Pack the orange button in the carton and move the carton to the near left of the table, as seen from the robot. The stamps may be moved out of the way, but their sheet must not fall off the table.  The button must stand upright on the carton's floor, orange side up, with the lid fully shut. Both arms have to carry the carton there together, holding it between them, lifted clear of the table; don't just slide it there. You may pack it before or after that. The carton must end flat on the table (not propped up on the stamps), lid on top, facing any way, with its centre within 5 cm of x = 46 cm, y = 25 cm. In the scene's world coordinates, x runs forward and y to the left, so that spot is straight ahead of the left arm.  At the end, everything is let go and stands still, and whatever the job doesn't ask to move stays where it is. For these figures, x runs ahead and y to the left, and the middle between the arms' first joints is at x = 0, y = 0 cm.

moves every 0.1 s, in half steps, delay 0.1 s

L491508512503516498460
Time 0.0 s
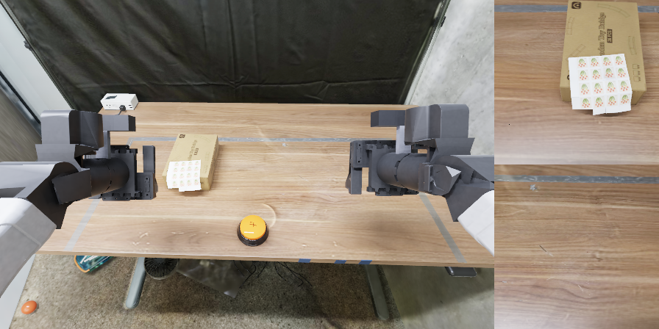C547 R561603332498568573600501501074 L438603329500568573600501499074

L483516522510532497460
L477526532513546495460
L481542535512556497462
L493554535510564497483
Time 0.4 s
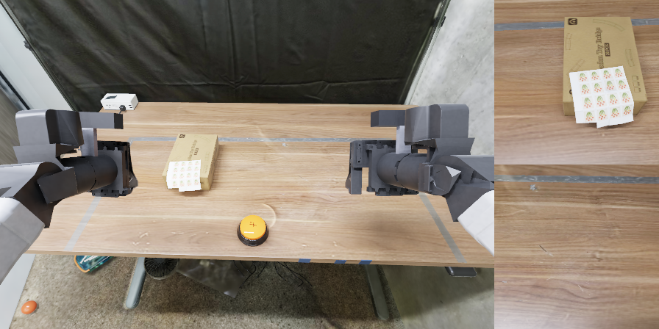C547 R561603332498568573600501501074 L433601332508562578599500490009

L496562537509568495500
L495566535508568493500
L496564533509568492500
L498558532512568493500
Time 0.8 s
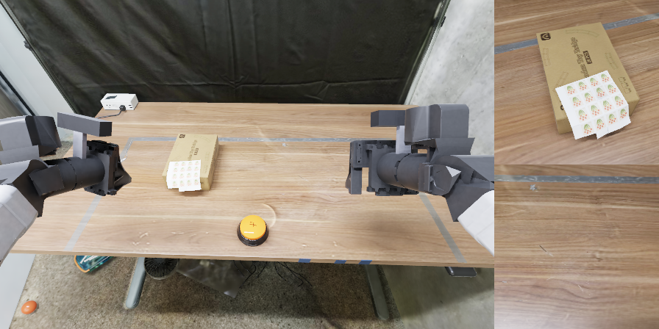C547 R561603332498568573600501501074 L429606338529557576594499465000

L497548534516568493500
L498548548516558493500
L504556554512546493500
L510564545505534492500
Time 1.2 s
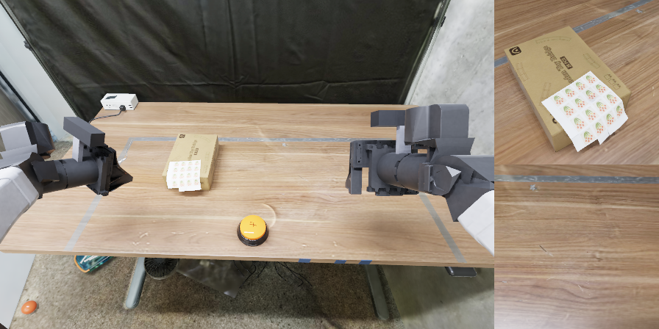C547 R561603332498568573600501501074 L426613345550551570581501441000

L508570549503526493500
L504568558504520495500
L500570567505516497500
L503560552505512497500
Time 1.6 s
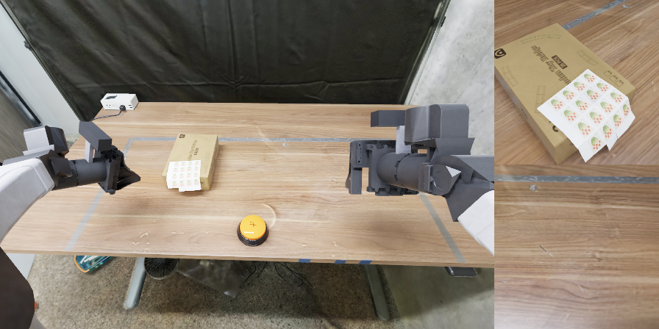C547 R561603332498568573600501501074 L425622353558549564574499433000

L507562551503512498500
L508564556503512498500
L505572567503514498500
L506570552502512496500
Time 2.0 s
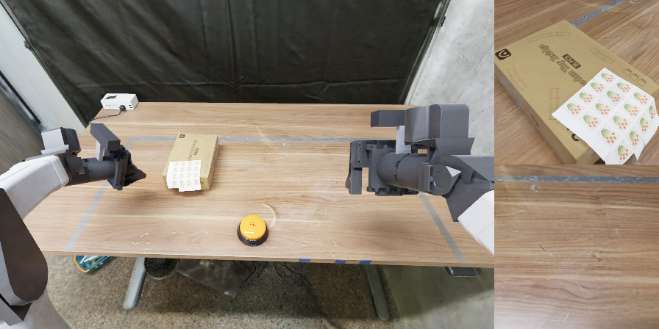C547 R561603332498568573600501501074 L424629361561548563572501430000

L506566541501510497500
L509556534501510497500
L508550537501510497500
L509550532501510497500
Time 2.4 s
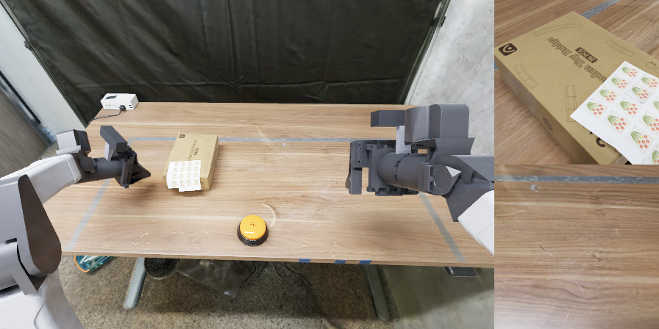C547 R561603332498568573600501501074 L423636369562547562570502429000

L511550522498508497500
L513550513497508495500
L512546512497508495500
L512546512497508495500
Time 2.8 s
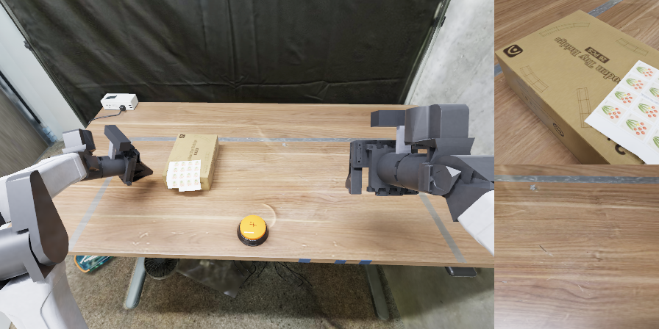C547 R561603332498568573600501501074 L423638373563547562569503428000

L512546512497508495500
L512546512495508496500
L514544508495508496500
L514540501495506496500
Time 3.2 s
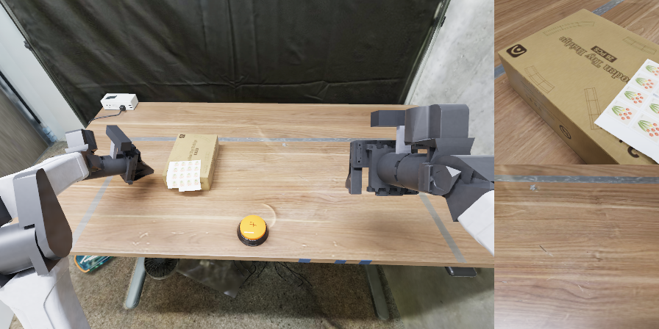C547 R561603332498568573600501501074 L422640375564546562568504427000

L516540495495506496500
L515538494495506496500
L515540494492506495500
L515540491492506495500
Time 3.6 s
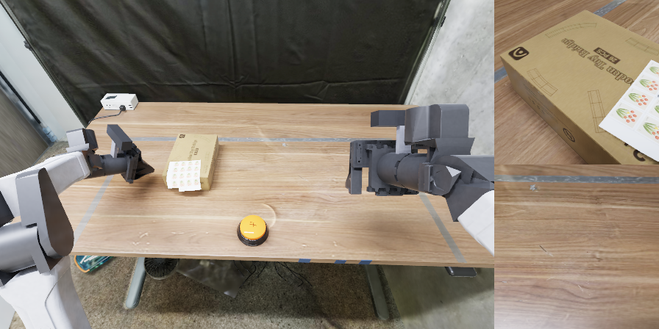C547 R561603332498568573600501501074 L423640376564545562568505427000

L514538492492504495500
L509526492493502497500
L506512494
L501506495
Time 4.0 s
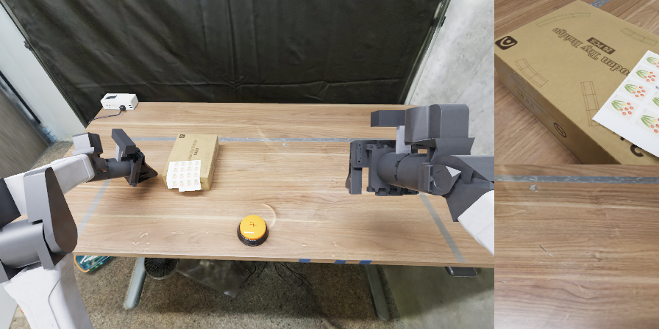C547 R561603332498568573600501501074 L424644376566546560566502425000

L501506495
L501506495
L501506495
L501506495
L501504495
L501502497
hold
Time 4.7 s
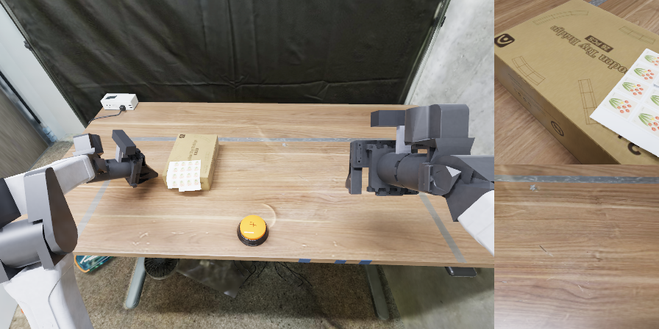C547 R561603332498568573600501501074 L424645375566546559566501425000

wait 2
L520500498
L539498495
L558498489499502498500
L561480489
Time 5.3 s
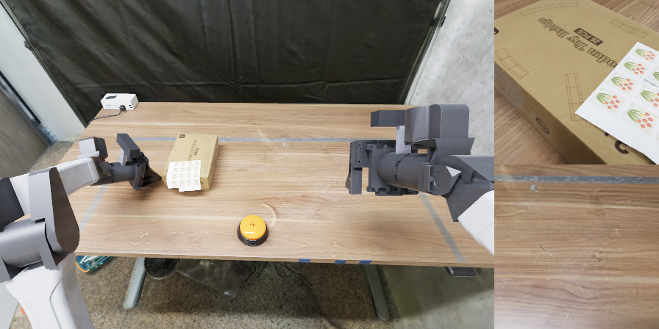C547 R561603332498568573600501501074 L429649373568547556565497424000

L557460490510498501500
L558448489511498503500
L565446492514496503500
L567446495514496503500
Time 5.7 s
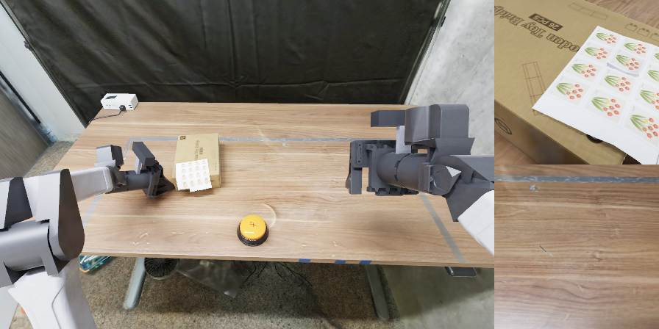C547 R561603332498568573600501501074 L440651367571547553563493422000

L567448500515494505500
L558448507515492505500
L539450514515490505500
L517452520514490503500
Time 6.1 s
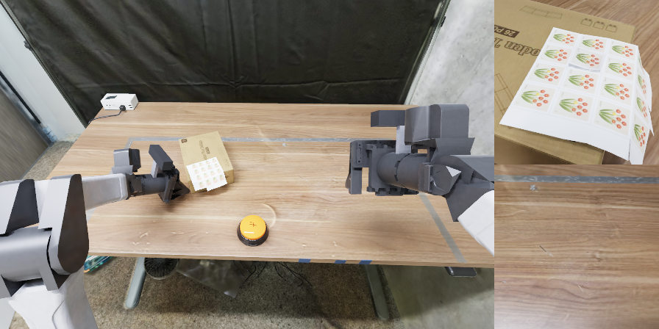C547 R561603332498568573600501501074 L452651363571548551561494421000

L497454523514490503500
L475450520514490503500
L464446514516492504500
L463446513515492505500
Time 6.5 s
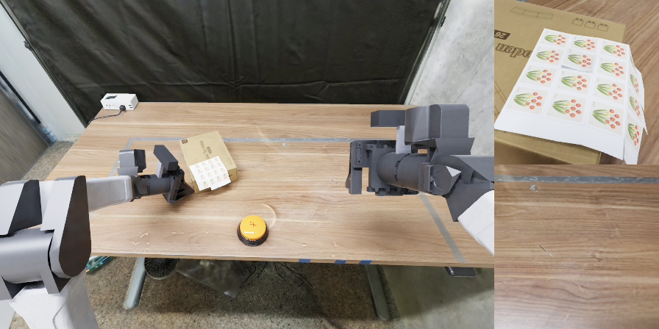C547 R561603332498568573600501501074 L454650363571548552562493422000

L461444509515494505500
L462446506514494503500
L464450503511496503500
L469452500511498503500
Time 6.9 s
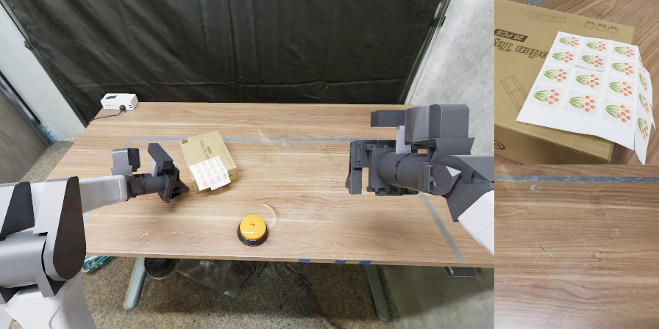C547 R561603332498568573600501501074 L450648363569547555564496423000

L472454496508500502500
L475454496508500502500
L475452496508500502500
L479450501510500501500
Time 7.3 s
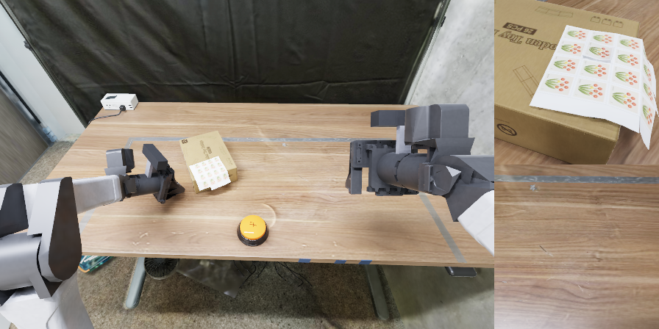C547 R561603332498568573600501501074 L447648362569547555564496423000

L485450502510500501500
L489450504511500503500
L490450506511500503500
L488450507511500503500
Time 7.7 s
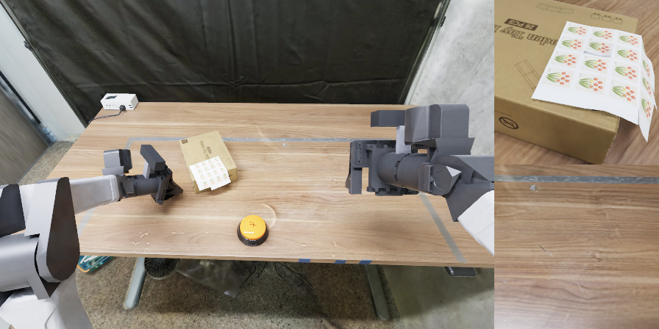C547 R561603332498568573600501501074 L447648362569548554564495423000

L488450507511498503500
L489456509510498501500
L492470510507500500500
L497488507
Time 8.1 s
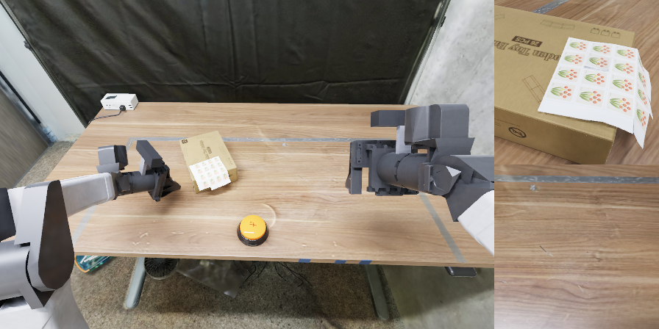C547 R561603332498568573600501501074 L445643362568546557564499423000

hold
L501504502
L501506502
L501504502
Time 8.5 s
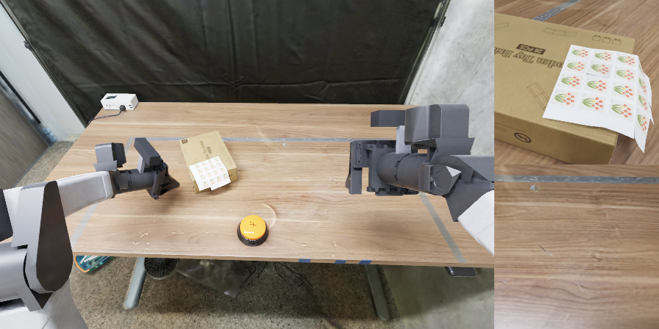C547 R561603332498568573600501501074 L445641362569545557564499423000

L501506502
L500506500
L500508500
L500508500
L500508500
L500508500
R482512520503494498500 L499508494496500493515
R462524541504488495500 L496506486494498485515
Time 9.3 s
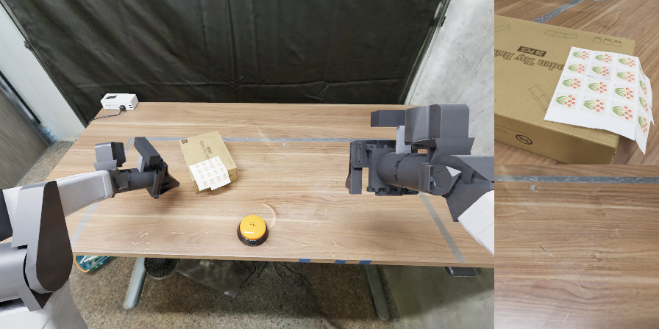C547 R561603332498568573600501501074 L445641363569545557564500423000

R449536558505484492500 L494506482490498480514
R440552568504480491500 L497508476486498473500
R444562570503482489500 L507512473483498468500
R449560570505482488500 L514514468480500463500
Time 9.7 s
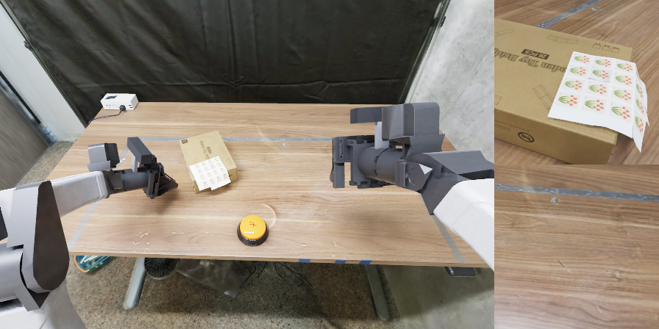C547 R553605340492565576600500510074 L444639361572540556564494423015

R448562568505482485500 L517518466479500461500
R445564568505480485500 L517516466479500461500
R447562567505480485500 L516514467481498460500
R445560568505480485500 L517510469482498462500
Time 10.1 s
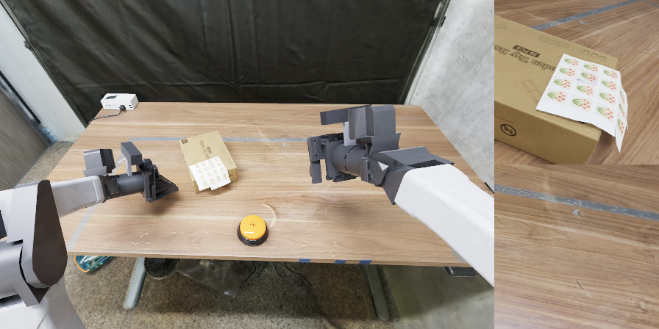C547 R544611350487562577598496520074 L445640358578532553561477424015

R444556570507480484500 L515508470482500462500
R442548571510480485500 L514506473485500463500
R441538577512480486500 L514506473485500463500
R441534577513480487500 L513506471484500461500
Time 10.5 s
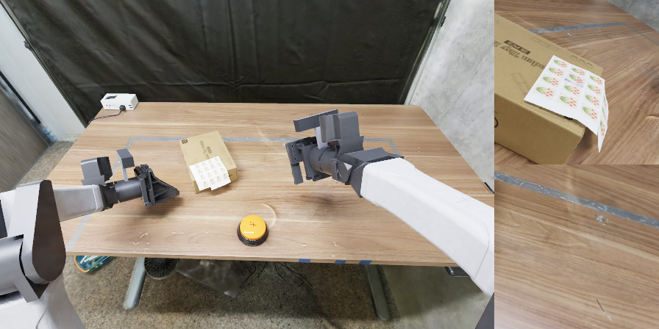C547 R535620358482562576595491530074 L447640354583522552556461427015

R441536577513480487500 L512504474485500463500
R439542574511480487500 L509500480488500472500
R437548570511478487500 L507496489494500482500
R436550568509478488500 L503494493498500492500
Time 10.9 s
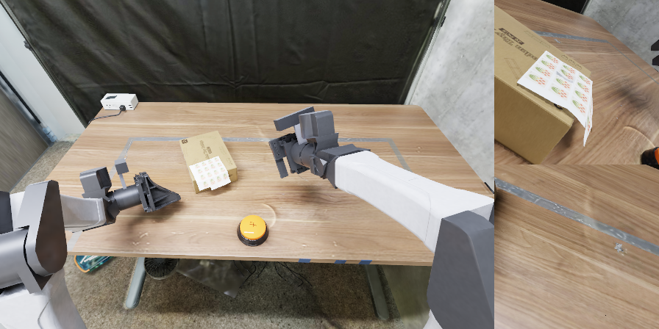C547 R527624369478558578591484538074 L448641351585513551549447431015

R435552567508476486500 L503500493
R433552568508476486500 L502506492
R432552566509474488500 L502506492
R429556561507474489500 L502508492
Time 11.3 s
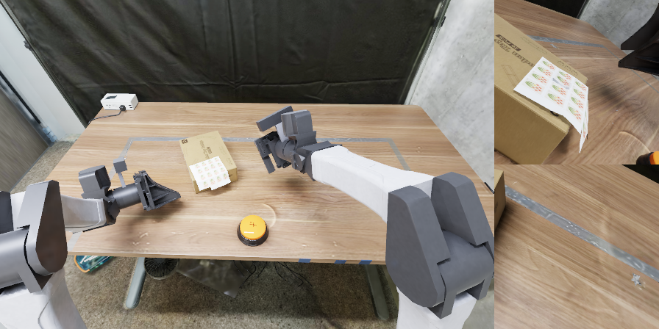C547 R519629380474555579587477544074 L448639351586511550548446431015

R428560559505472488500 L500508493
R431560555505474488500 L501504497
R445554537501478490500
R453554526499480491500
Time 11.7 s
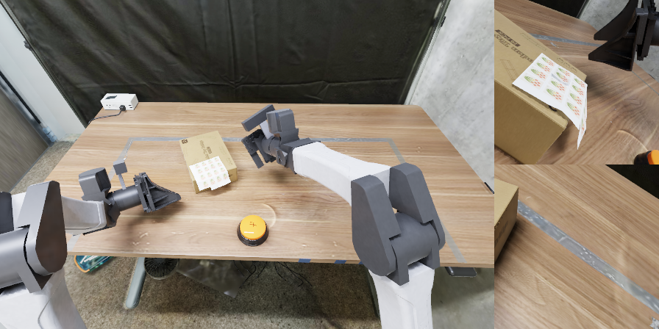C547 R510633391468552579581471551074 L448640350586511550547445431015

R457552521499482491500
R458552523498482492500
R460556515495484491500
R463560508495484491500
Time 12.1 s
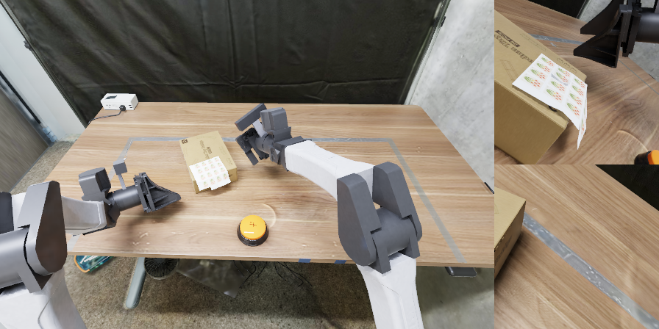C547 R505634396465550579578468554074 L448640350586511550548445431015

R470562501492486491500
R473564497490486492500
R472562500490488492500
R474562499490488492500
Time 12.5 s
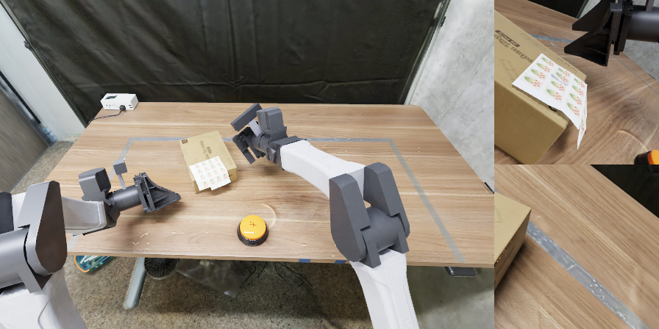C547 R503635399463548579575466556074 L448640350586511550548445431015

R473564497490488492500
R478564490488490491500
R482564485486490492500
R485564483486492492500
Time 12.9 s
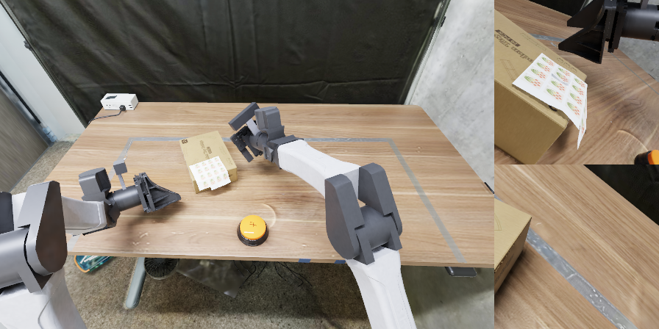C547 R501635401462547580574464557074 L448640350586511550547445431015

R487564482484492493500
R487564482484492493500
R487564482484492493500
R489560481487494494500
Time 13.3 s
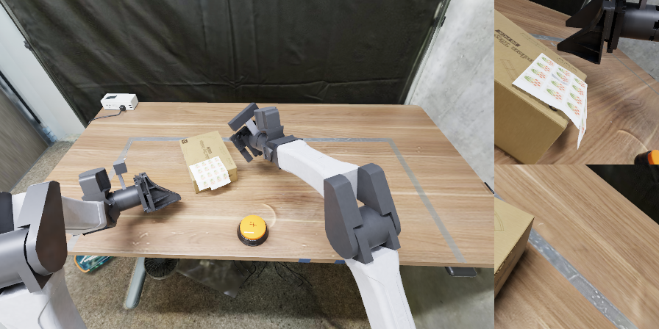C547 R500636401461548579573464558074 L448640350586511550547445431015

R493544484490496494500
R497520490493498497500
R501506497
R504500500
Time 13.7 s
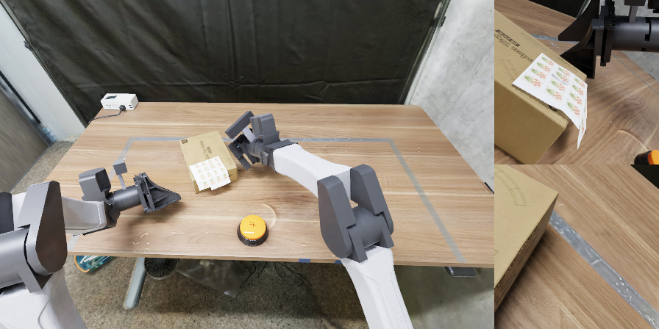C547 R499643399461553575571466562074 L448640350586511550547445431015

R505498504
R505498504
R504498502
R504498502
R504498502
R504498502
R502498503
R502498503
hold
L519504512
L538506521
L550506533
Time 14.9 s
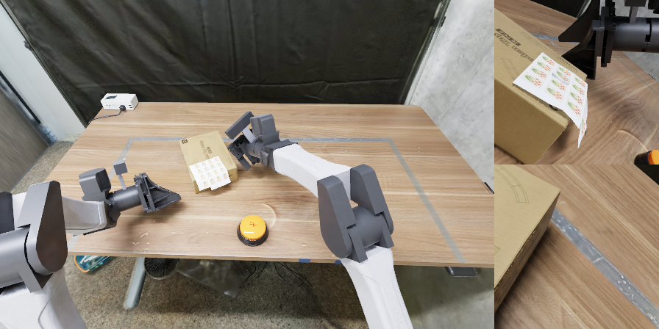C547 R499643398461554574571466562074 L449641351586511550547444432015

L554502536
L535494535508496502500
L521488536510494501500
L516486535510494501500
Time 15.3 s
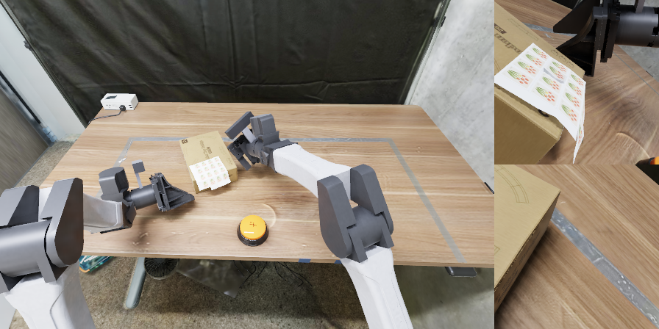C547 R499643398461554574571466562074 L457644353587512548546442433015

L516486535510494501500
L516484530511496503500
L514482531511496503500
L511480531511496503500
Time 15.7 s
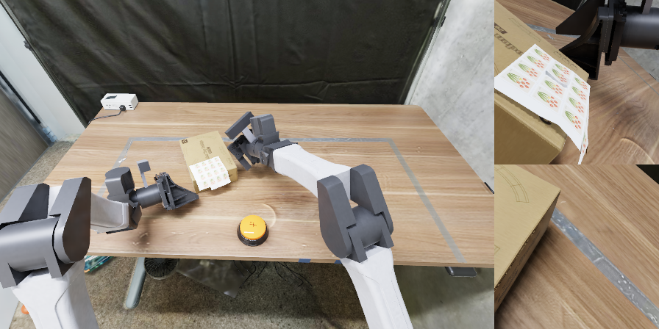C547 R499643398461554574571466562074 L460645354586512549546441434015

L512480532511496503500
L513480534511498503500
L512478535513498502500
L508478533513498502500
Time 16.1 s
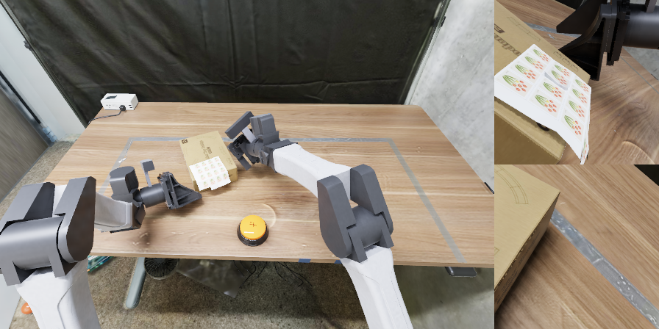C547 R499643399461554575571466562074 L462645355586513549547441434015

L503478528513498502500
L501478525513498502500
L499476526513498502500
L501476525513498502500
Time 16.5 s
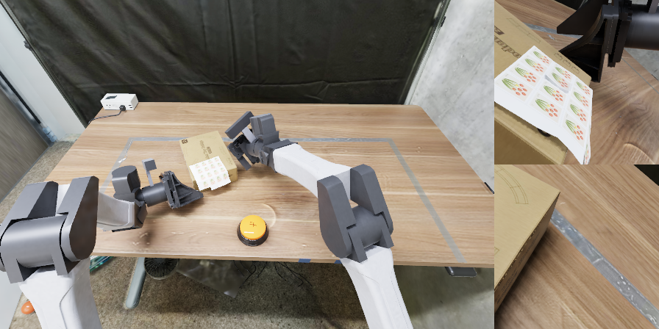C547 R499643399461554575571466562074 L463645356586513550547441434015

L501476525511498503500
L501480521510498501500
L500486512507498500500
L500494504
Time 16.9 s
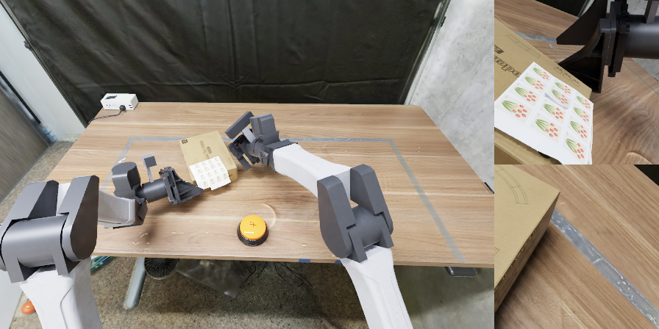C547 R499643399461554575571466562074 L463643359585511551548444432015

hold
hold
hold
L500500500501500502495
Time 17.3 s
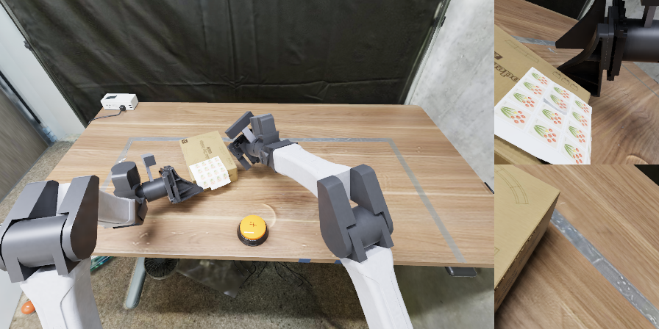C547 R499643399461554575571466562074 L463642359585510551548445432015

L499500498500500500495
L499500498500500500495
L499500498500502500495
L501502497498500501495
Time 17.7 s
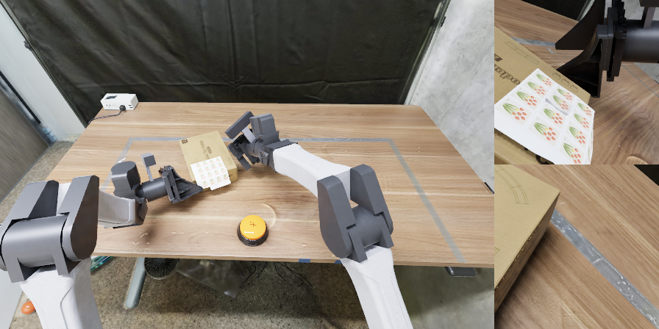C547 R499643399461554575571466562074 L463642359585510551548445431006

hold
hold
hold
L499502498497500499507
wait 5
L505480488
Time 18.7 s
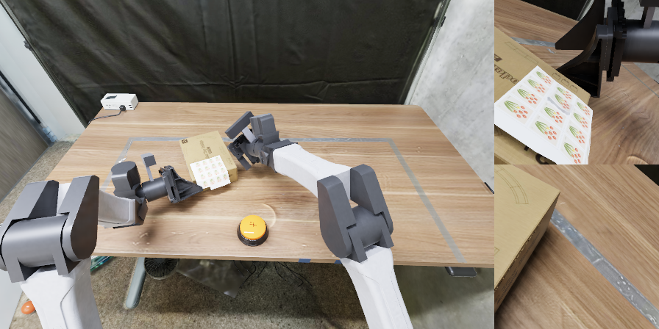C547 R499643399461554575571466562074 L463642359585510551548445431003

L509458480
L506440478
L501426478
L475436505505490501500
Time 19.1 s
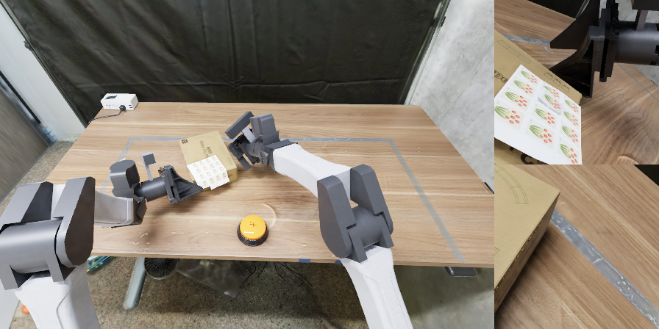C547 R499643399461554575571466562074 L464639357586511550547443433002

L450456525503480501500
L436474538501476502500
L420476553503472501500
L417472563504472500500
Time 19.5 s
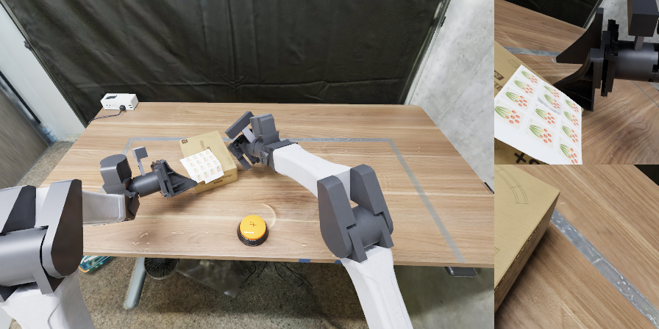C547 R499643399461554575571466562074 L459634359582512555551444435002

L412478571504468500500
L431494553500474500500
L437504547496476498500
L435504548495478496500
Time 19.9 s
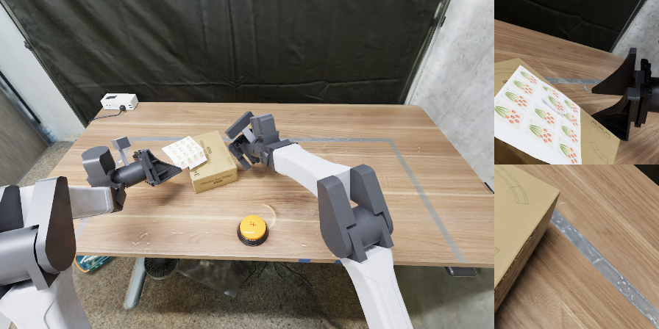C547 R499643399461554575571466562074 L447630368574511566561447441002

L424500559498474497500
L433498547498478497500
L432498545498478497500
L433500547498478497500
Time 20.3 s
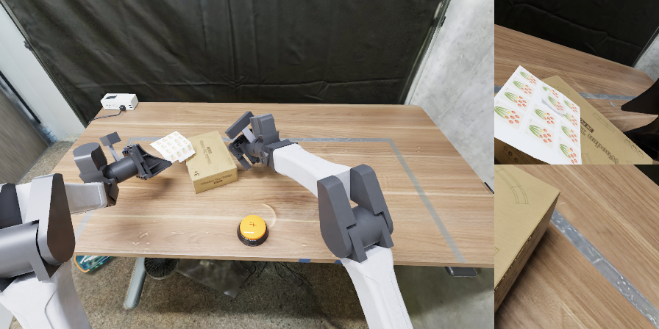C547 R499643399461554575571466562074 L438630375567511574566447448002

L423500558498474497500
L435502543498478497507
L432510543493478492500
L432518545489478490500
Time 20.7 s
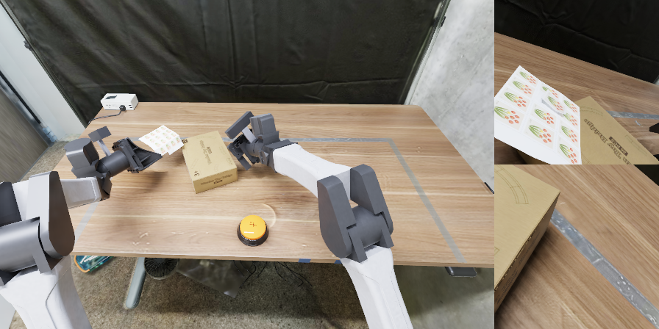C547 R499643399461554575571466562074 L429629382559511580572447454001

L434522546488478491500
L436542541476480484500
L445554533470482481500
L457554526470486481500
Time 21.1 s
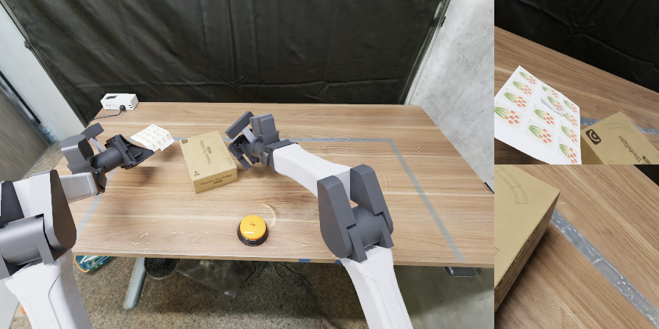C547 R499643399461554575571466562074 L420632389552514584573442464001

L465560516473488481500
L473554509476490484500
L474548511480492486500
L476538510486492488500
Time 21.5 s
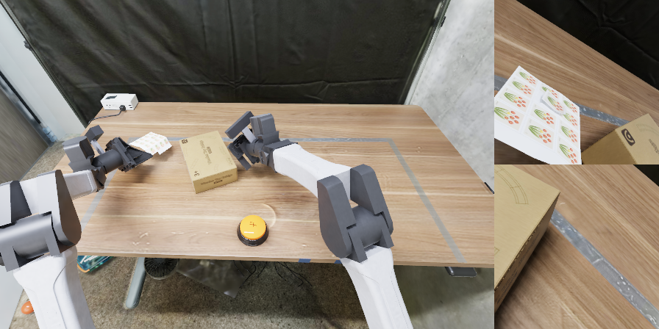C547 R499643399460554575571466562074 L416640392550521584571434475001

L479532508490494492500
L484528505494494494500
L486526504497496495500
L486524504
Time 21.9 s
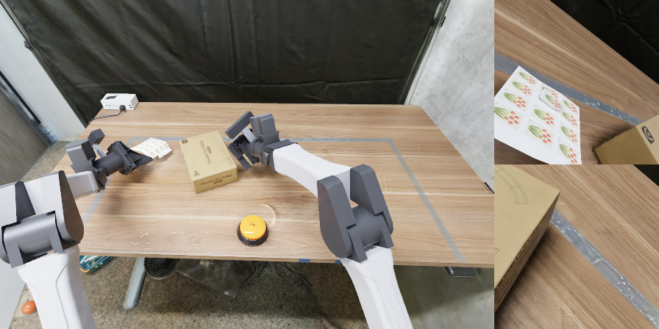C547 R499643399460554575571466562074 L415644392549524584569431480001

L487524505
L485524506
L485516506
L485510506504496500500
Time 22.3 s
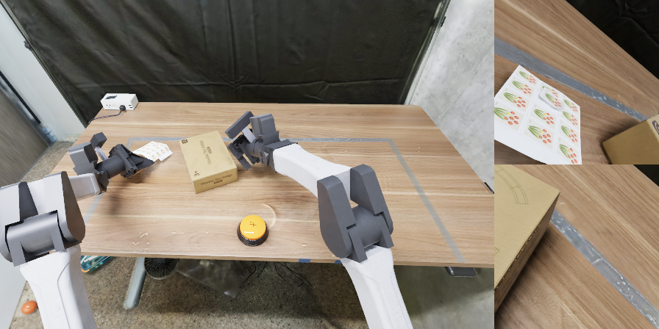C547 R499643399460554575571466562074 L415647392549526584568429482001

L485508506504496500500
L486506508504496500500
L484506507504496500500
L485506506504496500500
L485506506
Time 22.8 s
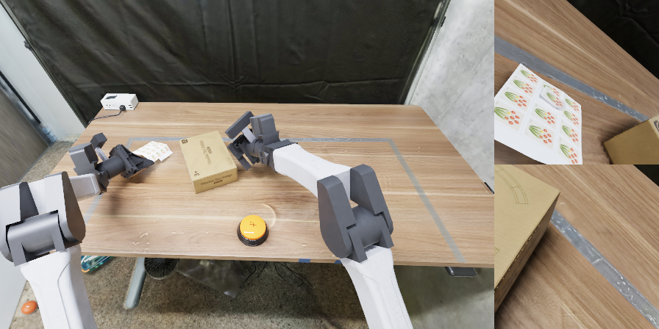C547 R499643399460554575571466562074 L415648392549525584568429482001

L489504504
L493502504
hold
hold
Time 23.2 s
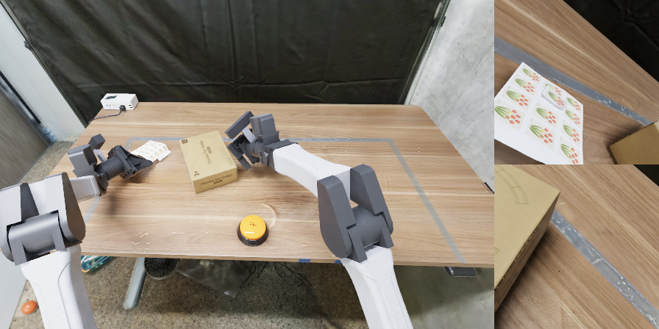C547 R499643399460554575571466562074 L413649393548524585568430481001

hold
hold
L501498497500500500517
L499498494500500500517
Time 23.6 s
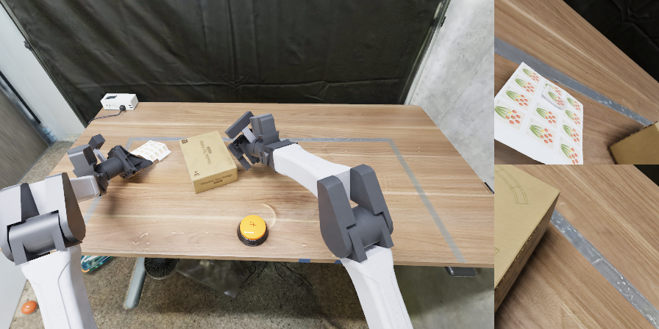C547 R499643399460554575571466562074 L413649393548524585568430481005

L490490480500500500510
L483484464
L486480450504506502500
L498466445509512507500
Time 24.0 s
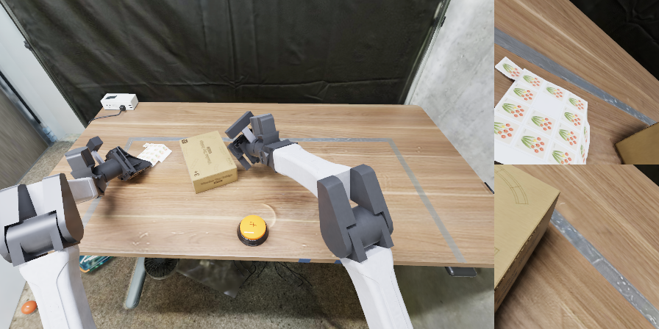C547 R499643399460554575571466562074 L411650391546524585568429483018

L523458449516526516500
L543458456525536522500
L563456460531544528500
L573456462534548529500
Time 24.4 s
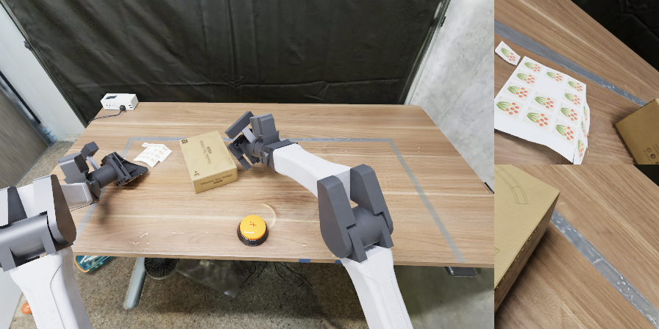C547 R499643399460554575571466562074 L410651386550523583571434476017

L578454463536552530500
L585452463536554530500
L590452463536554530500
L586450461536552530500
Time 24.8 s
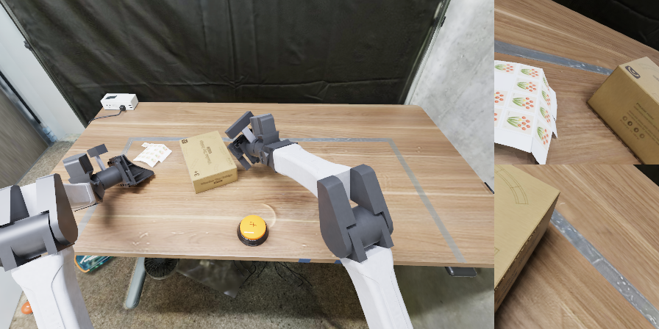C547 R499643399460554575571466562074 L417651383562520576573448455017

L584454457535552528500
L581458456532552527500
L578458456532552527500
L577454457534552526500
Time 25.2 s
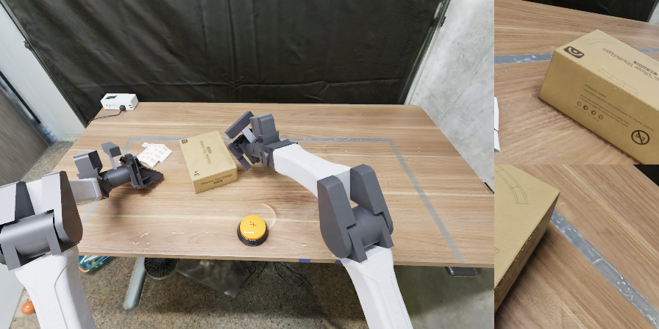C547 R499643399460554575571466562074 L426651379574521564567465434017

L572446464536550525500
L571444467534546522500
L563442469531540517500
L546442472525528511500
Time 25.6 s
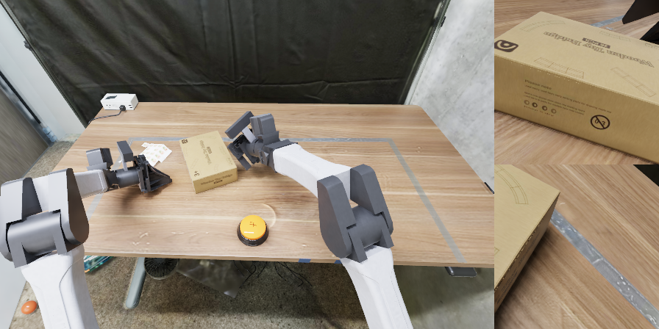C547 R499643399460554575571466562074 L434651376583524551555482419017

L538442478521524508500
L534440480520522507500
L538436482520522507500
L543440482520524507500
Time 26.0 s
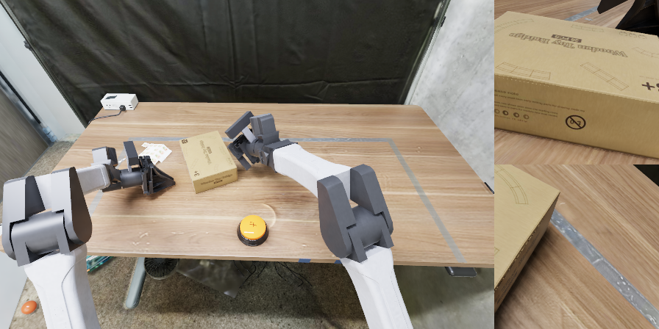C547 R499643399460554575571466562074 L437651374585526545549489413017

L543440482520524507500
L539442484519522505500
L531448486515516502500
L527454486511512498500
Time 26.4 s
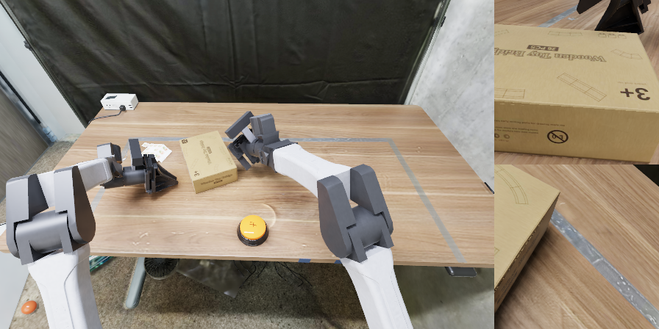C547 R499643399460554575571466562074 L440650373587528540542497410017

L523454488510510497500
L521452492510508497500
L522452494510508497500
L520450495510508497500
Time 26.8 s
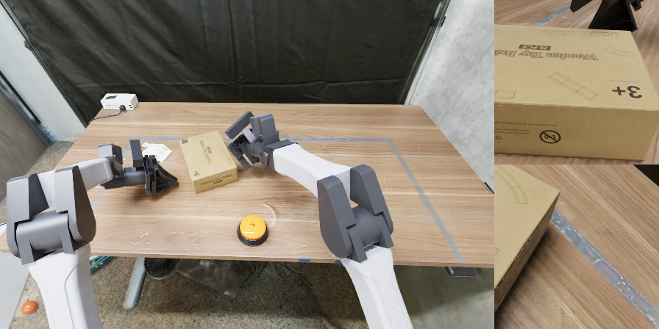C547 R499643399460554575571466562074 L441650372588528539541497409017

L519452496510506497500
L513456499510504497500
L505466501508502498500
L502488499
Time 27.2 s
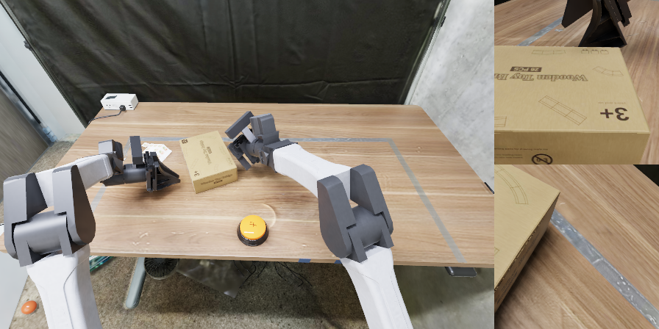C547 R499643399460554575571466562074 L443644372589525537538500408017

L499508498
L498516497
L498516497
L498516497
L498516497
L497514499
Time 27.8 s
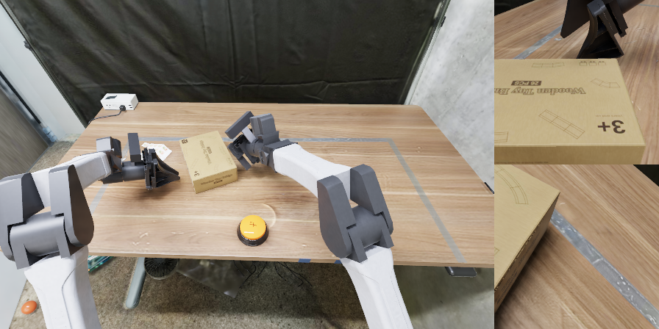C547 R499643399460554575571466562074 L444642371590524537538501407017

L498512501
L498510501
L498510501
L498510501
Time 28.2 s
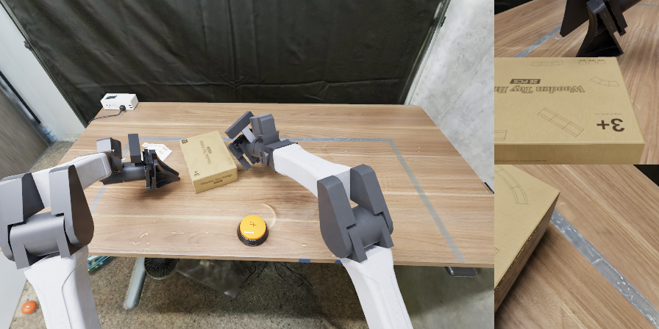C547 R499643399460554575571466562074 L444642371590524537538501407017

L498508501
L500508500
R486496492 L514508508498500501540
R472492484 L530510515498500501540
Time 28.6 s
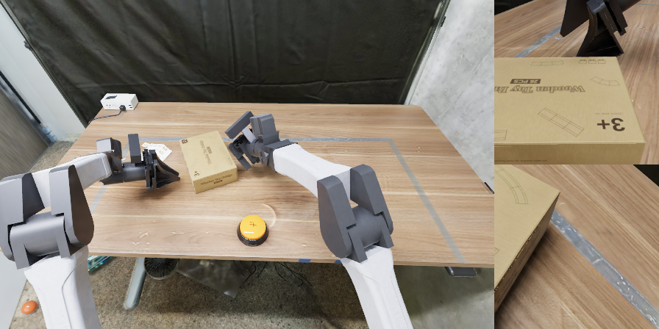C547 R499643399460554575571466562074 L443642372590524537538502408024

R462494479 L539510519498500501540
R450496474501498502500 L546508519497502502521
R452494475499496503500 L533504516498500501508
R464494482 L516502511
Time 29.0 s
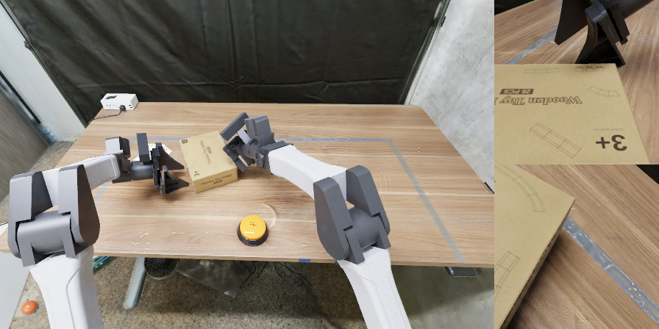C547 R494643397460553574570465563074 L449643373591523536536501407074

R475488485 L507504508
R474480483498496504500 L507504508
R473472481498496504500 L506502506
R473466481498496504500 L506502506
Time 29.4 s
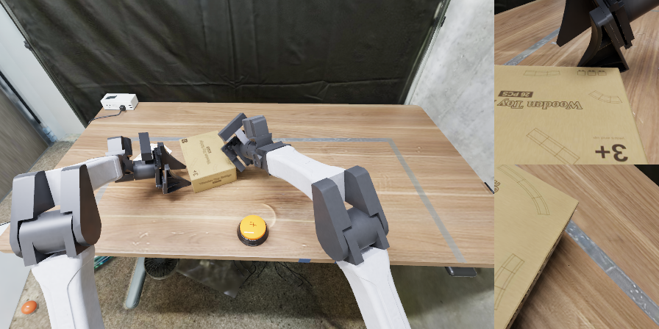C547 R494643397460553575570465562073 L450643374590523536537499407074

R473458481498496504500 L506502506
R470452481498496504500 L506502506503502505500
R468446477496494509500 L508502505
R465442472494494513500 L508500505
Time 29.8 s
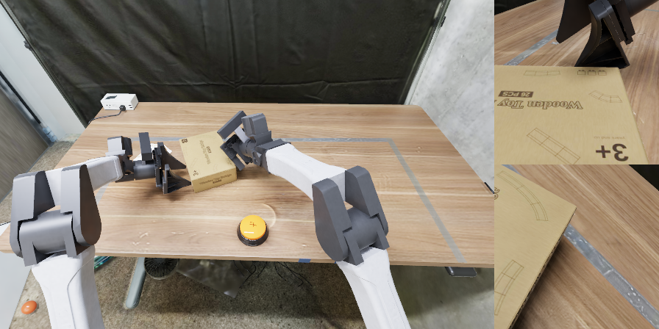C547 R493641397461553575571465562073 L450643374590523536537499407074

R461436470494492513500 L508500505
R455426467492492514500 L508500505
R450414462493490516500 L507500503
R443408459494490517500 L507500503
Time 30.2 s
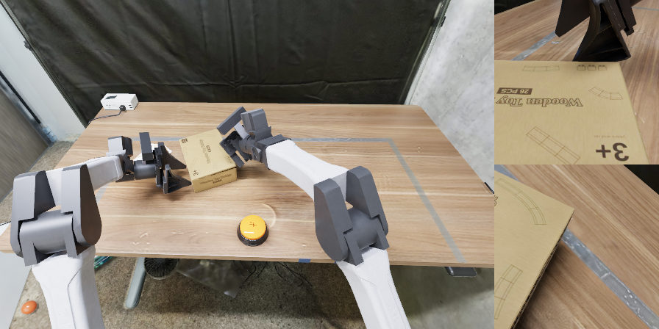C547 R493638397461554575572467561073 L450643374590523536537499407074

R441410456493490520500 L504500502
R440408454493490523500
R449412458493492527500 L500500500
R467418464492494530500 L495500499499500498500
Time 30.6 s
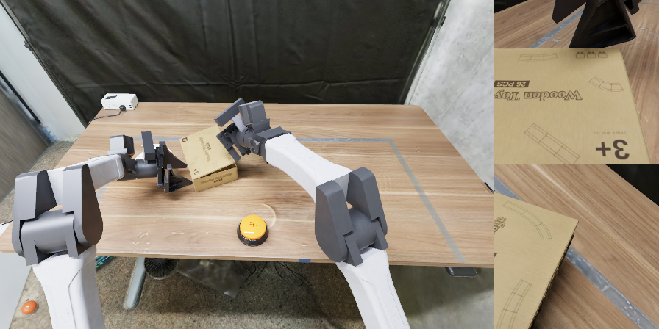C547 R491632397459553574574471561073 L451644375590525536537502407074

R474428469491492531500 L495500499
R481438472490490529500 L496500498
R490448476490488527500 L496500498
R497452479491490524500 L496500498
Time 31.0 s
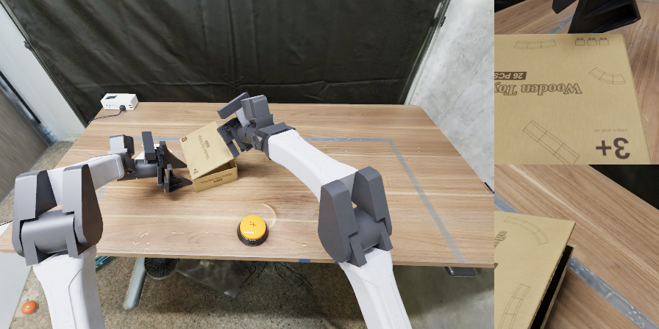C547 R490628396455551573577481561073 L451644375590525536537502407074

R500452481493492523500 L496500498
R500452481493492520500 L496500498
R501452483495492519500 L496500498
R502452485498494515500 L496500498
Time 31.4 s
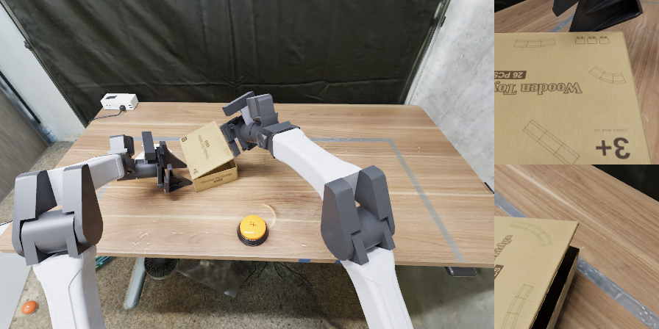C547 R490628396449550570577489563073 L451644375590525536537502407074

R502452485500496512500 L496500498
R501454486501498509500 L496500498
R503454486502498508500 L496500498
R503454486502498508500
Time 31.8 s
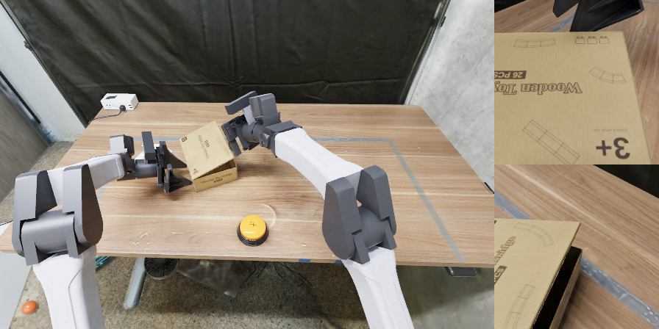C547 R490628395447550569576492564073 L451644375590525536537502407074

R503454486501498506500
R501456490501498506500
R500466493
R501486495
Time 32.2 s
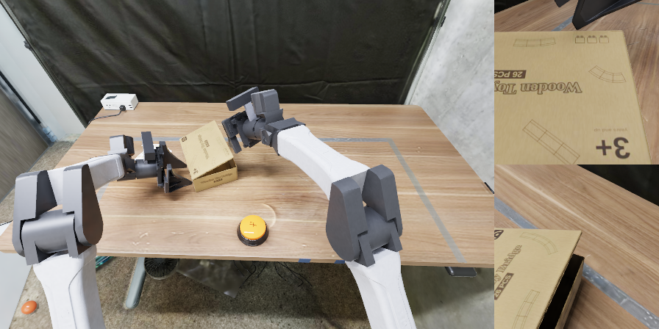C547 R489623394445547569576494565073 L451644375590525536537502407074

R503502498
R504514500
R504514500
R504514500
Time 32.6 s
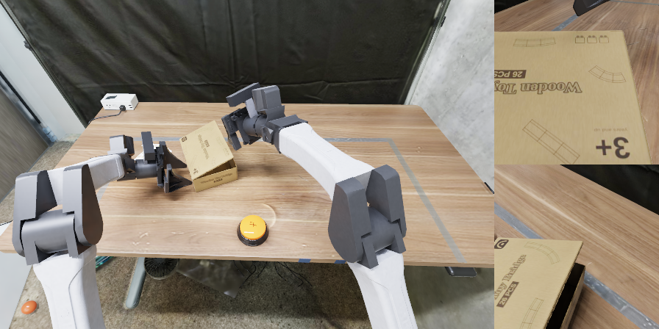C547 R489620394444546569576494565073 L451644375590525536537502407074

R502512499
R500510500
R501508502
R499506503
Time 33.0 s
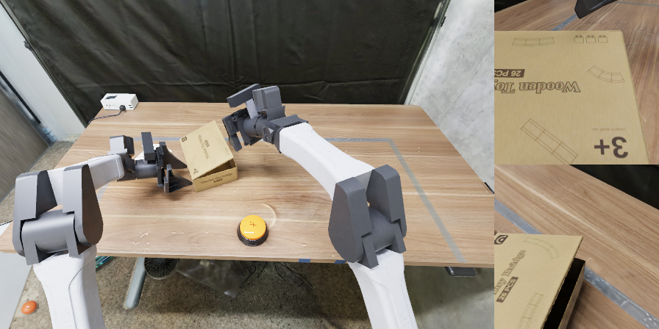C547 R490621393445548568576495565073 L451644374590525536537501407074

R499504503
R499504503
R499504503
R499506503
R499506503
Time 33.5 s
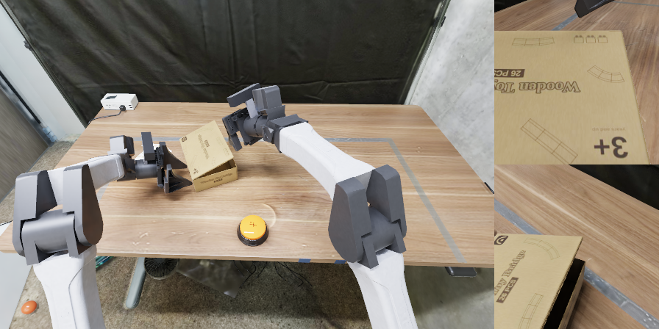C547 R490621394445547569576495565073 L451644374590525536537501407074

R499508503
R501510502
R501512502
R500512500
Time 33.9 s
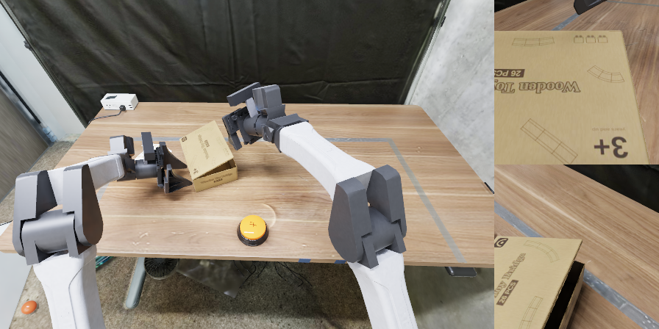C547 R490620394445547569576495565073 L451644374590525536537501407074

R500512500
R506532510498500508500 L501498506
R512552521496500516500 L503498512
R518572531494500525500 L503498512
R520584534492500530500 L500498512
R500570519489498537500 L500498507
R472548500489496544500 L500498507
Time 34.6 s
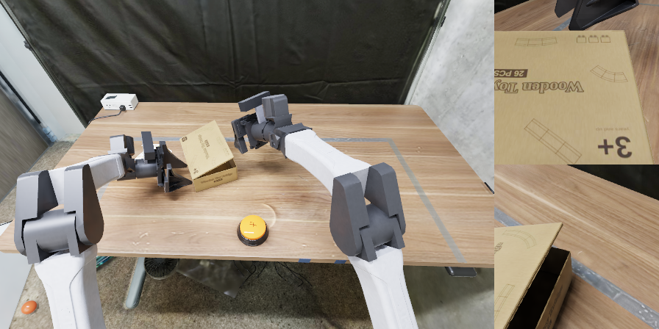C547 R495630398443545569578504562073 L451644375590525536537501407074

R442512485495492538500 L500498507
R429488479500492531500 L500498507
R425462475504492519500 L500498504
R422450470504492511500
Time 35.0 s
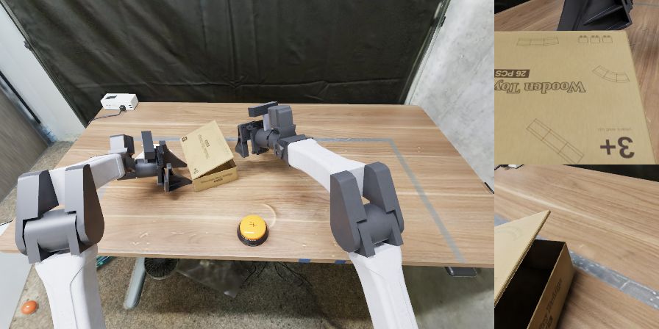C547 R493635398438541568578518560073 L450644376590524536537501407074

R424432466510490506500
R430410472517492501500
R432406471519490500500 L504498502
R415388462523486500500 L504500502
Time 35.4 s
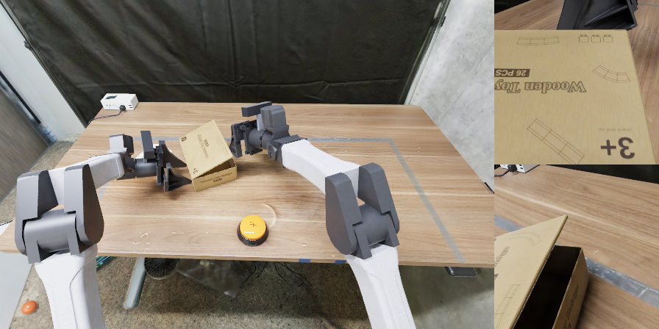C547 R489634397438540568578518560072 L450644376590525537538501407074

R400376453527482498500 L507500500
R406390451522482498500 L509500499
R410406451519482500500 L509500499
R403418443519482496500 L508500498
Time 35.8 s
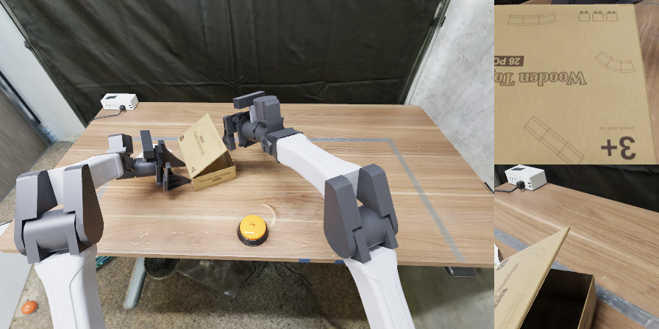C547 R483623397438534570577512563072 L449644376589525537538501408074

R397430440520482490500 L508500498
R411450444514484489500 L508500498
R402460437513488490500 L508500498
R397472433513490490500 L508500498
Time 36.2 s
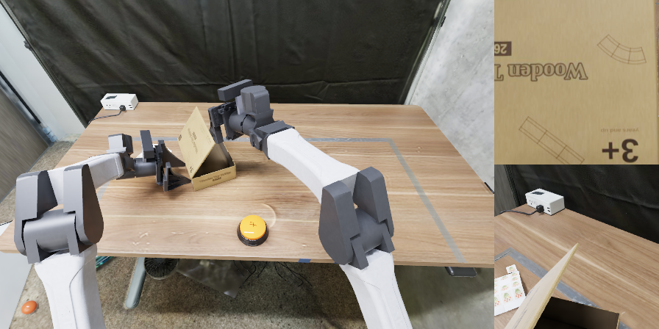C547 R474612395435528571575505566072 L449644376589525537538501408074

R399490432512490488500 L508500498
R400502434511490487500 L508500498
R416516441506490487500 L508500498
R439530452502492487500 L505500497
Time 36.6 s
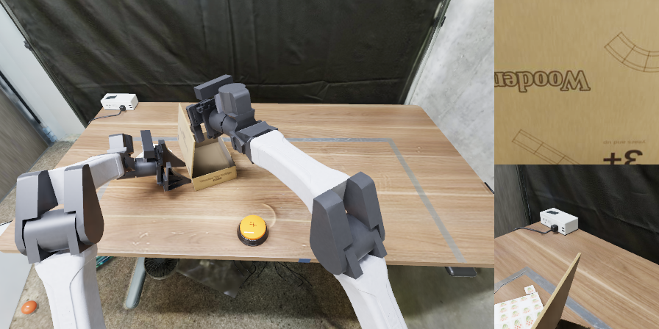C547 R461605388433522571573500568072 L450644376590525537538501407074

R499530487501496490500 L496500498
R551530516499500491500 L483502499
R575528528499502491500 L479504501
R585520533499512494500 L478504499
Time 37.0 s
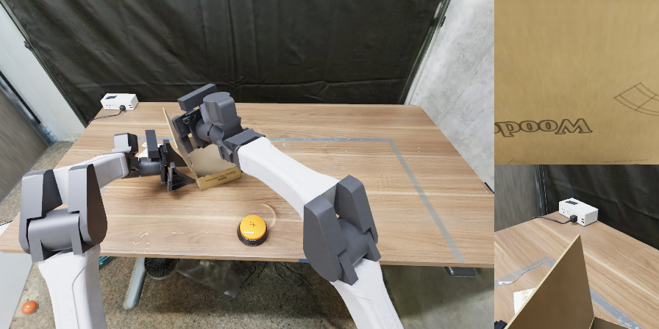C547 R458611384432527569571498571072 L453643376591524535535502406074

R576506527498518497500 L486502499
R557508510493524497500 L486504499
R550508505491530496500 L486504499
R530492496495524499500 L490504499
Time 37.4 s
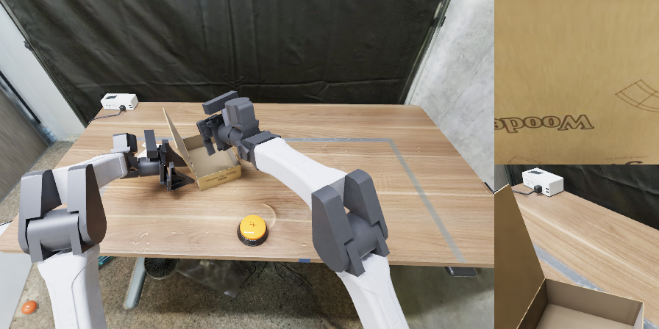C547 R471620391441534573578498563072 L452643376591524535536502407074

R532500495492526498500 L496504498
R534508494489526497500 L501504497
R535514493486528497500 L502504499
R527508491489522497500
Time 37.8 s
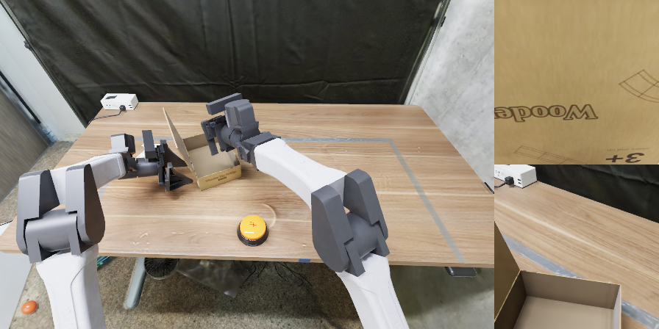C547 R475623392451538578584499554072 L451643376590524536537501407074

R523510491492520498500
R521510492492516498500
R518510491492516498500
R516514493492514498500
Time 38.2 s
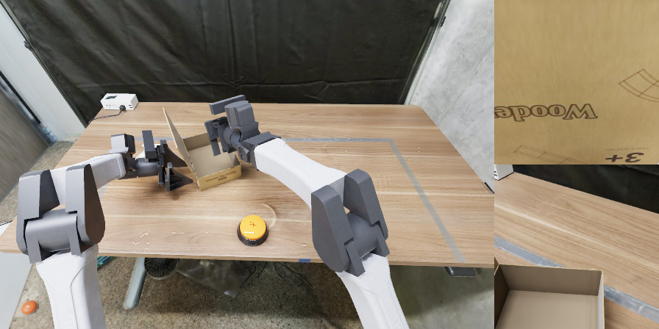C547 R479625393458541581589499546072 L451643376590524536537501407074

R516516493492514498500
R515516494492514498500
R515518494492512498500
R511516496492510498500
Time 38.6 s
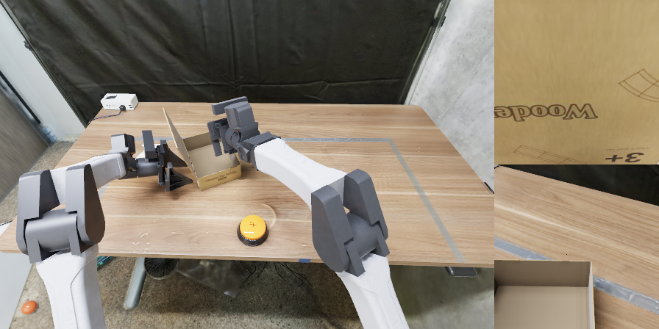C547 R481626393463544582591500541072 L451643376590524536537501407074

R507512496495508499500
R502510496496506498500
R500506496
R499506498
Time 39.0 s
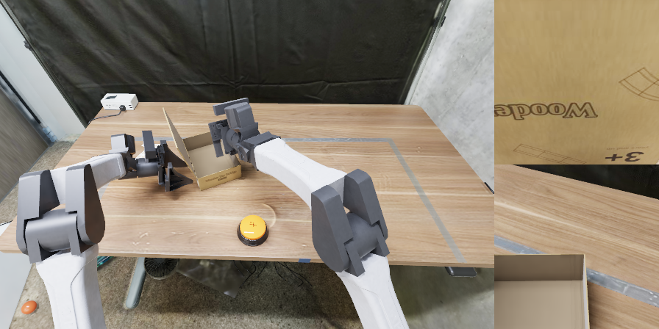C547 R482628392466546582592500538072 L451644376590524536537501407074

R498504497
R496504498
R495502496
R495502496
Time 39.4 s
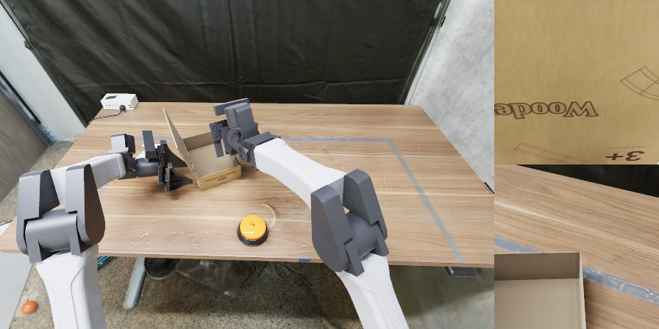C547 R483628393468547582593500537072 L451644376590525536537501407074

R493500497
R493500497
R493500497
R496500498
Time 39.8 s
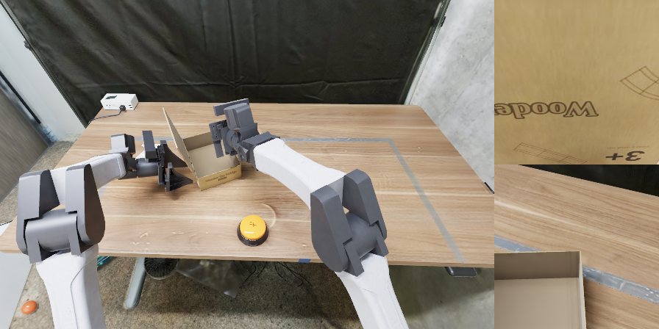C547 R483628392468547582593500536072 L451644376590525536537501407074

hold
hold
hold
R512512512500494500467 L491498496
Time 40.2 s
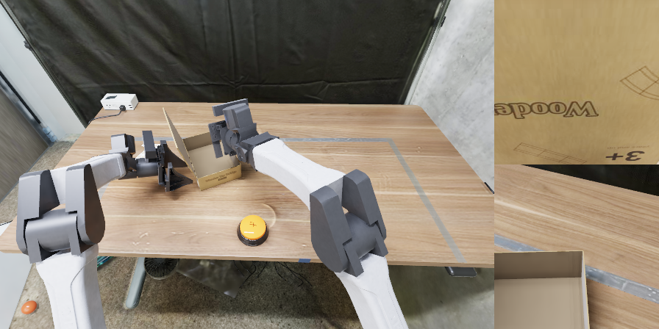C547 R482628392468547582593500537072 L451644376590525536537501407074

R520522523500490500467 L479498492
R517542525500490500479 L481500507499498503500
R510550524501492502500 L479498524
R508538525505494501505 L485498530499496503500
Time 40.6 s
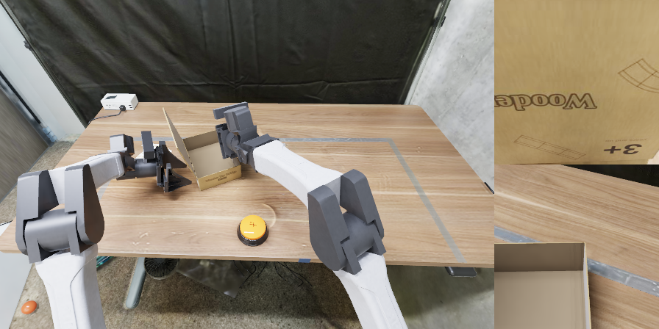C547 R483633392467549581592500538038 L450644376590525536537500407074

R503528521507494503500 L490502527499496503500
R501520521508494502500 L494502522498494504500
R500518519508494502500 L496502521497494502500
R503522517507494503500 L496500521497494502500
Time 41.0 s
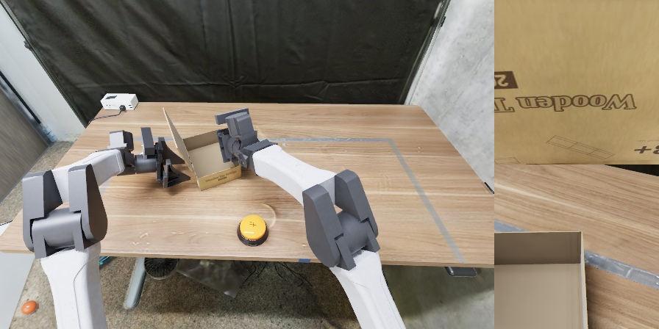C547 R483638394467549580592500538040 L448644380589527537538502408074

R503522517505494501500 L495498524
R504518514505494501500 L496498521
R505512513505494501500 L503496517
R507506512505494501500 L511498514
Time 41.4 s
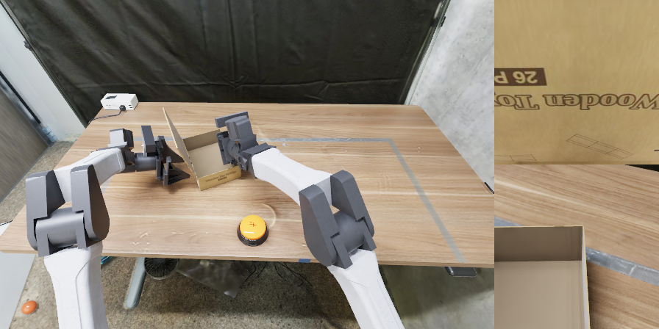C547 R482641395466549580592500538040 L447645382588528539540501408074

R507502512505494501500 L513496513
R507502512505494501500 L513496513
R509502511505494501500 L509494515
R508504509504496500500 L506492515
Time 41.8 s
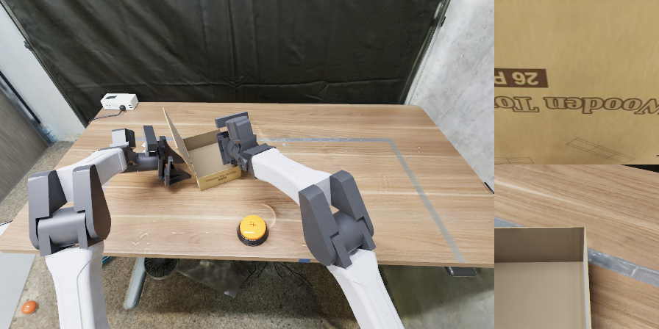C547 R482641395465548581592501539040 L448645382588529539541499409074

R508508505 L504492514
R503504501 L504492514
R499504498 L503494512
R498504497 L502496508
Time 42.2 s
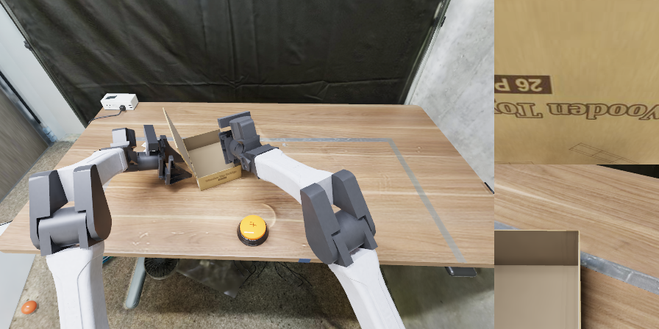C547 R483641397464546581591500541040 L449645383588528539541500409074

R498502497 L500498504
hold
hold
hold
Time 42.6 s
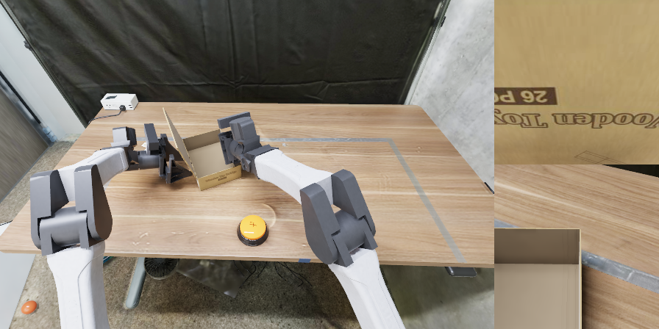C547 R483642396464547581591500541040 L449644384588528540541501409074

R499500498500500500460
R499500498500500500460
R499500498500500500474
R500498500500500500492
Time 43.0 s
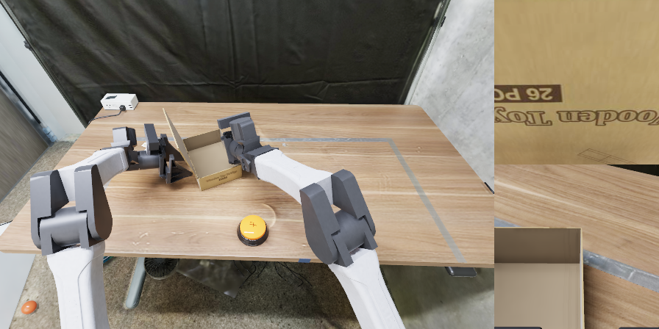C547 R483642396464547581591500541008 L449644384588528540541501409074

R500498500500502500492
R500498500500502500492
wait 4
R491498496499498503492 L510498501
R482498492499494503492 L520496502500502500500
R471492487499492505492 L524488502502504499500
R466484485499490505492 L527480503503506498500
R467450487500490507492 L519446505506506499500
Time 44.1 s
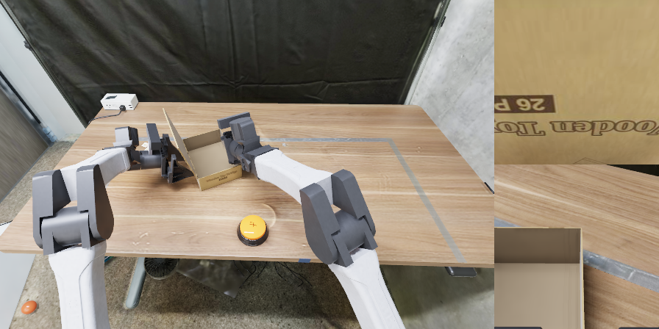C547 R483642396464547581591500541008 L450644384588528539540500408074

R466414490503490510492 L516412504508506498500
R458392476502486508492 L509394488510502497500
R449374465503482510492 L503388466507498496500
R434370448507476512492 L491392438507494496500
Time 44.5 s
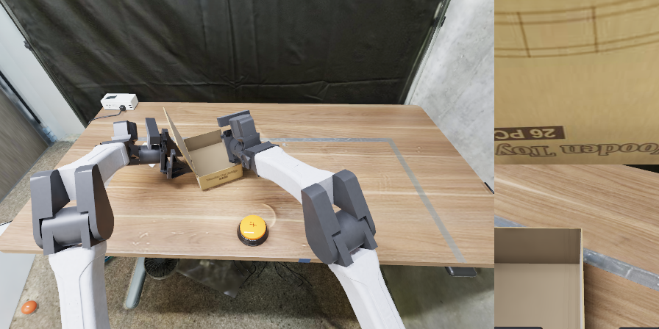C547 R484641396465550579591499541008 L450640385588529539541500409074

R435374453510478513492 L491402450510494497500
R440378461513480513492 L496416470514498496500
R438374455515480514492 L492416467517498497500
R444376452514480515492 L492418463520498498500
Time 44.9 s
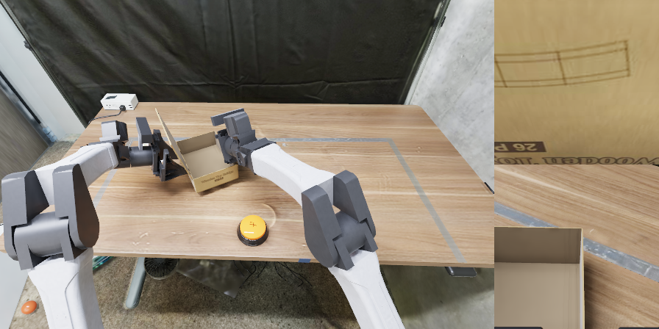C547 R480638392461552576589500545008 L448635378585530542545496411074

R446376456514480515492 L494418466520498498500
R433374449516476516492 L488416456522494498500
R426380439517474518492 L478422443523490500500
R430386437516474516492 L479430445522492501500
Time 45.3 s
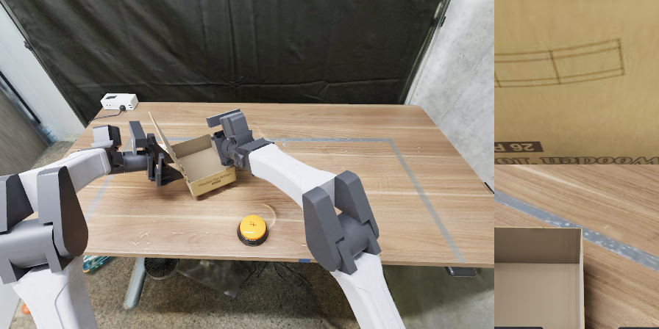C547 R477637386458554573587501549008 L445634371583531546549495413074

R424388436519472517492 L477430442522490498500
R418386437520470518492 L472430442526490501500
R424388443520472518492 L477434449527490503500
R420386440523472519492 L473432446525490504500
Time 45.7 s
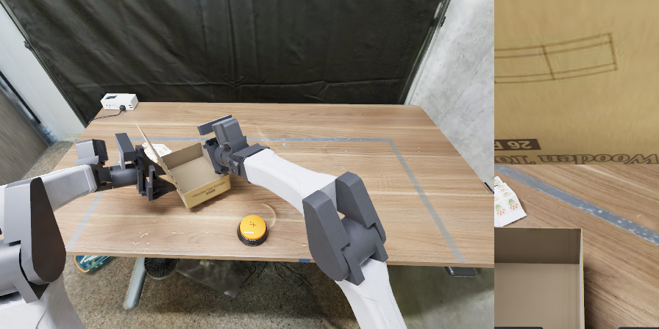C547 R471637377453556568583502556008 L441634359580531552556492418074

R419386439523470519492 L469432444528488504500
R430388444520472518492 L476436452525490504500
R425402440520470518492 L474450448525490504500
R424416438520470518492 L474464448525490506500
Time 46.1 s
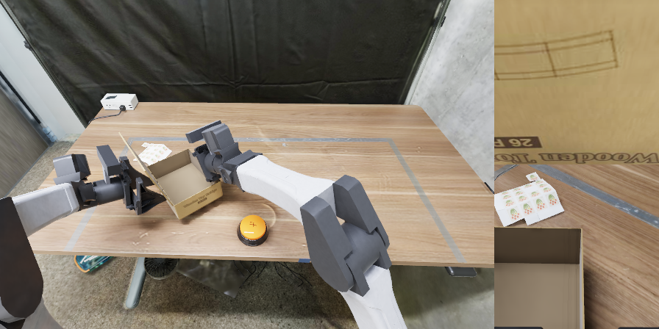C547 R465636370447555565578503562008 L436632350575531558563493423074

R431422439519472517492 L477474449524492505500
R430440444517472518492 L478492455522492506500
R434454451520474518492 L480504466525494506500
R444450461517478518492 L487498478526498508500
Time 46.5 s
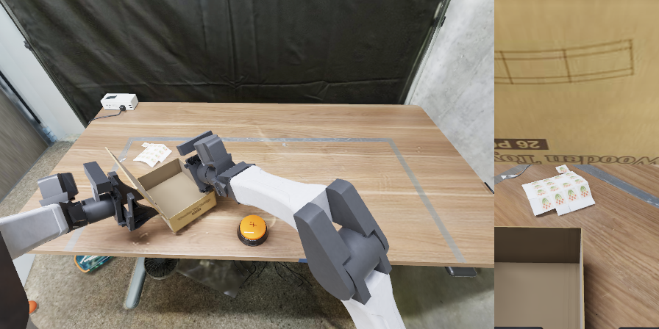C547 R459640363442554562574502568008 L432636341570531564569493428074

R453470465512480516492 L494512485520500507500
R460486468505484513492 L499520494517502506500
R465484472505484513492 L504518495514504503500
R468498473502486511492 L503530493510504501500
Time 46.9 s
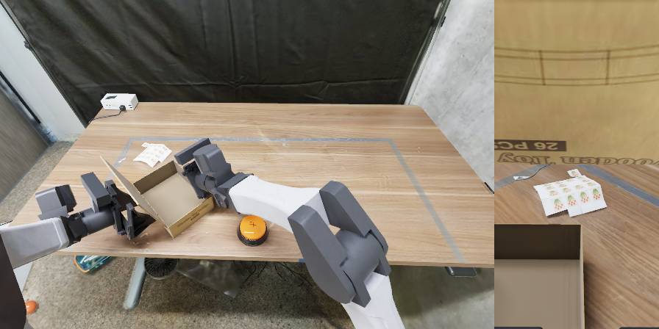C547 R457642362440550562572500570008 L430640339568529567570498429074

R470512473501486509492 L504538491507504500500
R472518472497488507492 L506542490
R477522477496490505492 L506534487
R483526480497492502492 L505520488505502501500
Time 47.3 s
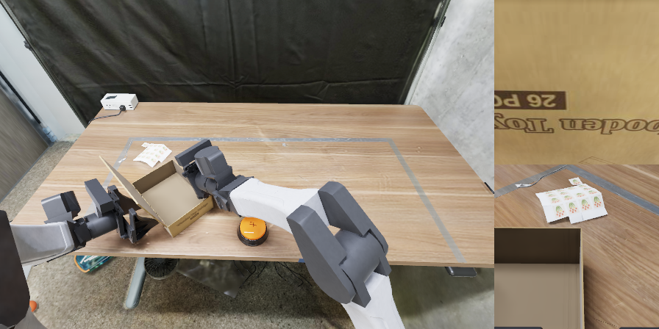C547 R457642362438546563571499570008 L430646340568529567570498429074

R489514486497494502492 L501496490507500503500
R497502490497496499492 L500484488
R499500491 L501482486504498502500
R500498493497498499492 L501482486
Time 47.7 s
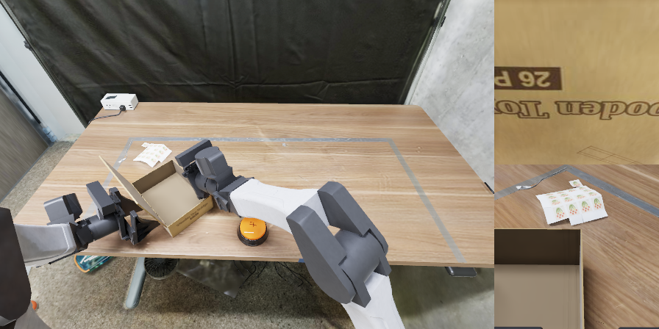C547 R456642362438545564571499570008 L430647340568528567570499429074

R500498493 L499482487
R500498493 L499482487
R500498493 L499482487
R500498493 L501482486
R500498493 L499482487
R500498493 L500484488
R500498493 L502492492
R500500493 L503502493
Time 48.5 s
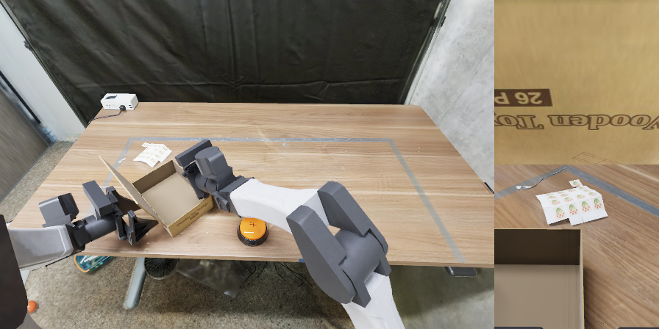C547 R456642362438545564571499570008 L429644339567528568571502429074

R500500493 L503506493
R501500495 L502504496
R501500495 L501504497
R500500496
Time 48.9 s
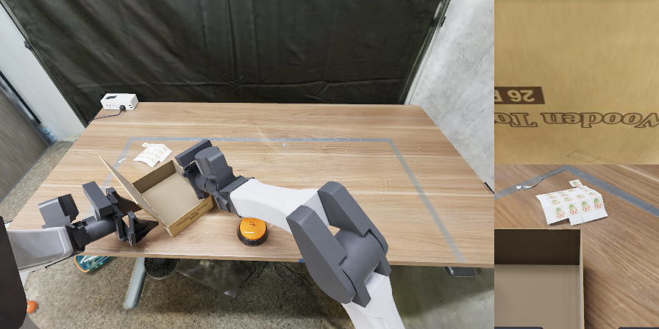C547 R456642362438545564571499570008 L430645338567528568571501430074

R500500496
R500500496
R500498496497498499540
R500496496497498499540
R500480496499500498540
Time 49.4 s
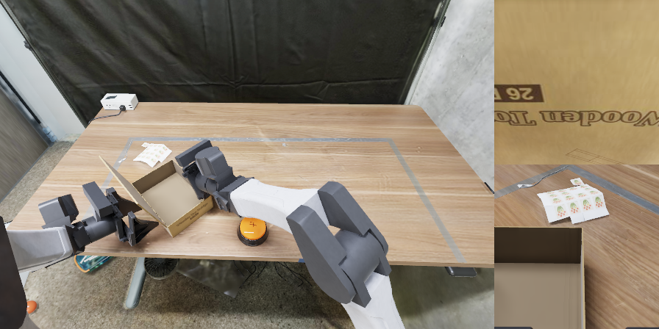C547 R457642362437547562571500571024 L429645338567528568571501429074

R498456504503502501539
R496418505505502501521
R492382510507502503511
R501360506511504507500
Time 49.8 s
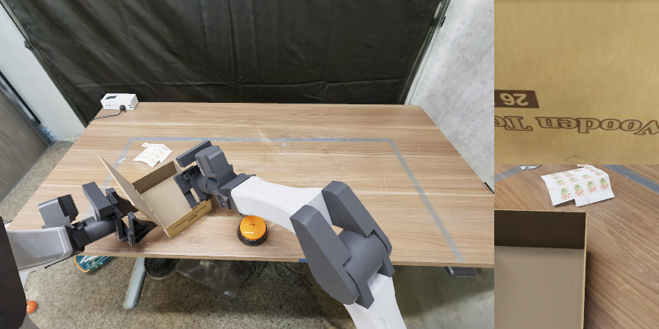C547 R458643359439553558570502572075 L429645338567528568571501430074

R511348503515504510500
R534384487514504508500
R552428478513504506500
R567478467507504500500
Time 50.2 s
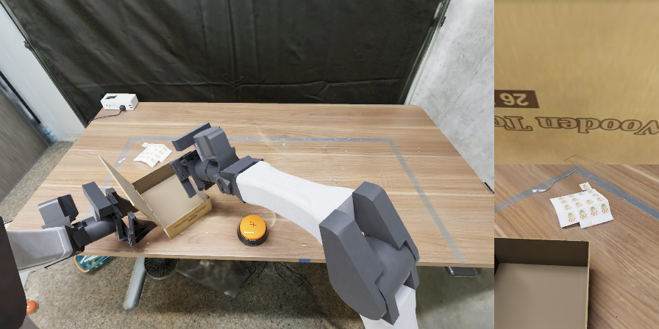C547 R461627355437552558569502573074 L429645338567528568571501430074

R546496487507504500500
R546492498513504502500
R551478500516504504500
R564472490519504505500
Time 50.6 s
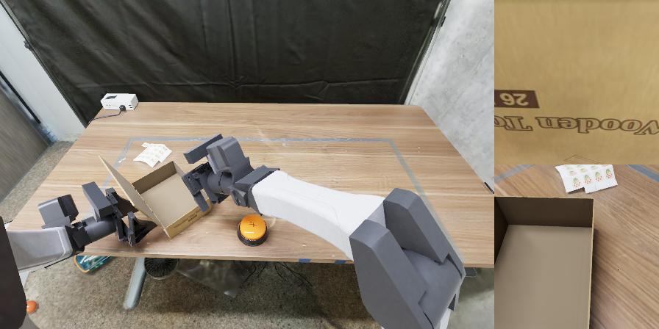C547 R470632345439560553568504573074 L429645338567528568571501430074

R540454509524504509500
R536450514525504511500
R538456510527502510500
R555468498523502507500
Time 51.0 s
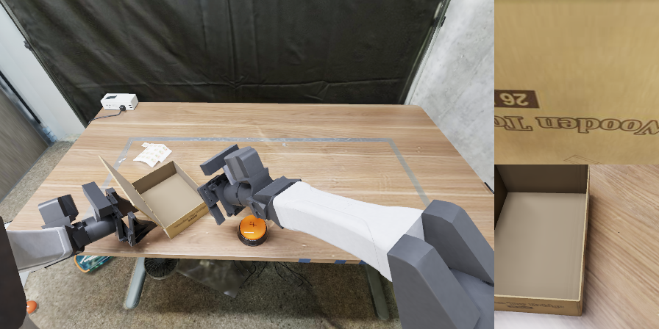C547 R480634338441562551568505573074 L429645338567528568571501430074

R540466509523504507500
R538464512524502509500
R540466509526502508500
R556472497522502506500
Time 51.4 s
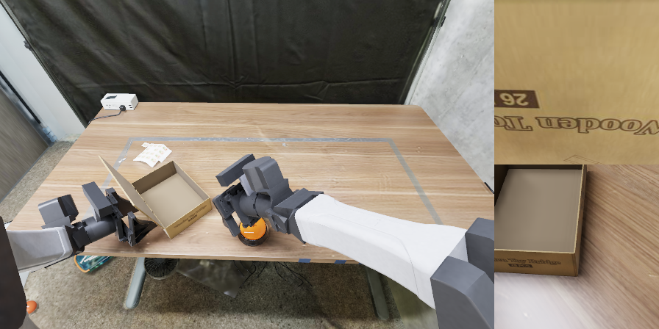C547 R489636331441564549568506573074 L429645338567528568571501430074

R539468511524502505500
R538468512524502505500
R544476504521500504500
R556486492520502502500
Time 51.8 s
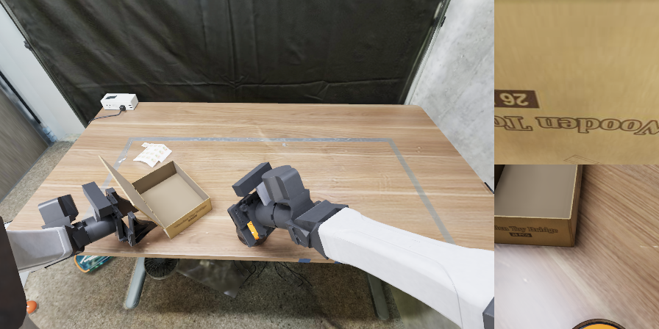C547 R498636325441564549567505574074 L429645338567528568571501430074

R545482506520502502500
R536480509520502502500
R530480512519500500500
R533486508516502500500
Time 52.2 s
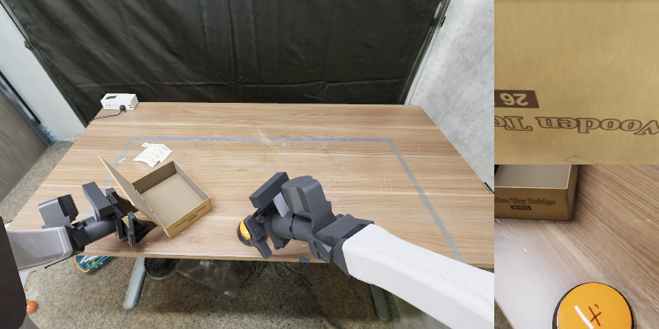C547 R506637320441564549567505574074 L429645338567528568571501430074

R530486512516502500500
R524486513516502500500
R521488516515502498500
R519488517515502498500
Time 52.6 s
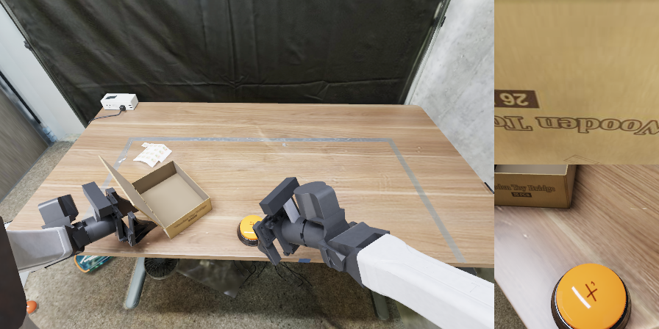C547 R510637317441564549566505575074 L429645338567528568571501430074

R518488519515504498500
R520488518515504498500
R520488518515504498500
R515486521516504500500
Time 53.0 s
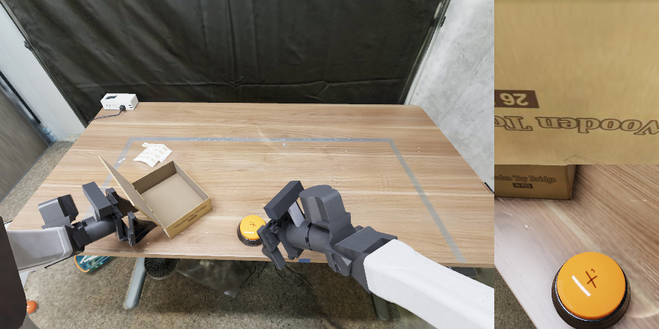C547 R512638315441565548566505575074 L429645338567528568571501430074

R511486526516504500500
R506484529516504500500
R505484532516504500500
R505484532516504500500
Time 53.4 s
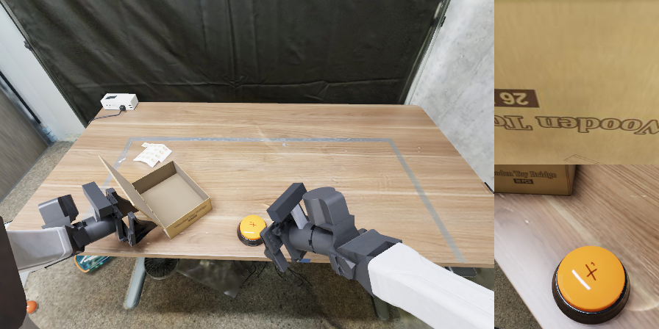C547 R513638314441565548566505575074 L429645338567528568571501430074

R505484532516504500500
R504484530514504501500
R500484528514504501500
R498484524513504502500
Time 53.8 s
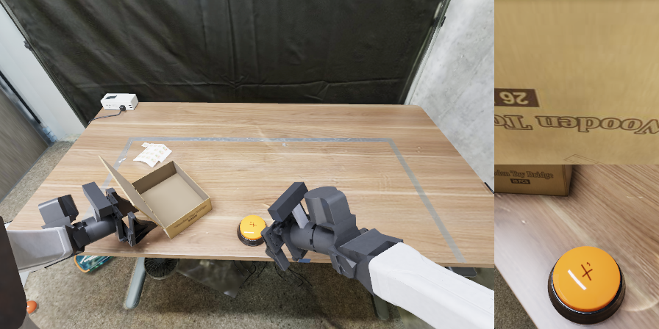C547 R514638315441564549566504575074 L429645338567528568571501430074

R498488520510504501500
R498492513507502500500
R500496507
hold
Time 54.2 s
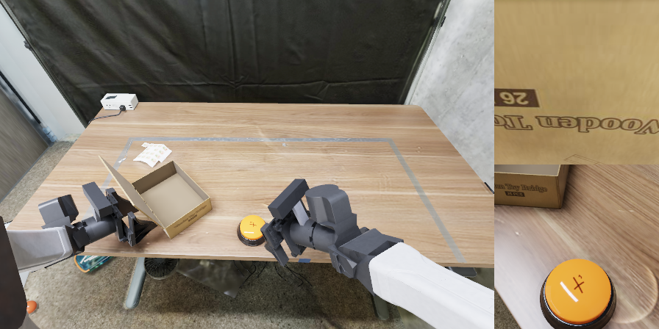C547 R514636318441561553567500574074 L429645338567528568571501430074

hold
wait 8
R480510514
R462516530
R447522548
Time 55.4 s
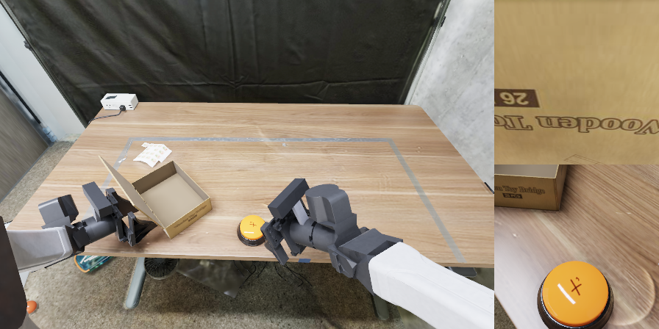C547 R514637319442562553567500574074 L429645338567528568571501430074

R436510557
R445490552506504506500
R451484550507504508500
R457490544507504508500
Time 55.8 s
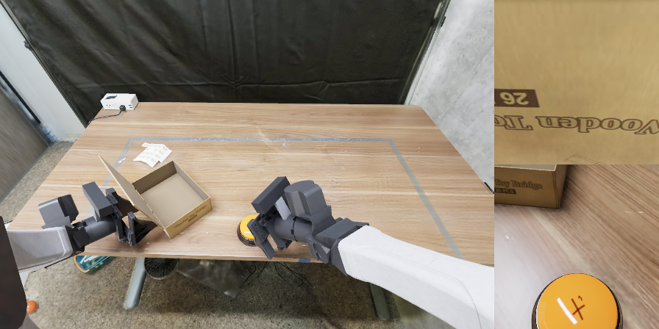C547 R507642324443564551566500575074 L429645338567528568571501430074

R456498540504504507500
R464500529501504506500
R469500523501504506500
R472498524501504506500
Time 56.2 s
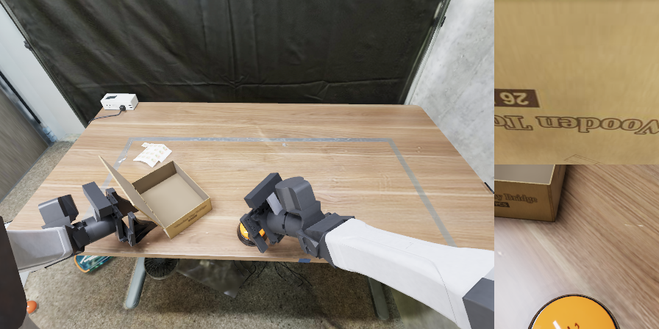C547 R504643327443564552566499575074 L429645338567528568571501430074

R474502523503504505500
R473504521501502506500
R475506520501502506500
R473506521501502506500
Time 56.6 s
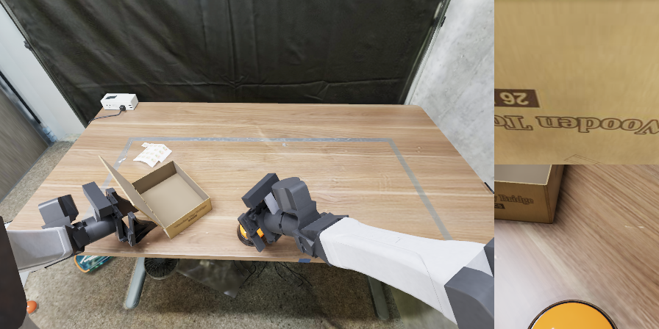C547 R503645329443564552567499574074 L429645338567528568571501430074

R474502518501502506500
R475496517503502505500
R479496512
R481496511
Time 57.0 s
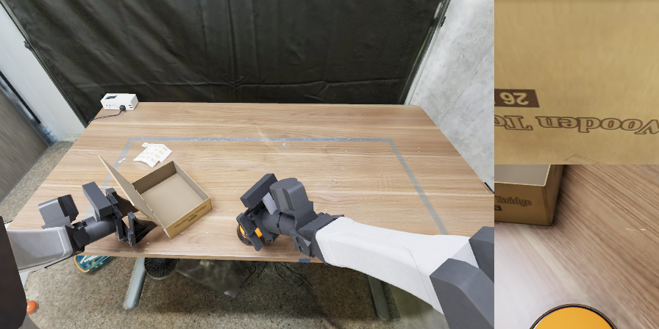C547 R501647330443563553567499574074 L429645338567528568571501430074

R483496510
R483496510
R486496508
R491496505
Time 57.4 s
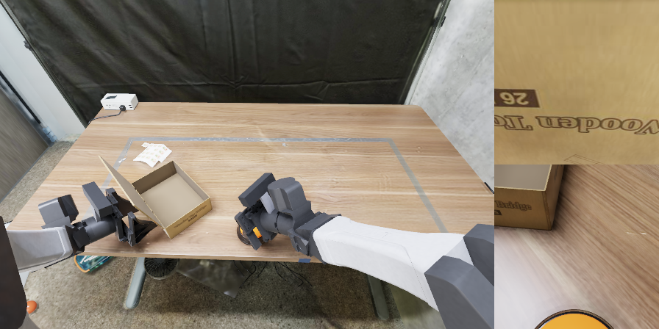C547 R500646331443562553567499574074 L429645338567528568571501430074

R496498505
hold
hold
hold
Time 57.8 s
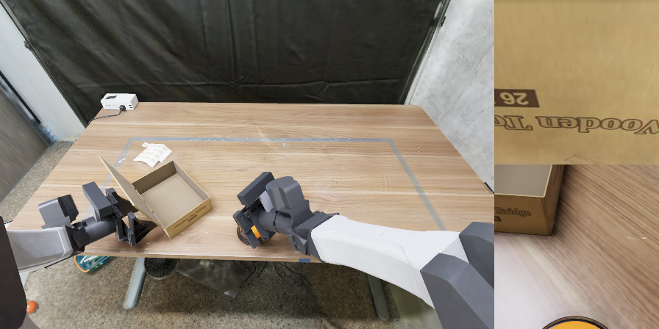C547 R499646331442562553568500574074 L429645338567528568571501430074

hold
R500500500500500500484
R500500500500500500484
R502500499500500500490
R502500499500500500491
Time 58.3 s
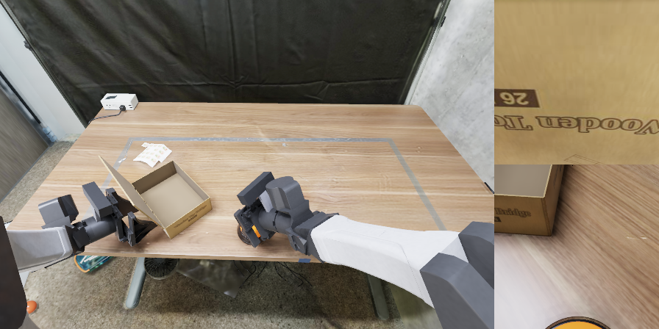C547 R499646331442562553568500574067 L429645338567528568571501430074

R502500499500500500492
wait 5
R498466501
R496432500
R467408511
R439390518
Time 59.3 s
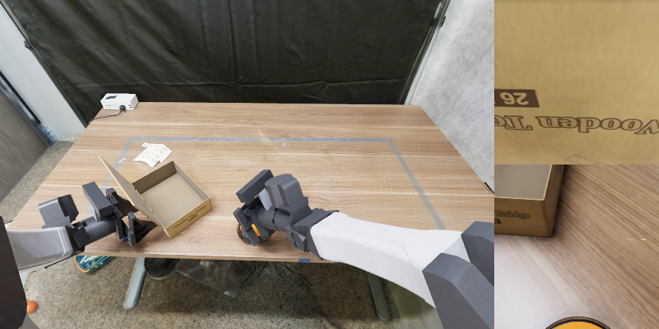C547 R499644332443563553568500573067 L429645338567528568571501430074

R421400517
R426428512
R439470506490502494490
R469510500482504490490
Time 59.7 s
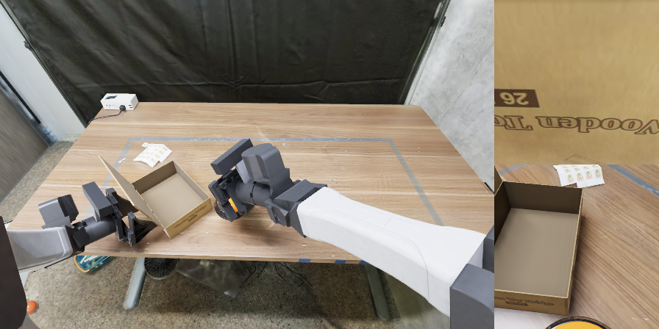C547 R484624338438554556566498575067 L429645338567528568571501430074

R468512498484504489490
R457498502486504492490
R439476511491504493490
R453478507493502497490
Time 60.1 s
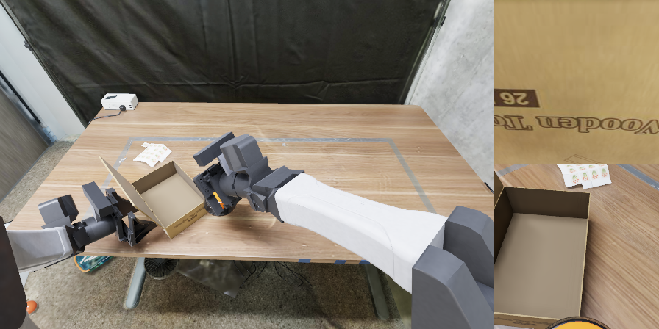C547 R476623341440559554567499575066 L429645338567528568571501430074

R453490507492504495490
R450506509491504493490
R434514518490504492490
R452516505490502492490
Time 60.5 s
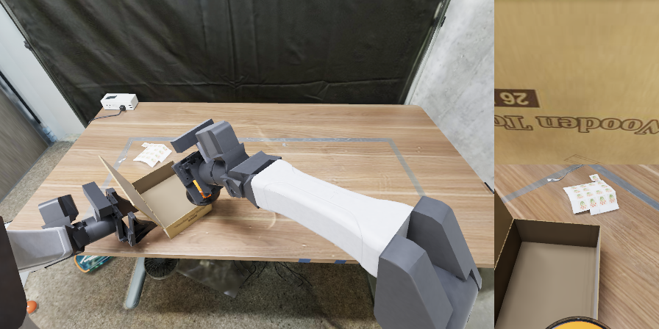C547 R465618345439557555567499574066 L429645338567528568571501430074

R451514504491502493490
R449510507491504493490
R432506519492504495490
R450510509494502494490
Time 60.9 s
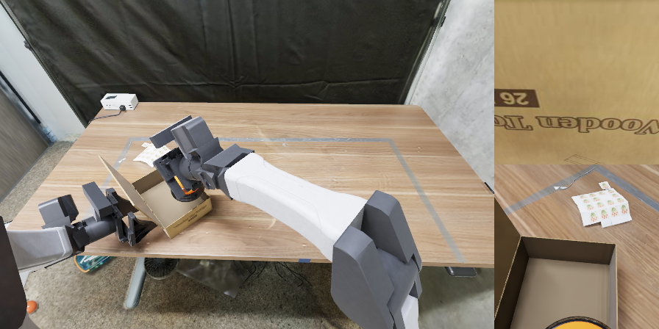C547 R454618348440558555567499574066 L429645338567528568571501430074

R462536499490502492490
R471560499489502490490
R480586502490504492490
R493598497493502492490
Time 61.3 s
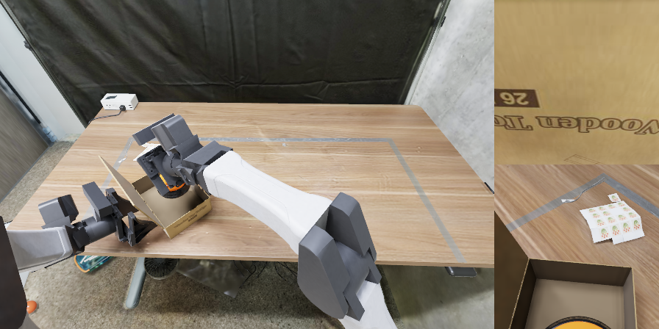C547 R445621351439558554567500574066 L429645338567528568571501430074

R502586492494502494490
R498570497
R492550502
R489542504
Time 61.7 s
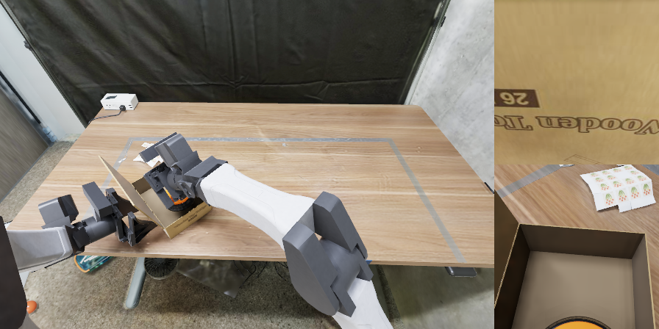C547 R446634350443563552567500574066 L429645338567528568571501430074

R492542502
R494542501
R495542499
R496540498
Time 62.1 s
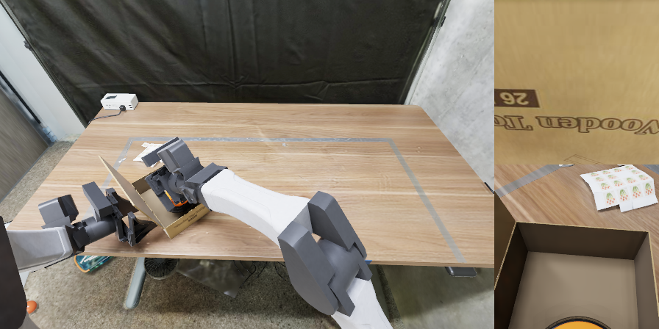C547 R446637350442561553567500574066 L429645338567528568571501430074

R498540497
R498542497
R498540497
R498536497
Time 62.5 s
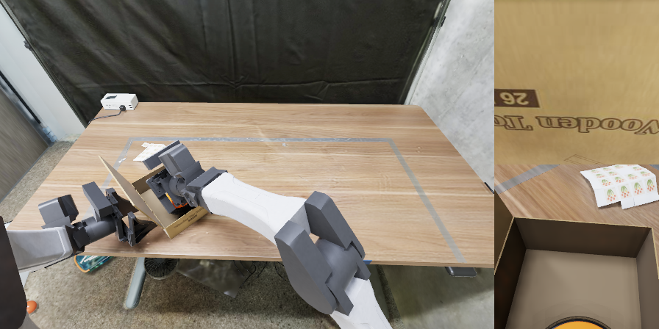C547 R445640351441561554567500574066 L429645338567528568571501430074

R500530496
R500526496
R500524496
R501524495
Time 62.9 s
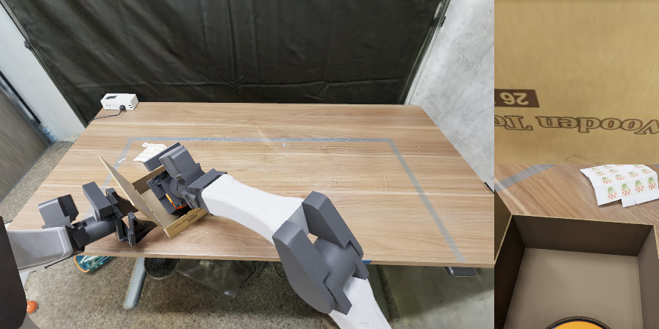C547 R445641351441560554567500574066 L429645338567528568571501430074

R501522495
R500516496
R498508497
hold
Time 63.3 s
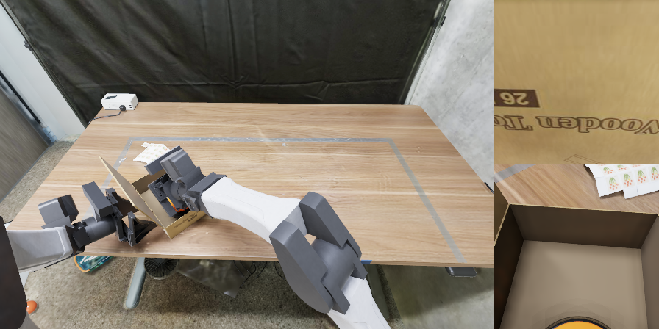C547 R445644350442562553567500574066 L429645338567528568571501430074

hold
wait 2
R501498502500500500514
R501498502500500500508
R501498502500500500506
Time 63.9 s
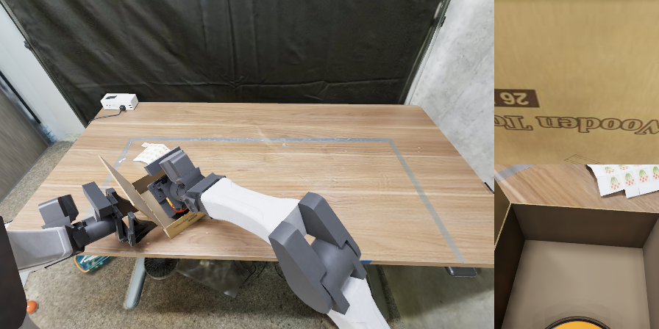C547 R445644350442561553567500574071 L429645338567528568571501430074

hold
R503502498
R503502498
R503502498
R503502498
R503502498
R503502498
R503484498
R503468498
R503442498
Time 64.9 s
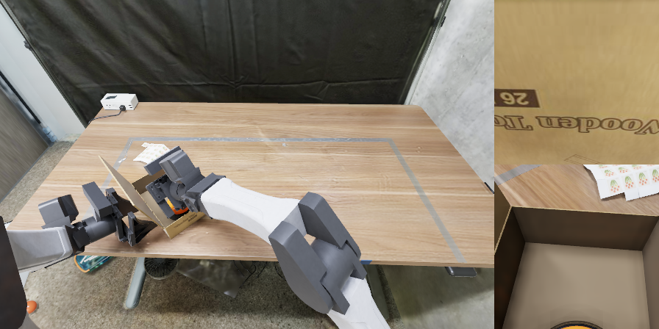C547 R445644350442561553567500574074 L429645338567528568571501430074

R503412498
R501386502 L481492495498502501500
R503374498 L463484489498504501500
R531386498501494502500 L453472484497506499500
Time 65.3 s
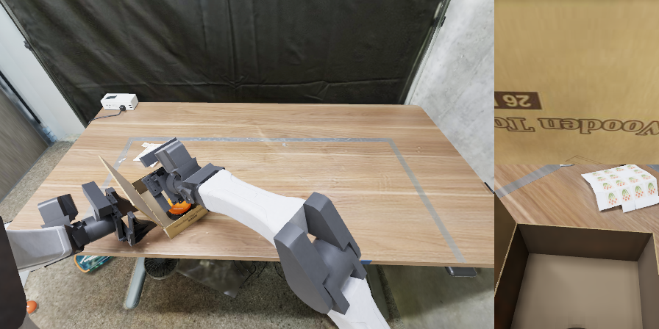C547 R444635351442561553567500574074 L428644339567528568571502429074

R556404497500488500500 L456472473493508497500
R586434496499482498500 L484472465489508493500
R603444504502476499500 L505468462488508491500
R610450509504472502500 L517460462487506489500
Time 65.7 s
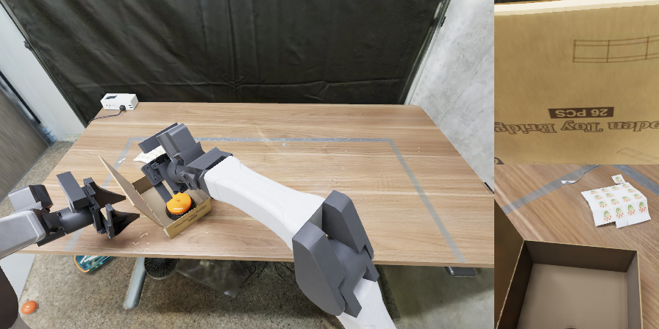C547 R449627351440562551565501576074 L419636339567528568570507429074

R577450508506474506500 L517462469490504492500
R563444504510470508500 L509444476495502496500
R558438503513464511500 L506430478
R564436499514462512500 L503420482
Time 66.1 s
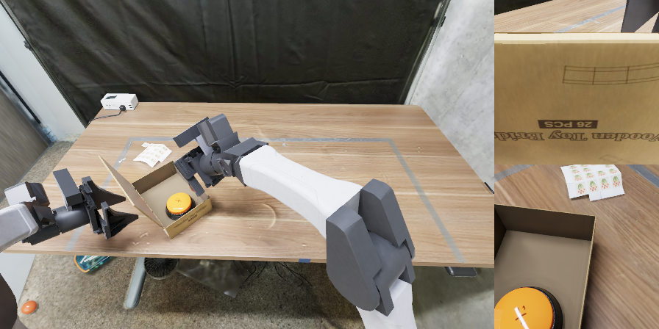C547 R466628354438565545560502580074 L420633337570529566568500427074

R554434501515466514500 L503430482
R553434508515472514500 L507440480
R543436505515474514500 L507452477
R534440498514474512500 L507454480
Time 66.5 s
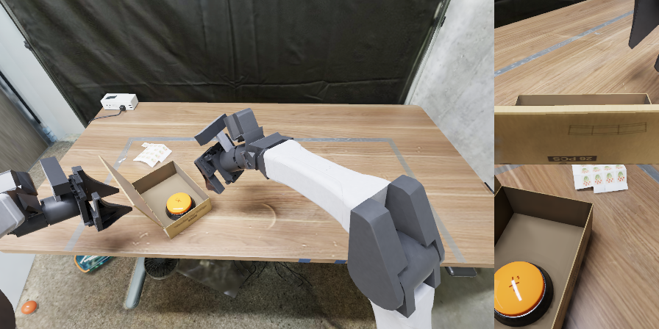C547 R476626355432563538551503586074 L419624337570528566568502427074

R530442496513476511500 L505454481
R526444496513478511500 L505456481
R526448494512482509500 L506460483
R524452490510484508500 L506464483
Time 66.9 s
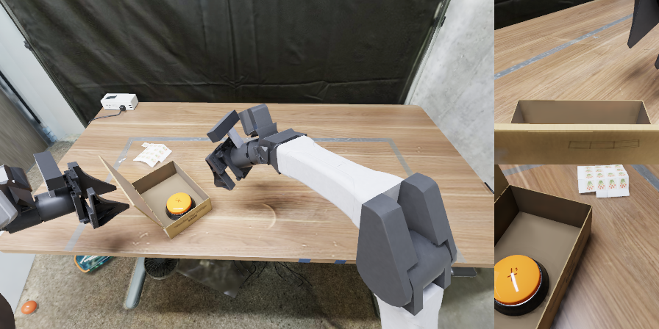C547 R480624357428560534545502589074 L419620336570529565568500427074

R524452490509486507500 L506466483
R523452491509486507500 L505466485
R524452490508486505500 L505464485
R522454487508488505500 L505466485
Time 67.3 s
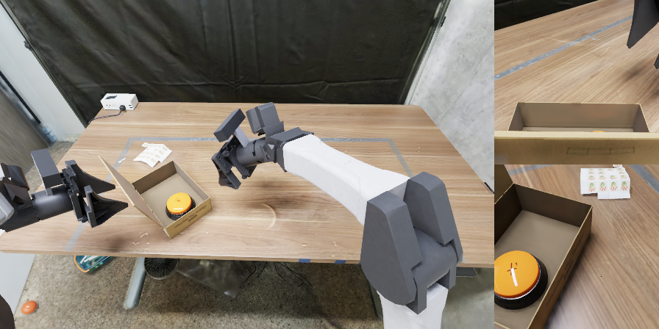C547 R482624357426559533541502591074 L419618336570529565568499427074

R517454485507490503500 L505470485
R512452486506492506500 L505474485
R510454485505492504500 L503476486
R510454485505492504500 L503476486
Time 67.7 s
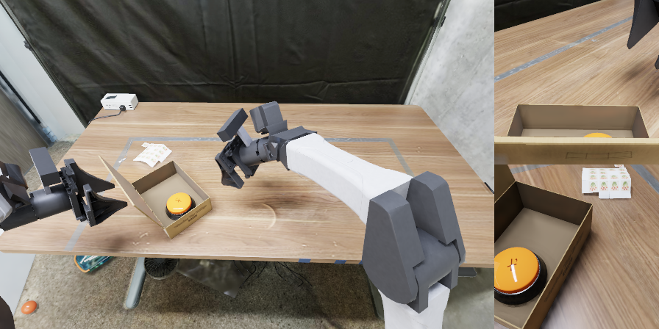C547 R484624357425558531540501592074 L419617336570529565568499427074

R511456487505494504500 L503478489
R508458490506496506500 L503486493
R504470495505496504500 L502496496
R501490497
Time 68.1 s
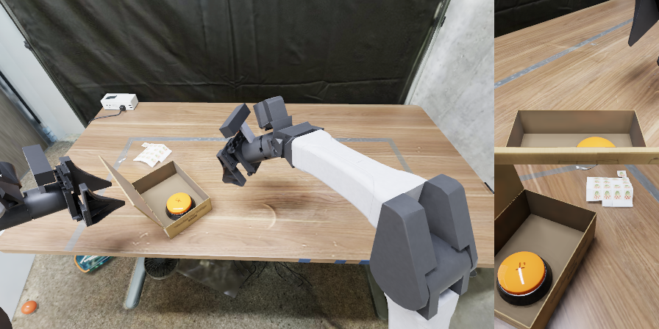C547 R485618356423556531538500593074 L420614334570528566568501427074

R499510498 L500504500
R500514500
R499512503
R499512503
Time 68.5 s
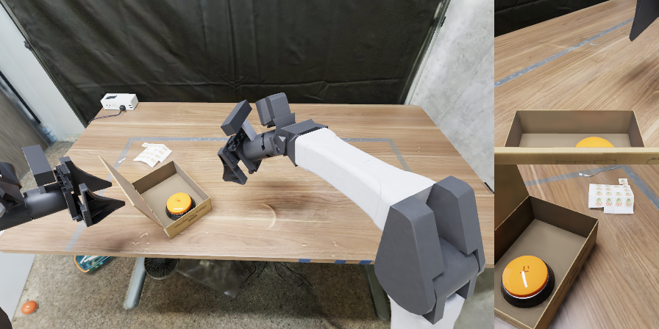C547 R485617355422555530536500593074 L420614334570528565568501427074

R499510503
R499510503
R499510503
R499510503
R499510503
R499510503 L519498521
R499510503 L542494543
R499508503 L546494547
R499506503 L556500555
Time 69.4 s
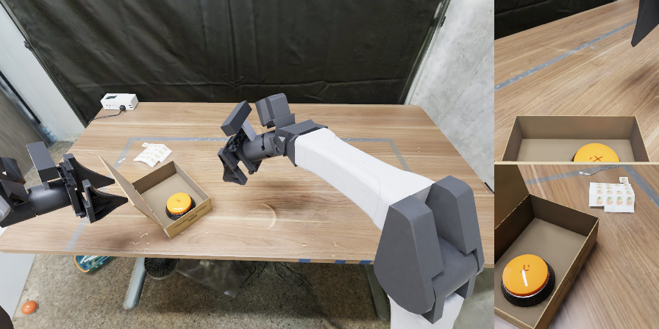C547 R485617355423556530536500593074 L423613337571527565567500426074

L550504561499494503500
L539508554500492504500
L541520557500490504500
L540532560499490503500
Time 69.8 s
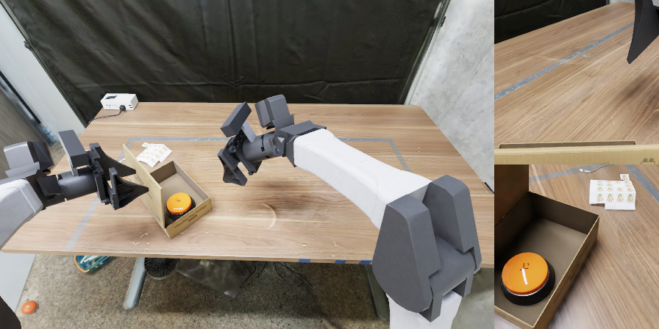C547 R485618355423556530536501593074 L432613344573527563565500424074

L536534553499490503500
L535550556499490503500
L533572555496490500500
L526576547494490501500
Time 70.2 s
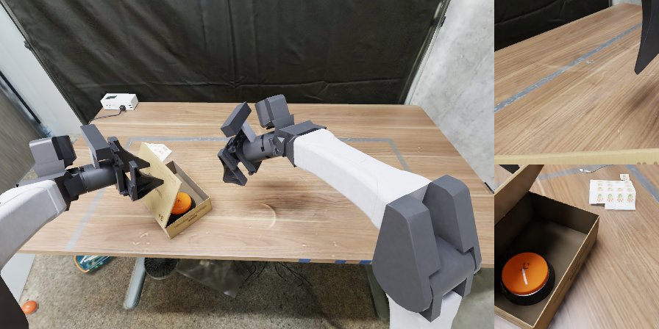C547 R485618355423556530536501593074 L440615351572526564565503424074

L522582541493490500500
L515574533496490500500
L513572530497490502500
L511558522497492502500
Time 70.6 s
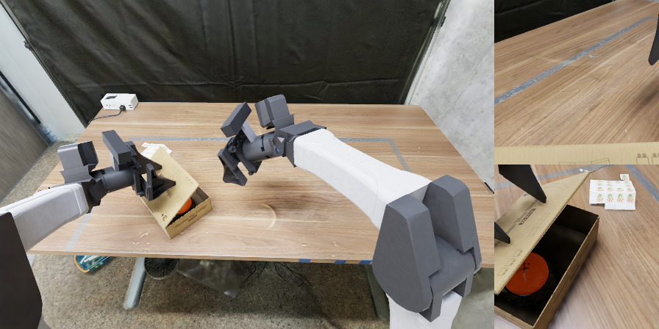C547 R485618355423556530536501593074 L444623356572527564566502425074

L507554516497492502500
L505550513496494500500
L506554510494494501500
L508558509493494500500
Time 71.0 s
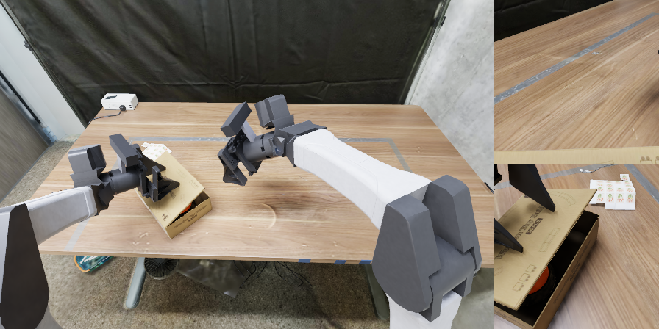C547 R485618355423556530536501593074 L444627358571526565567503426074

L508552505493494500500
L507550503493494500500
L507548503493494500500
L507552503493494500500
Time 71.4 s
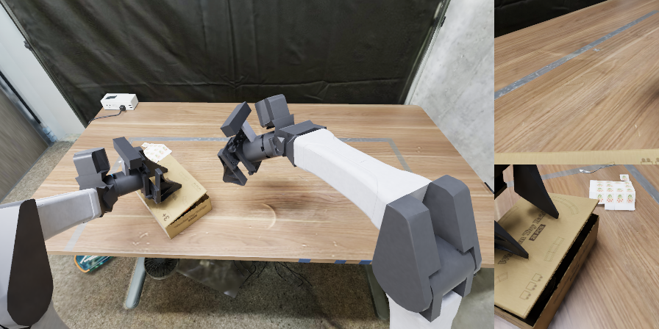C547 R485618355423556530536500593074 L445630359571526565567503426074

L505554501491494501500
L504548500491494501500
L506542499491494501500
L506538499493496500500
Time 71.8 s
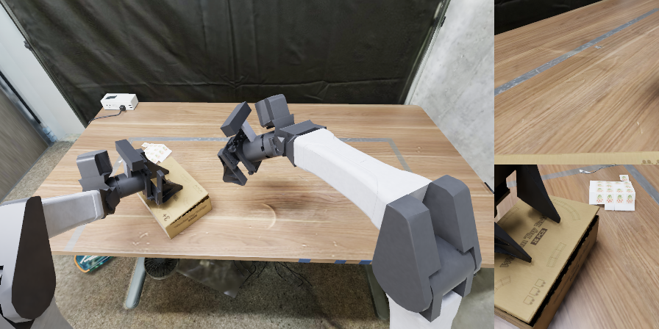C547 R485618355423556530536500593074 L445632360571526565567503426074

L506538499493496500500
L505538497491496501500
L505538497491496501500
L505534497491496501500
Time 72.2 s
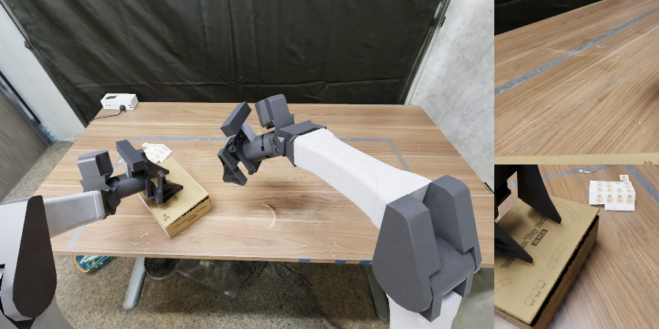C547 R485618355423556530536500593074 L445633360571526566567503426074

L503522498495496499500
L502510499
L502510499
L501510497
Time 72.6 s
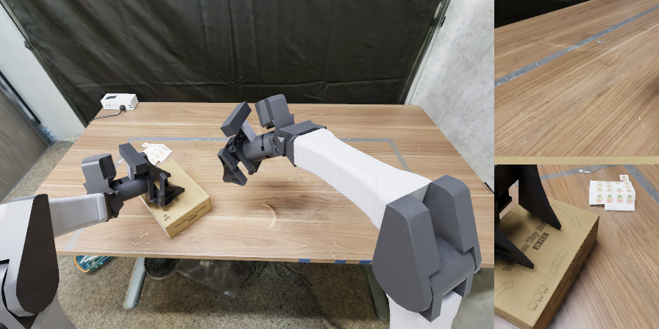C547 R485618356423556530536500593074 L446635360570527566568502427074

L501510497
L501510497
L501510497
L501510497
L501510497
L501508497
L501508497
L501480497
L501452497
L488432484497500502500
L476412468
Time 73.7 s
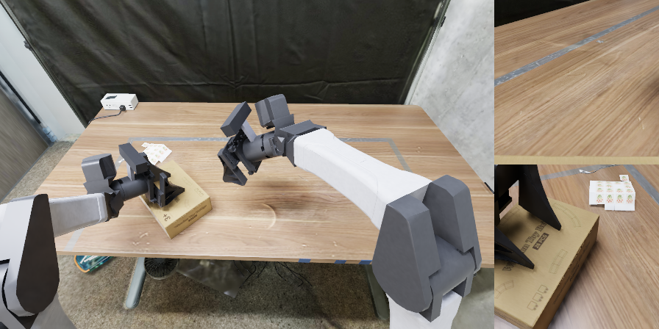C547 R485618356423556530536500593074 L446635360570528566569500427074

L455410448499502503500
L440406438505502504500
L427406436509504504500
L454412453513508502500
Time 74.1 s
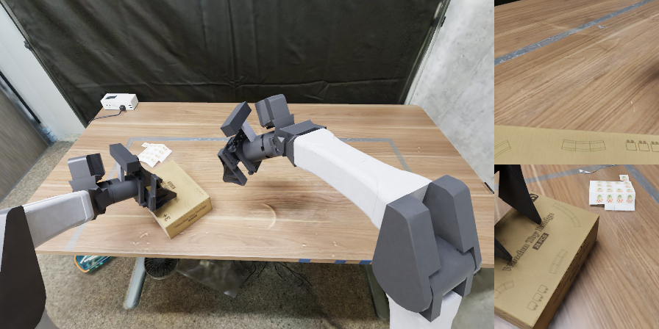C547 R485618356423556530536500593074 L440633352567536565571496430074

L461412451514512501500
L461408446517512501500
L455400443520512502500
L457398456524510502500
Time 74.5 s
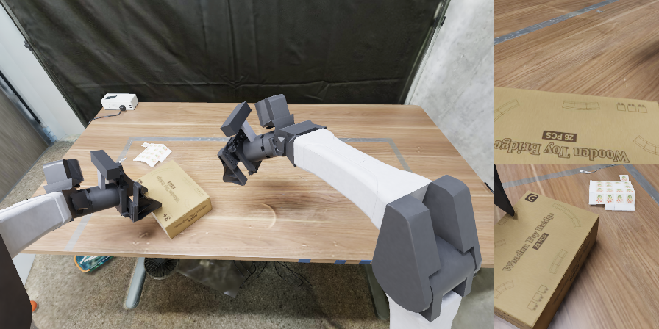C547 R485618356423556530536500593074 L432632343566540563571492430074

L467400464524510502500
L478408467523512500500
L477408469523510500500
L476408475524508502500
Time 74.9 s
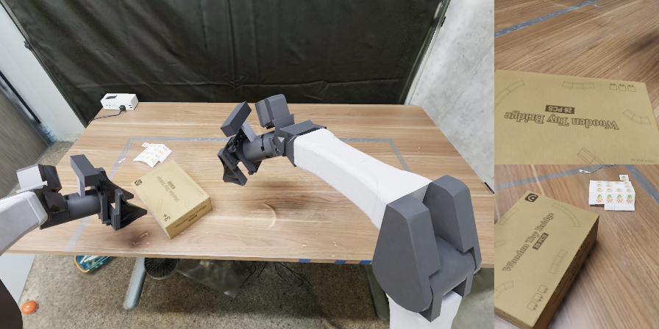C547 R485618356423556530536500593074 L426630337567541562570492429074

L480410482524506502500
L486412488526506501500
L486412492526506501500
L483412494527504503500
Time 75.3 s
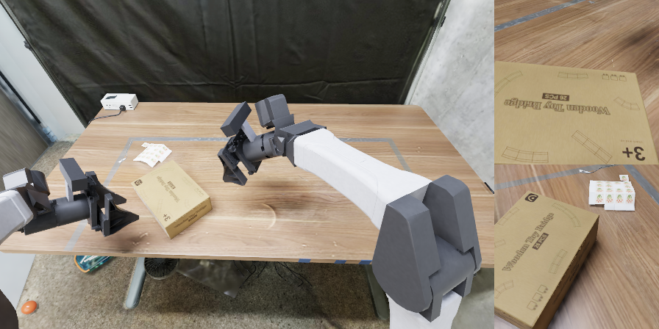C547 R485618356423556530536500593074 L423629333568542560569491428074

L482412497527504503500
L482416497526502501500
L487418501526502501500
L490422506526502501500
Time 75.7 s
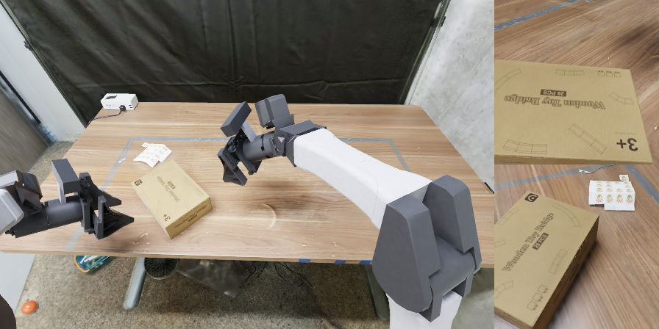C547 R485618356423556530536500593074 L422627330568542560569492428074

L492424510526502501500
L489422513526500501500
L490422515528500500500
L489422516528500500500
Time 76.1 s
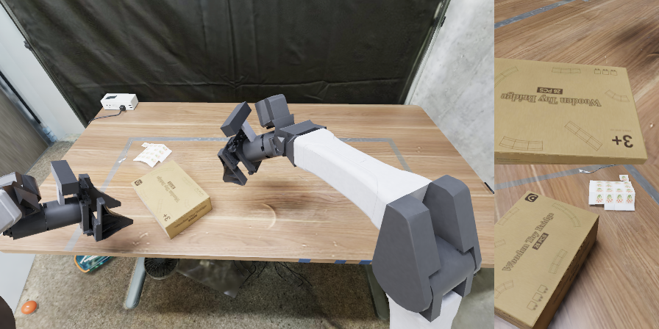C547 R485618356423556530536500593074 L422627329569542559568492427074

L491428512526500501500
L498446508519502500500
L504472502509502499500
L504496500
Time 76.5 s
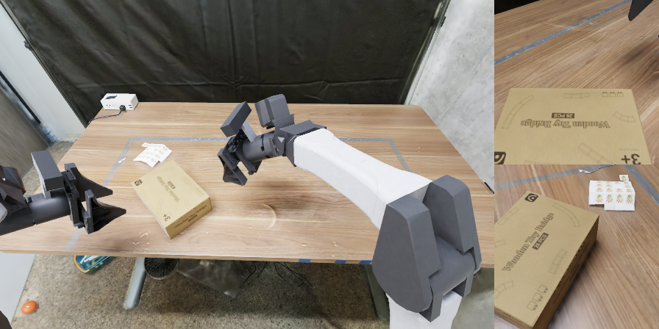C547 R485618356423556530536500593074 L420618331568536564568501427074

L503508498
L501508497
L501508497
L501508497
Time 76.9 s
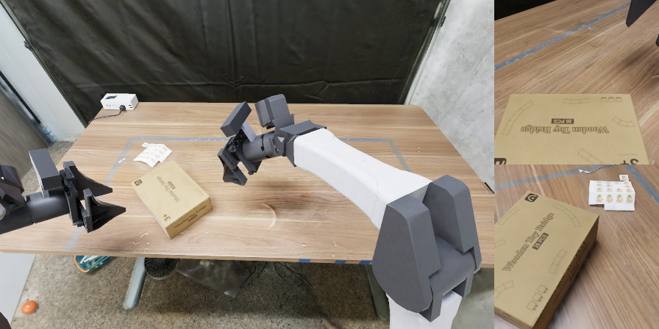C547 R485618356423556530536500593074 L420617331568535564568501427074

L500508500
L500508500
L500506500
L500506500
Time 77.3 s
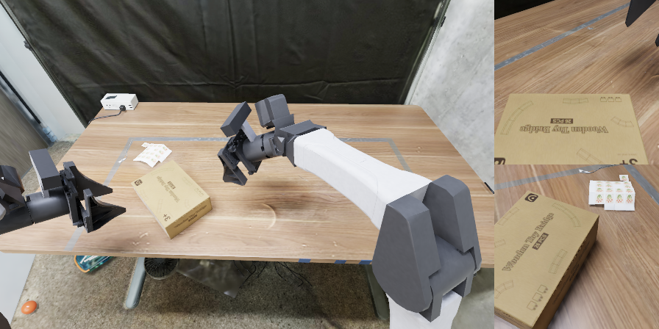C547 R485618356423556530536500593074 L420617331569535564568501427074

L500508500
L499506498
L499506498
L499506498
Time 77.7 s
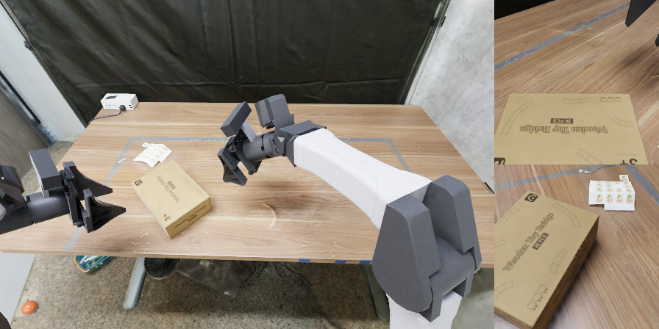C547 R485618356423556530536500593074 L420617331569535564568501427074

L500506500
L500506500
L499506498
L497506499
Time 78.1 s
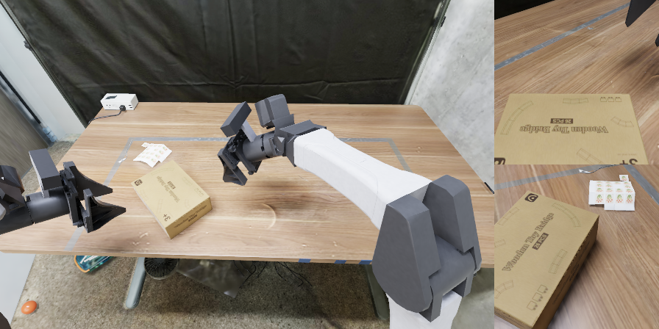C547 R485618356423556530536500593074 L420617331569535564568501427074

L497506499
L500506500
L500506500
done
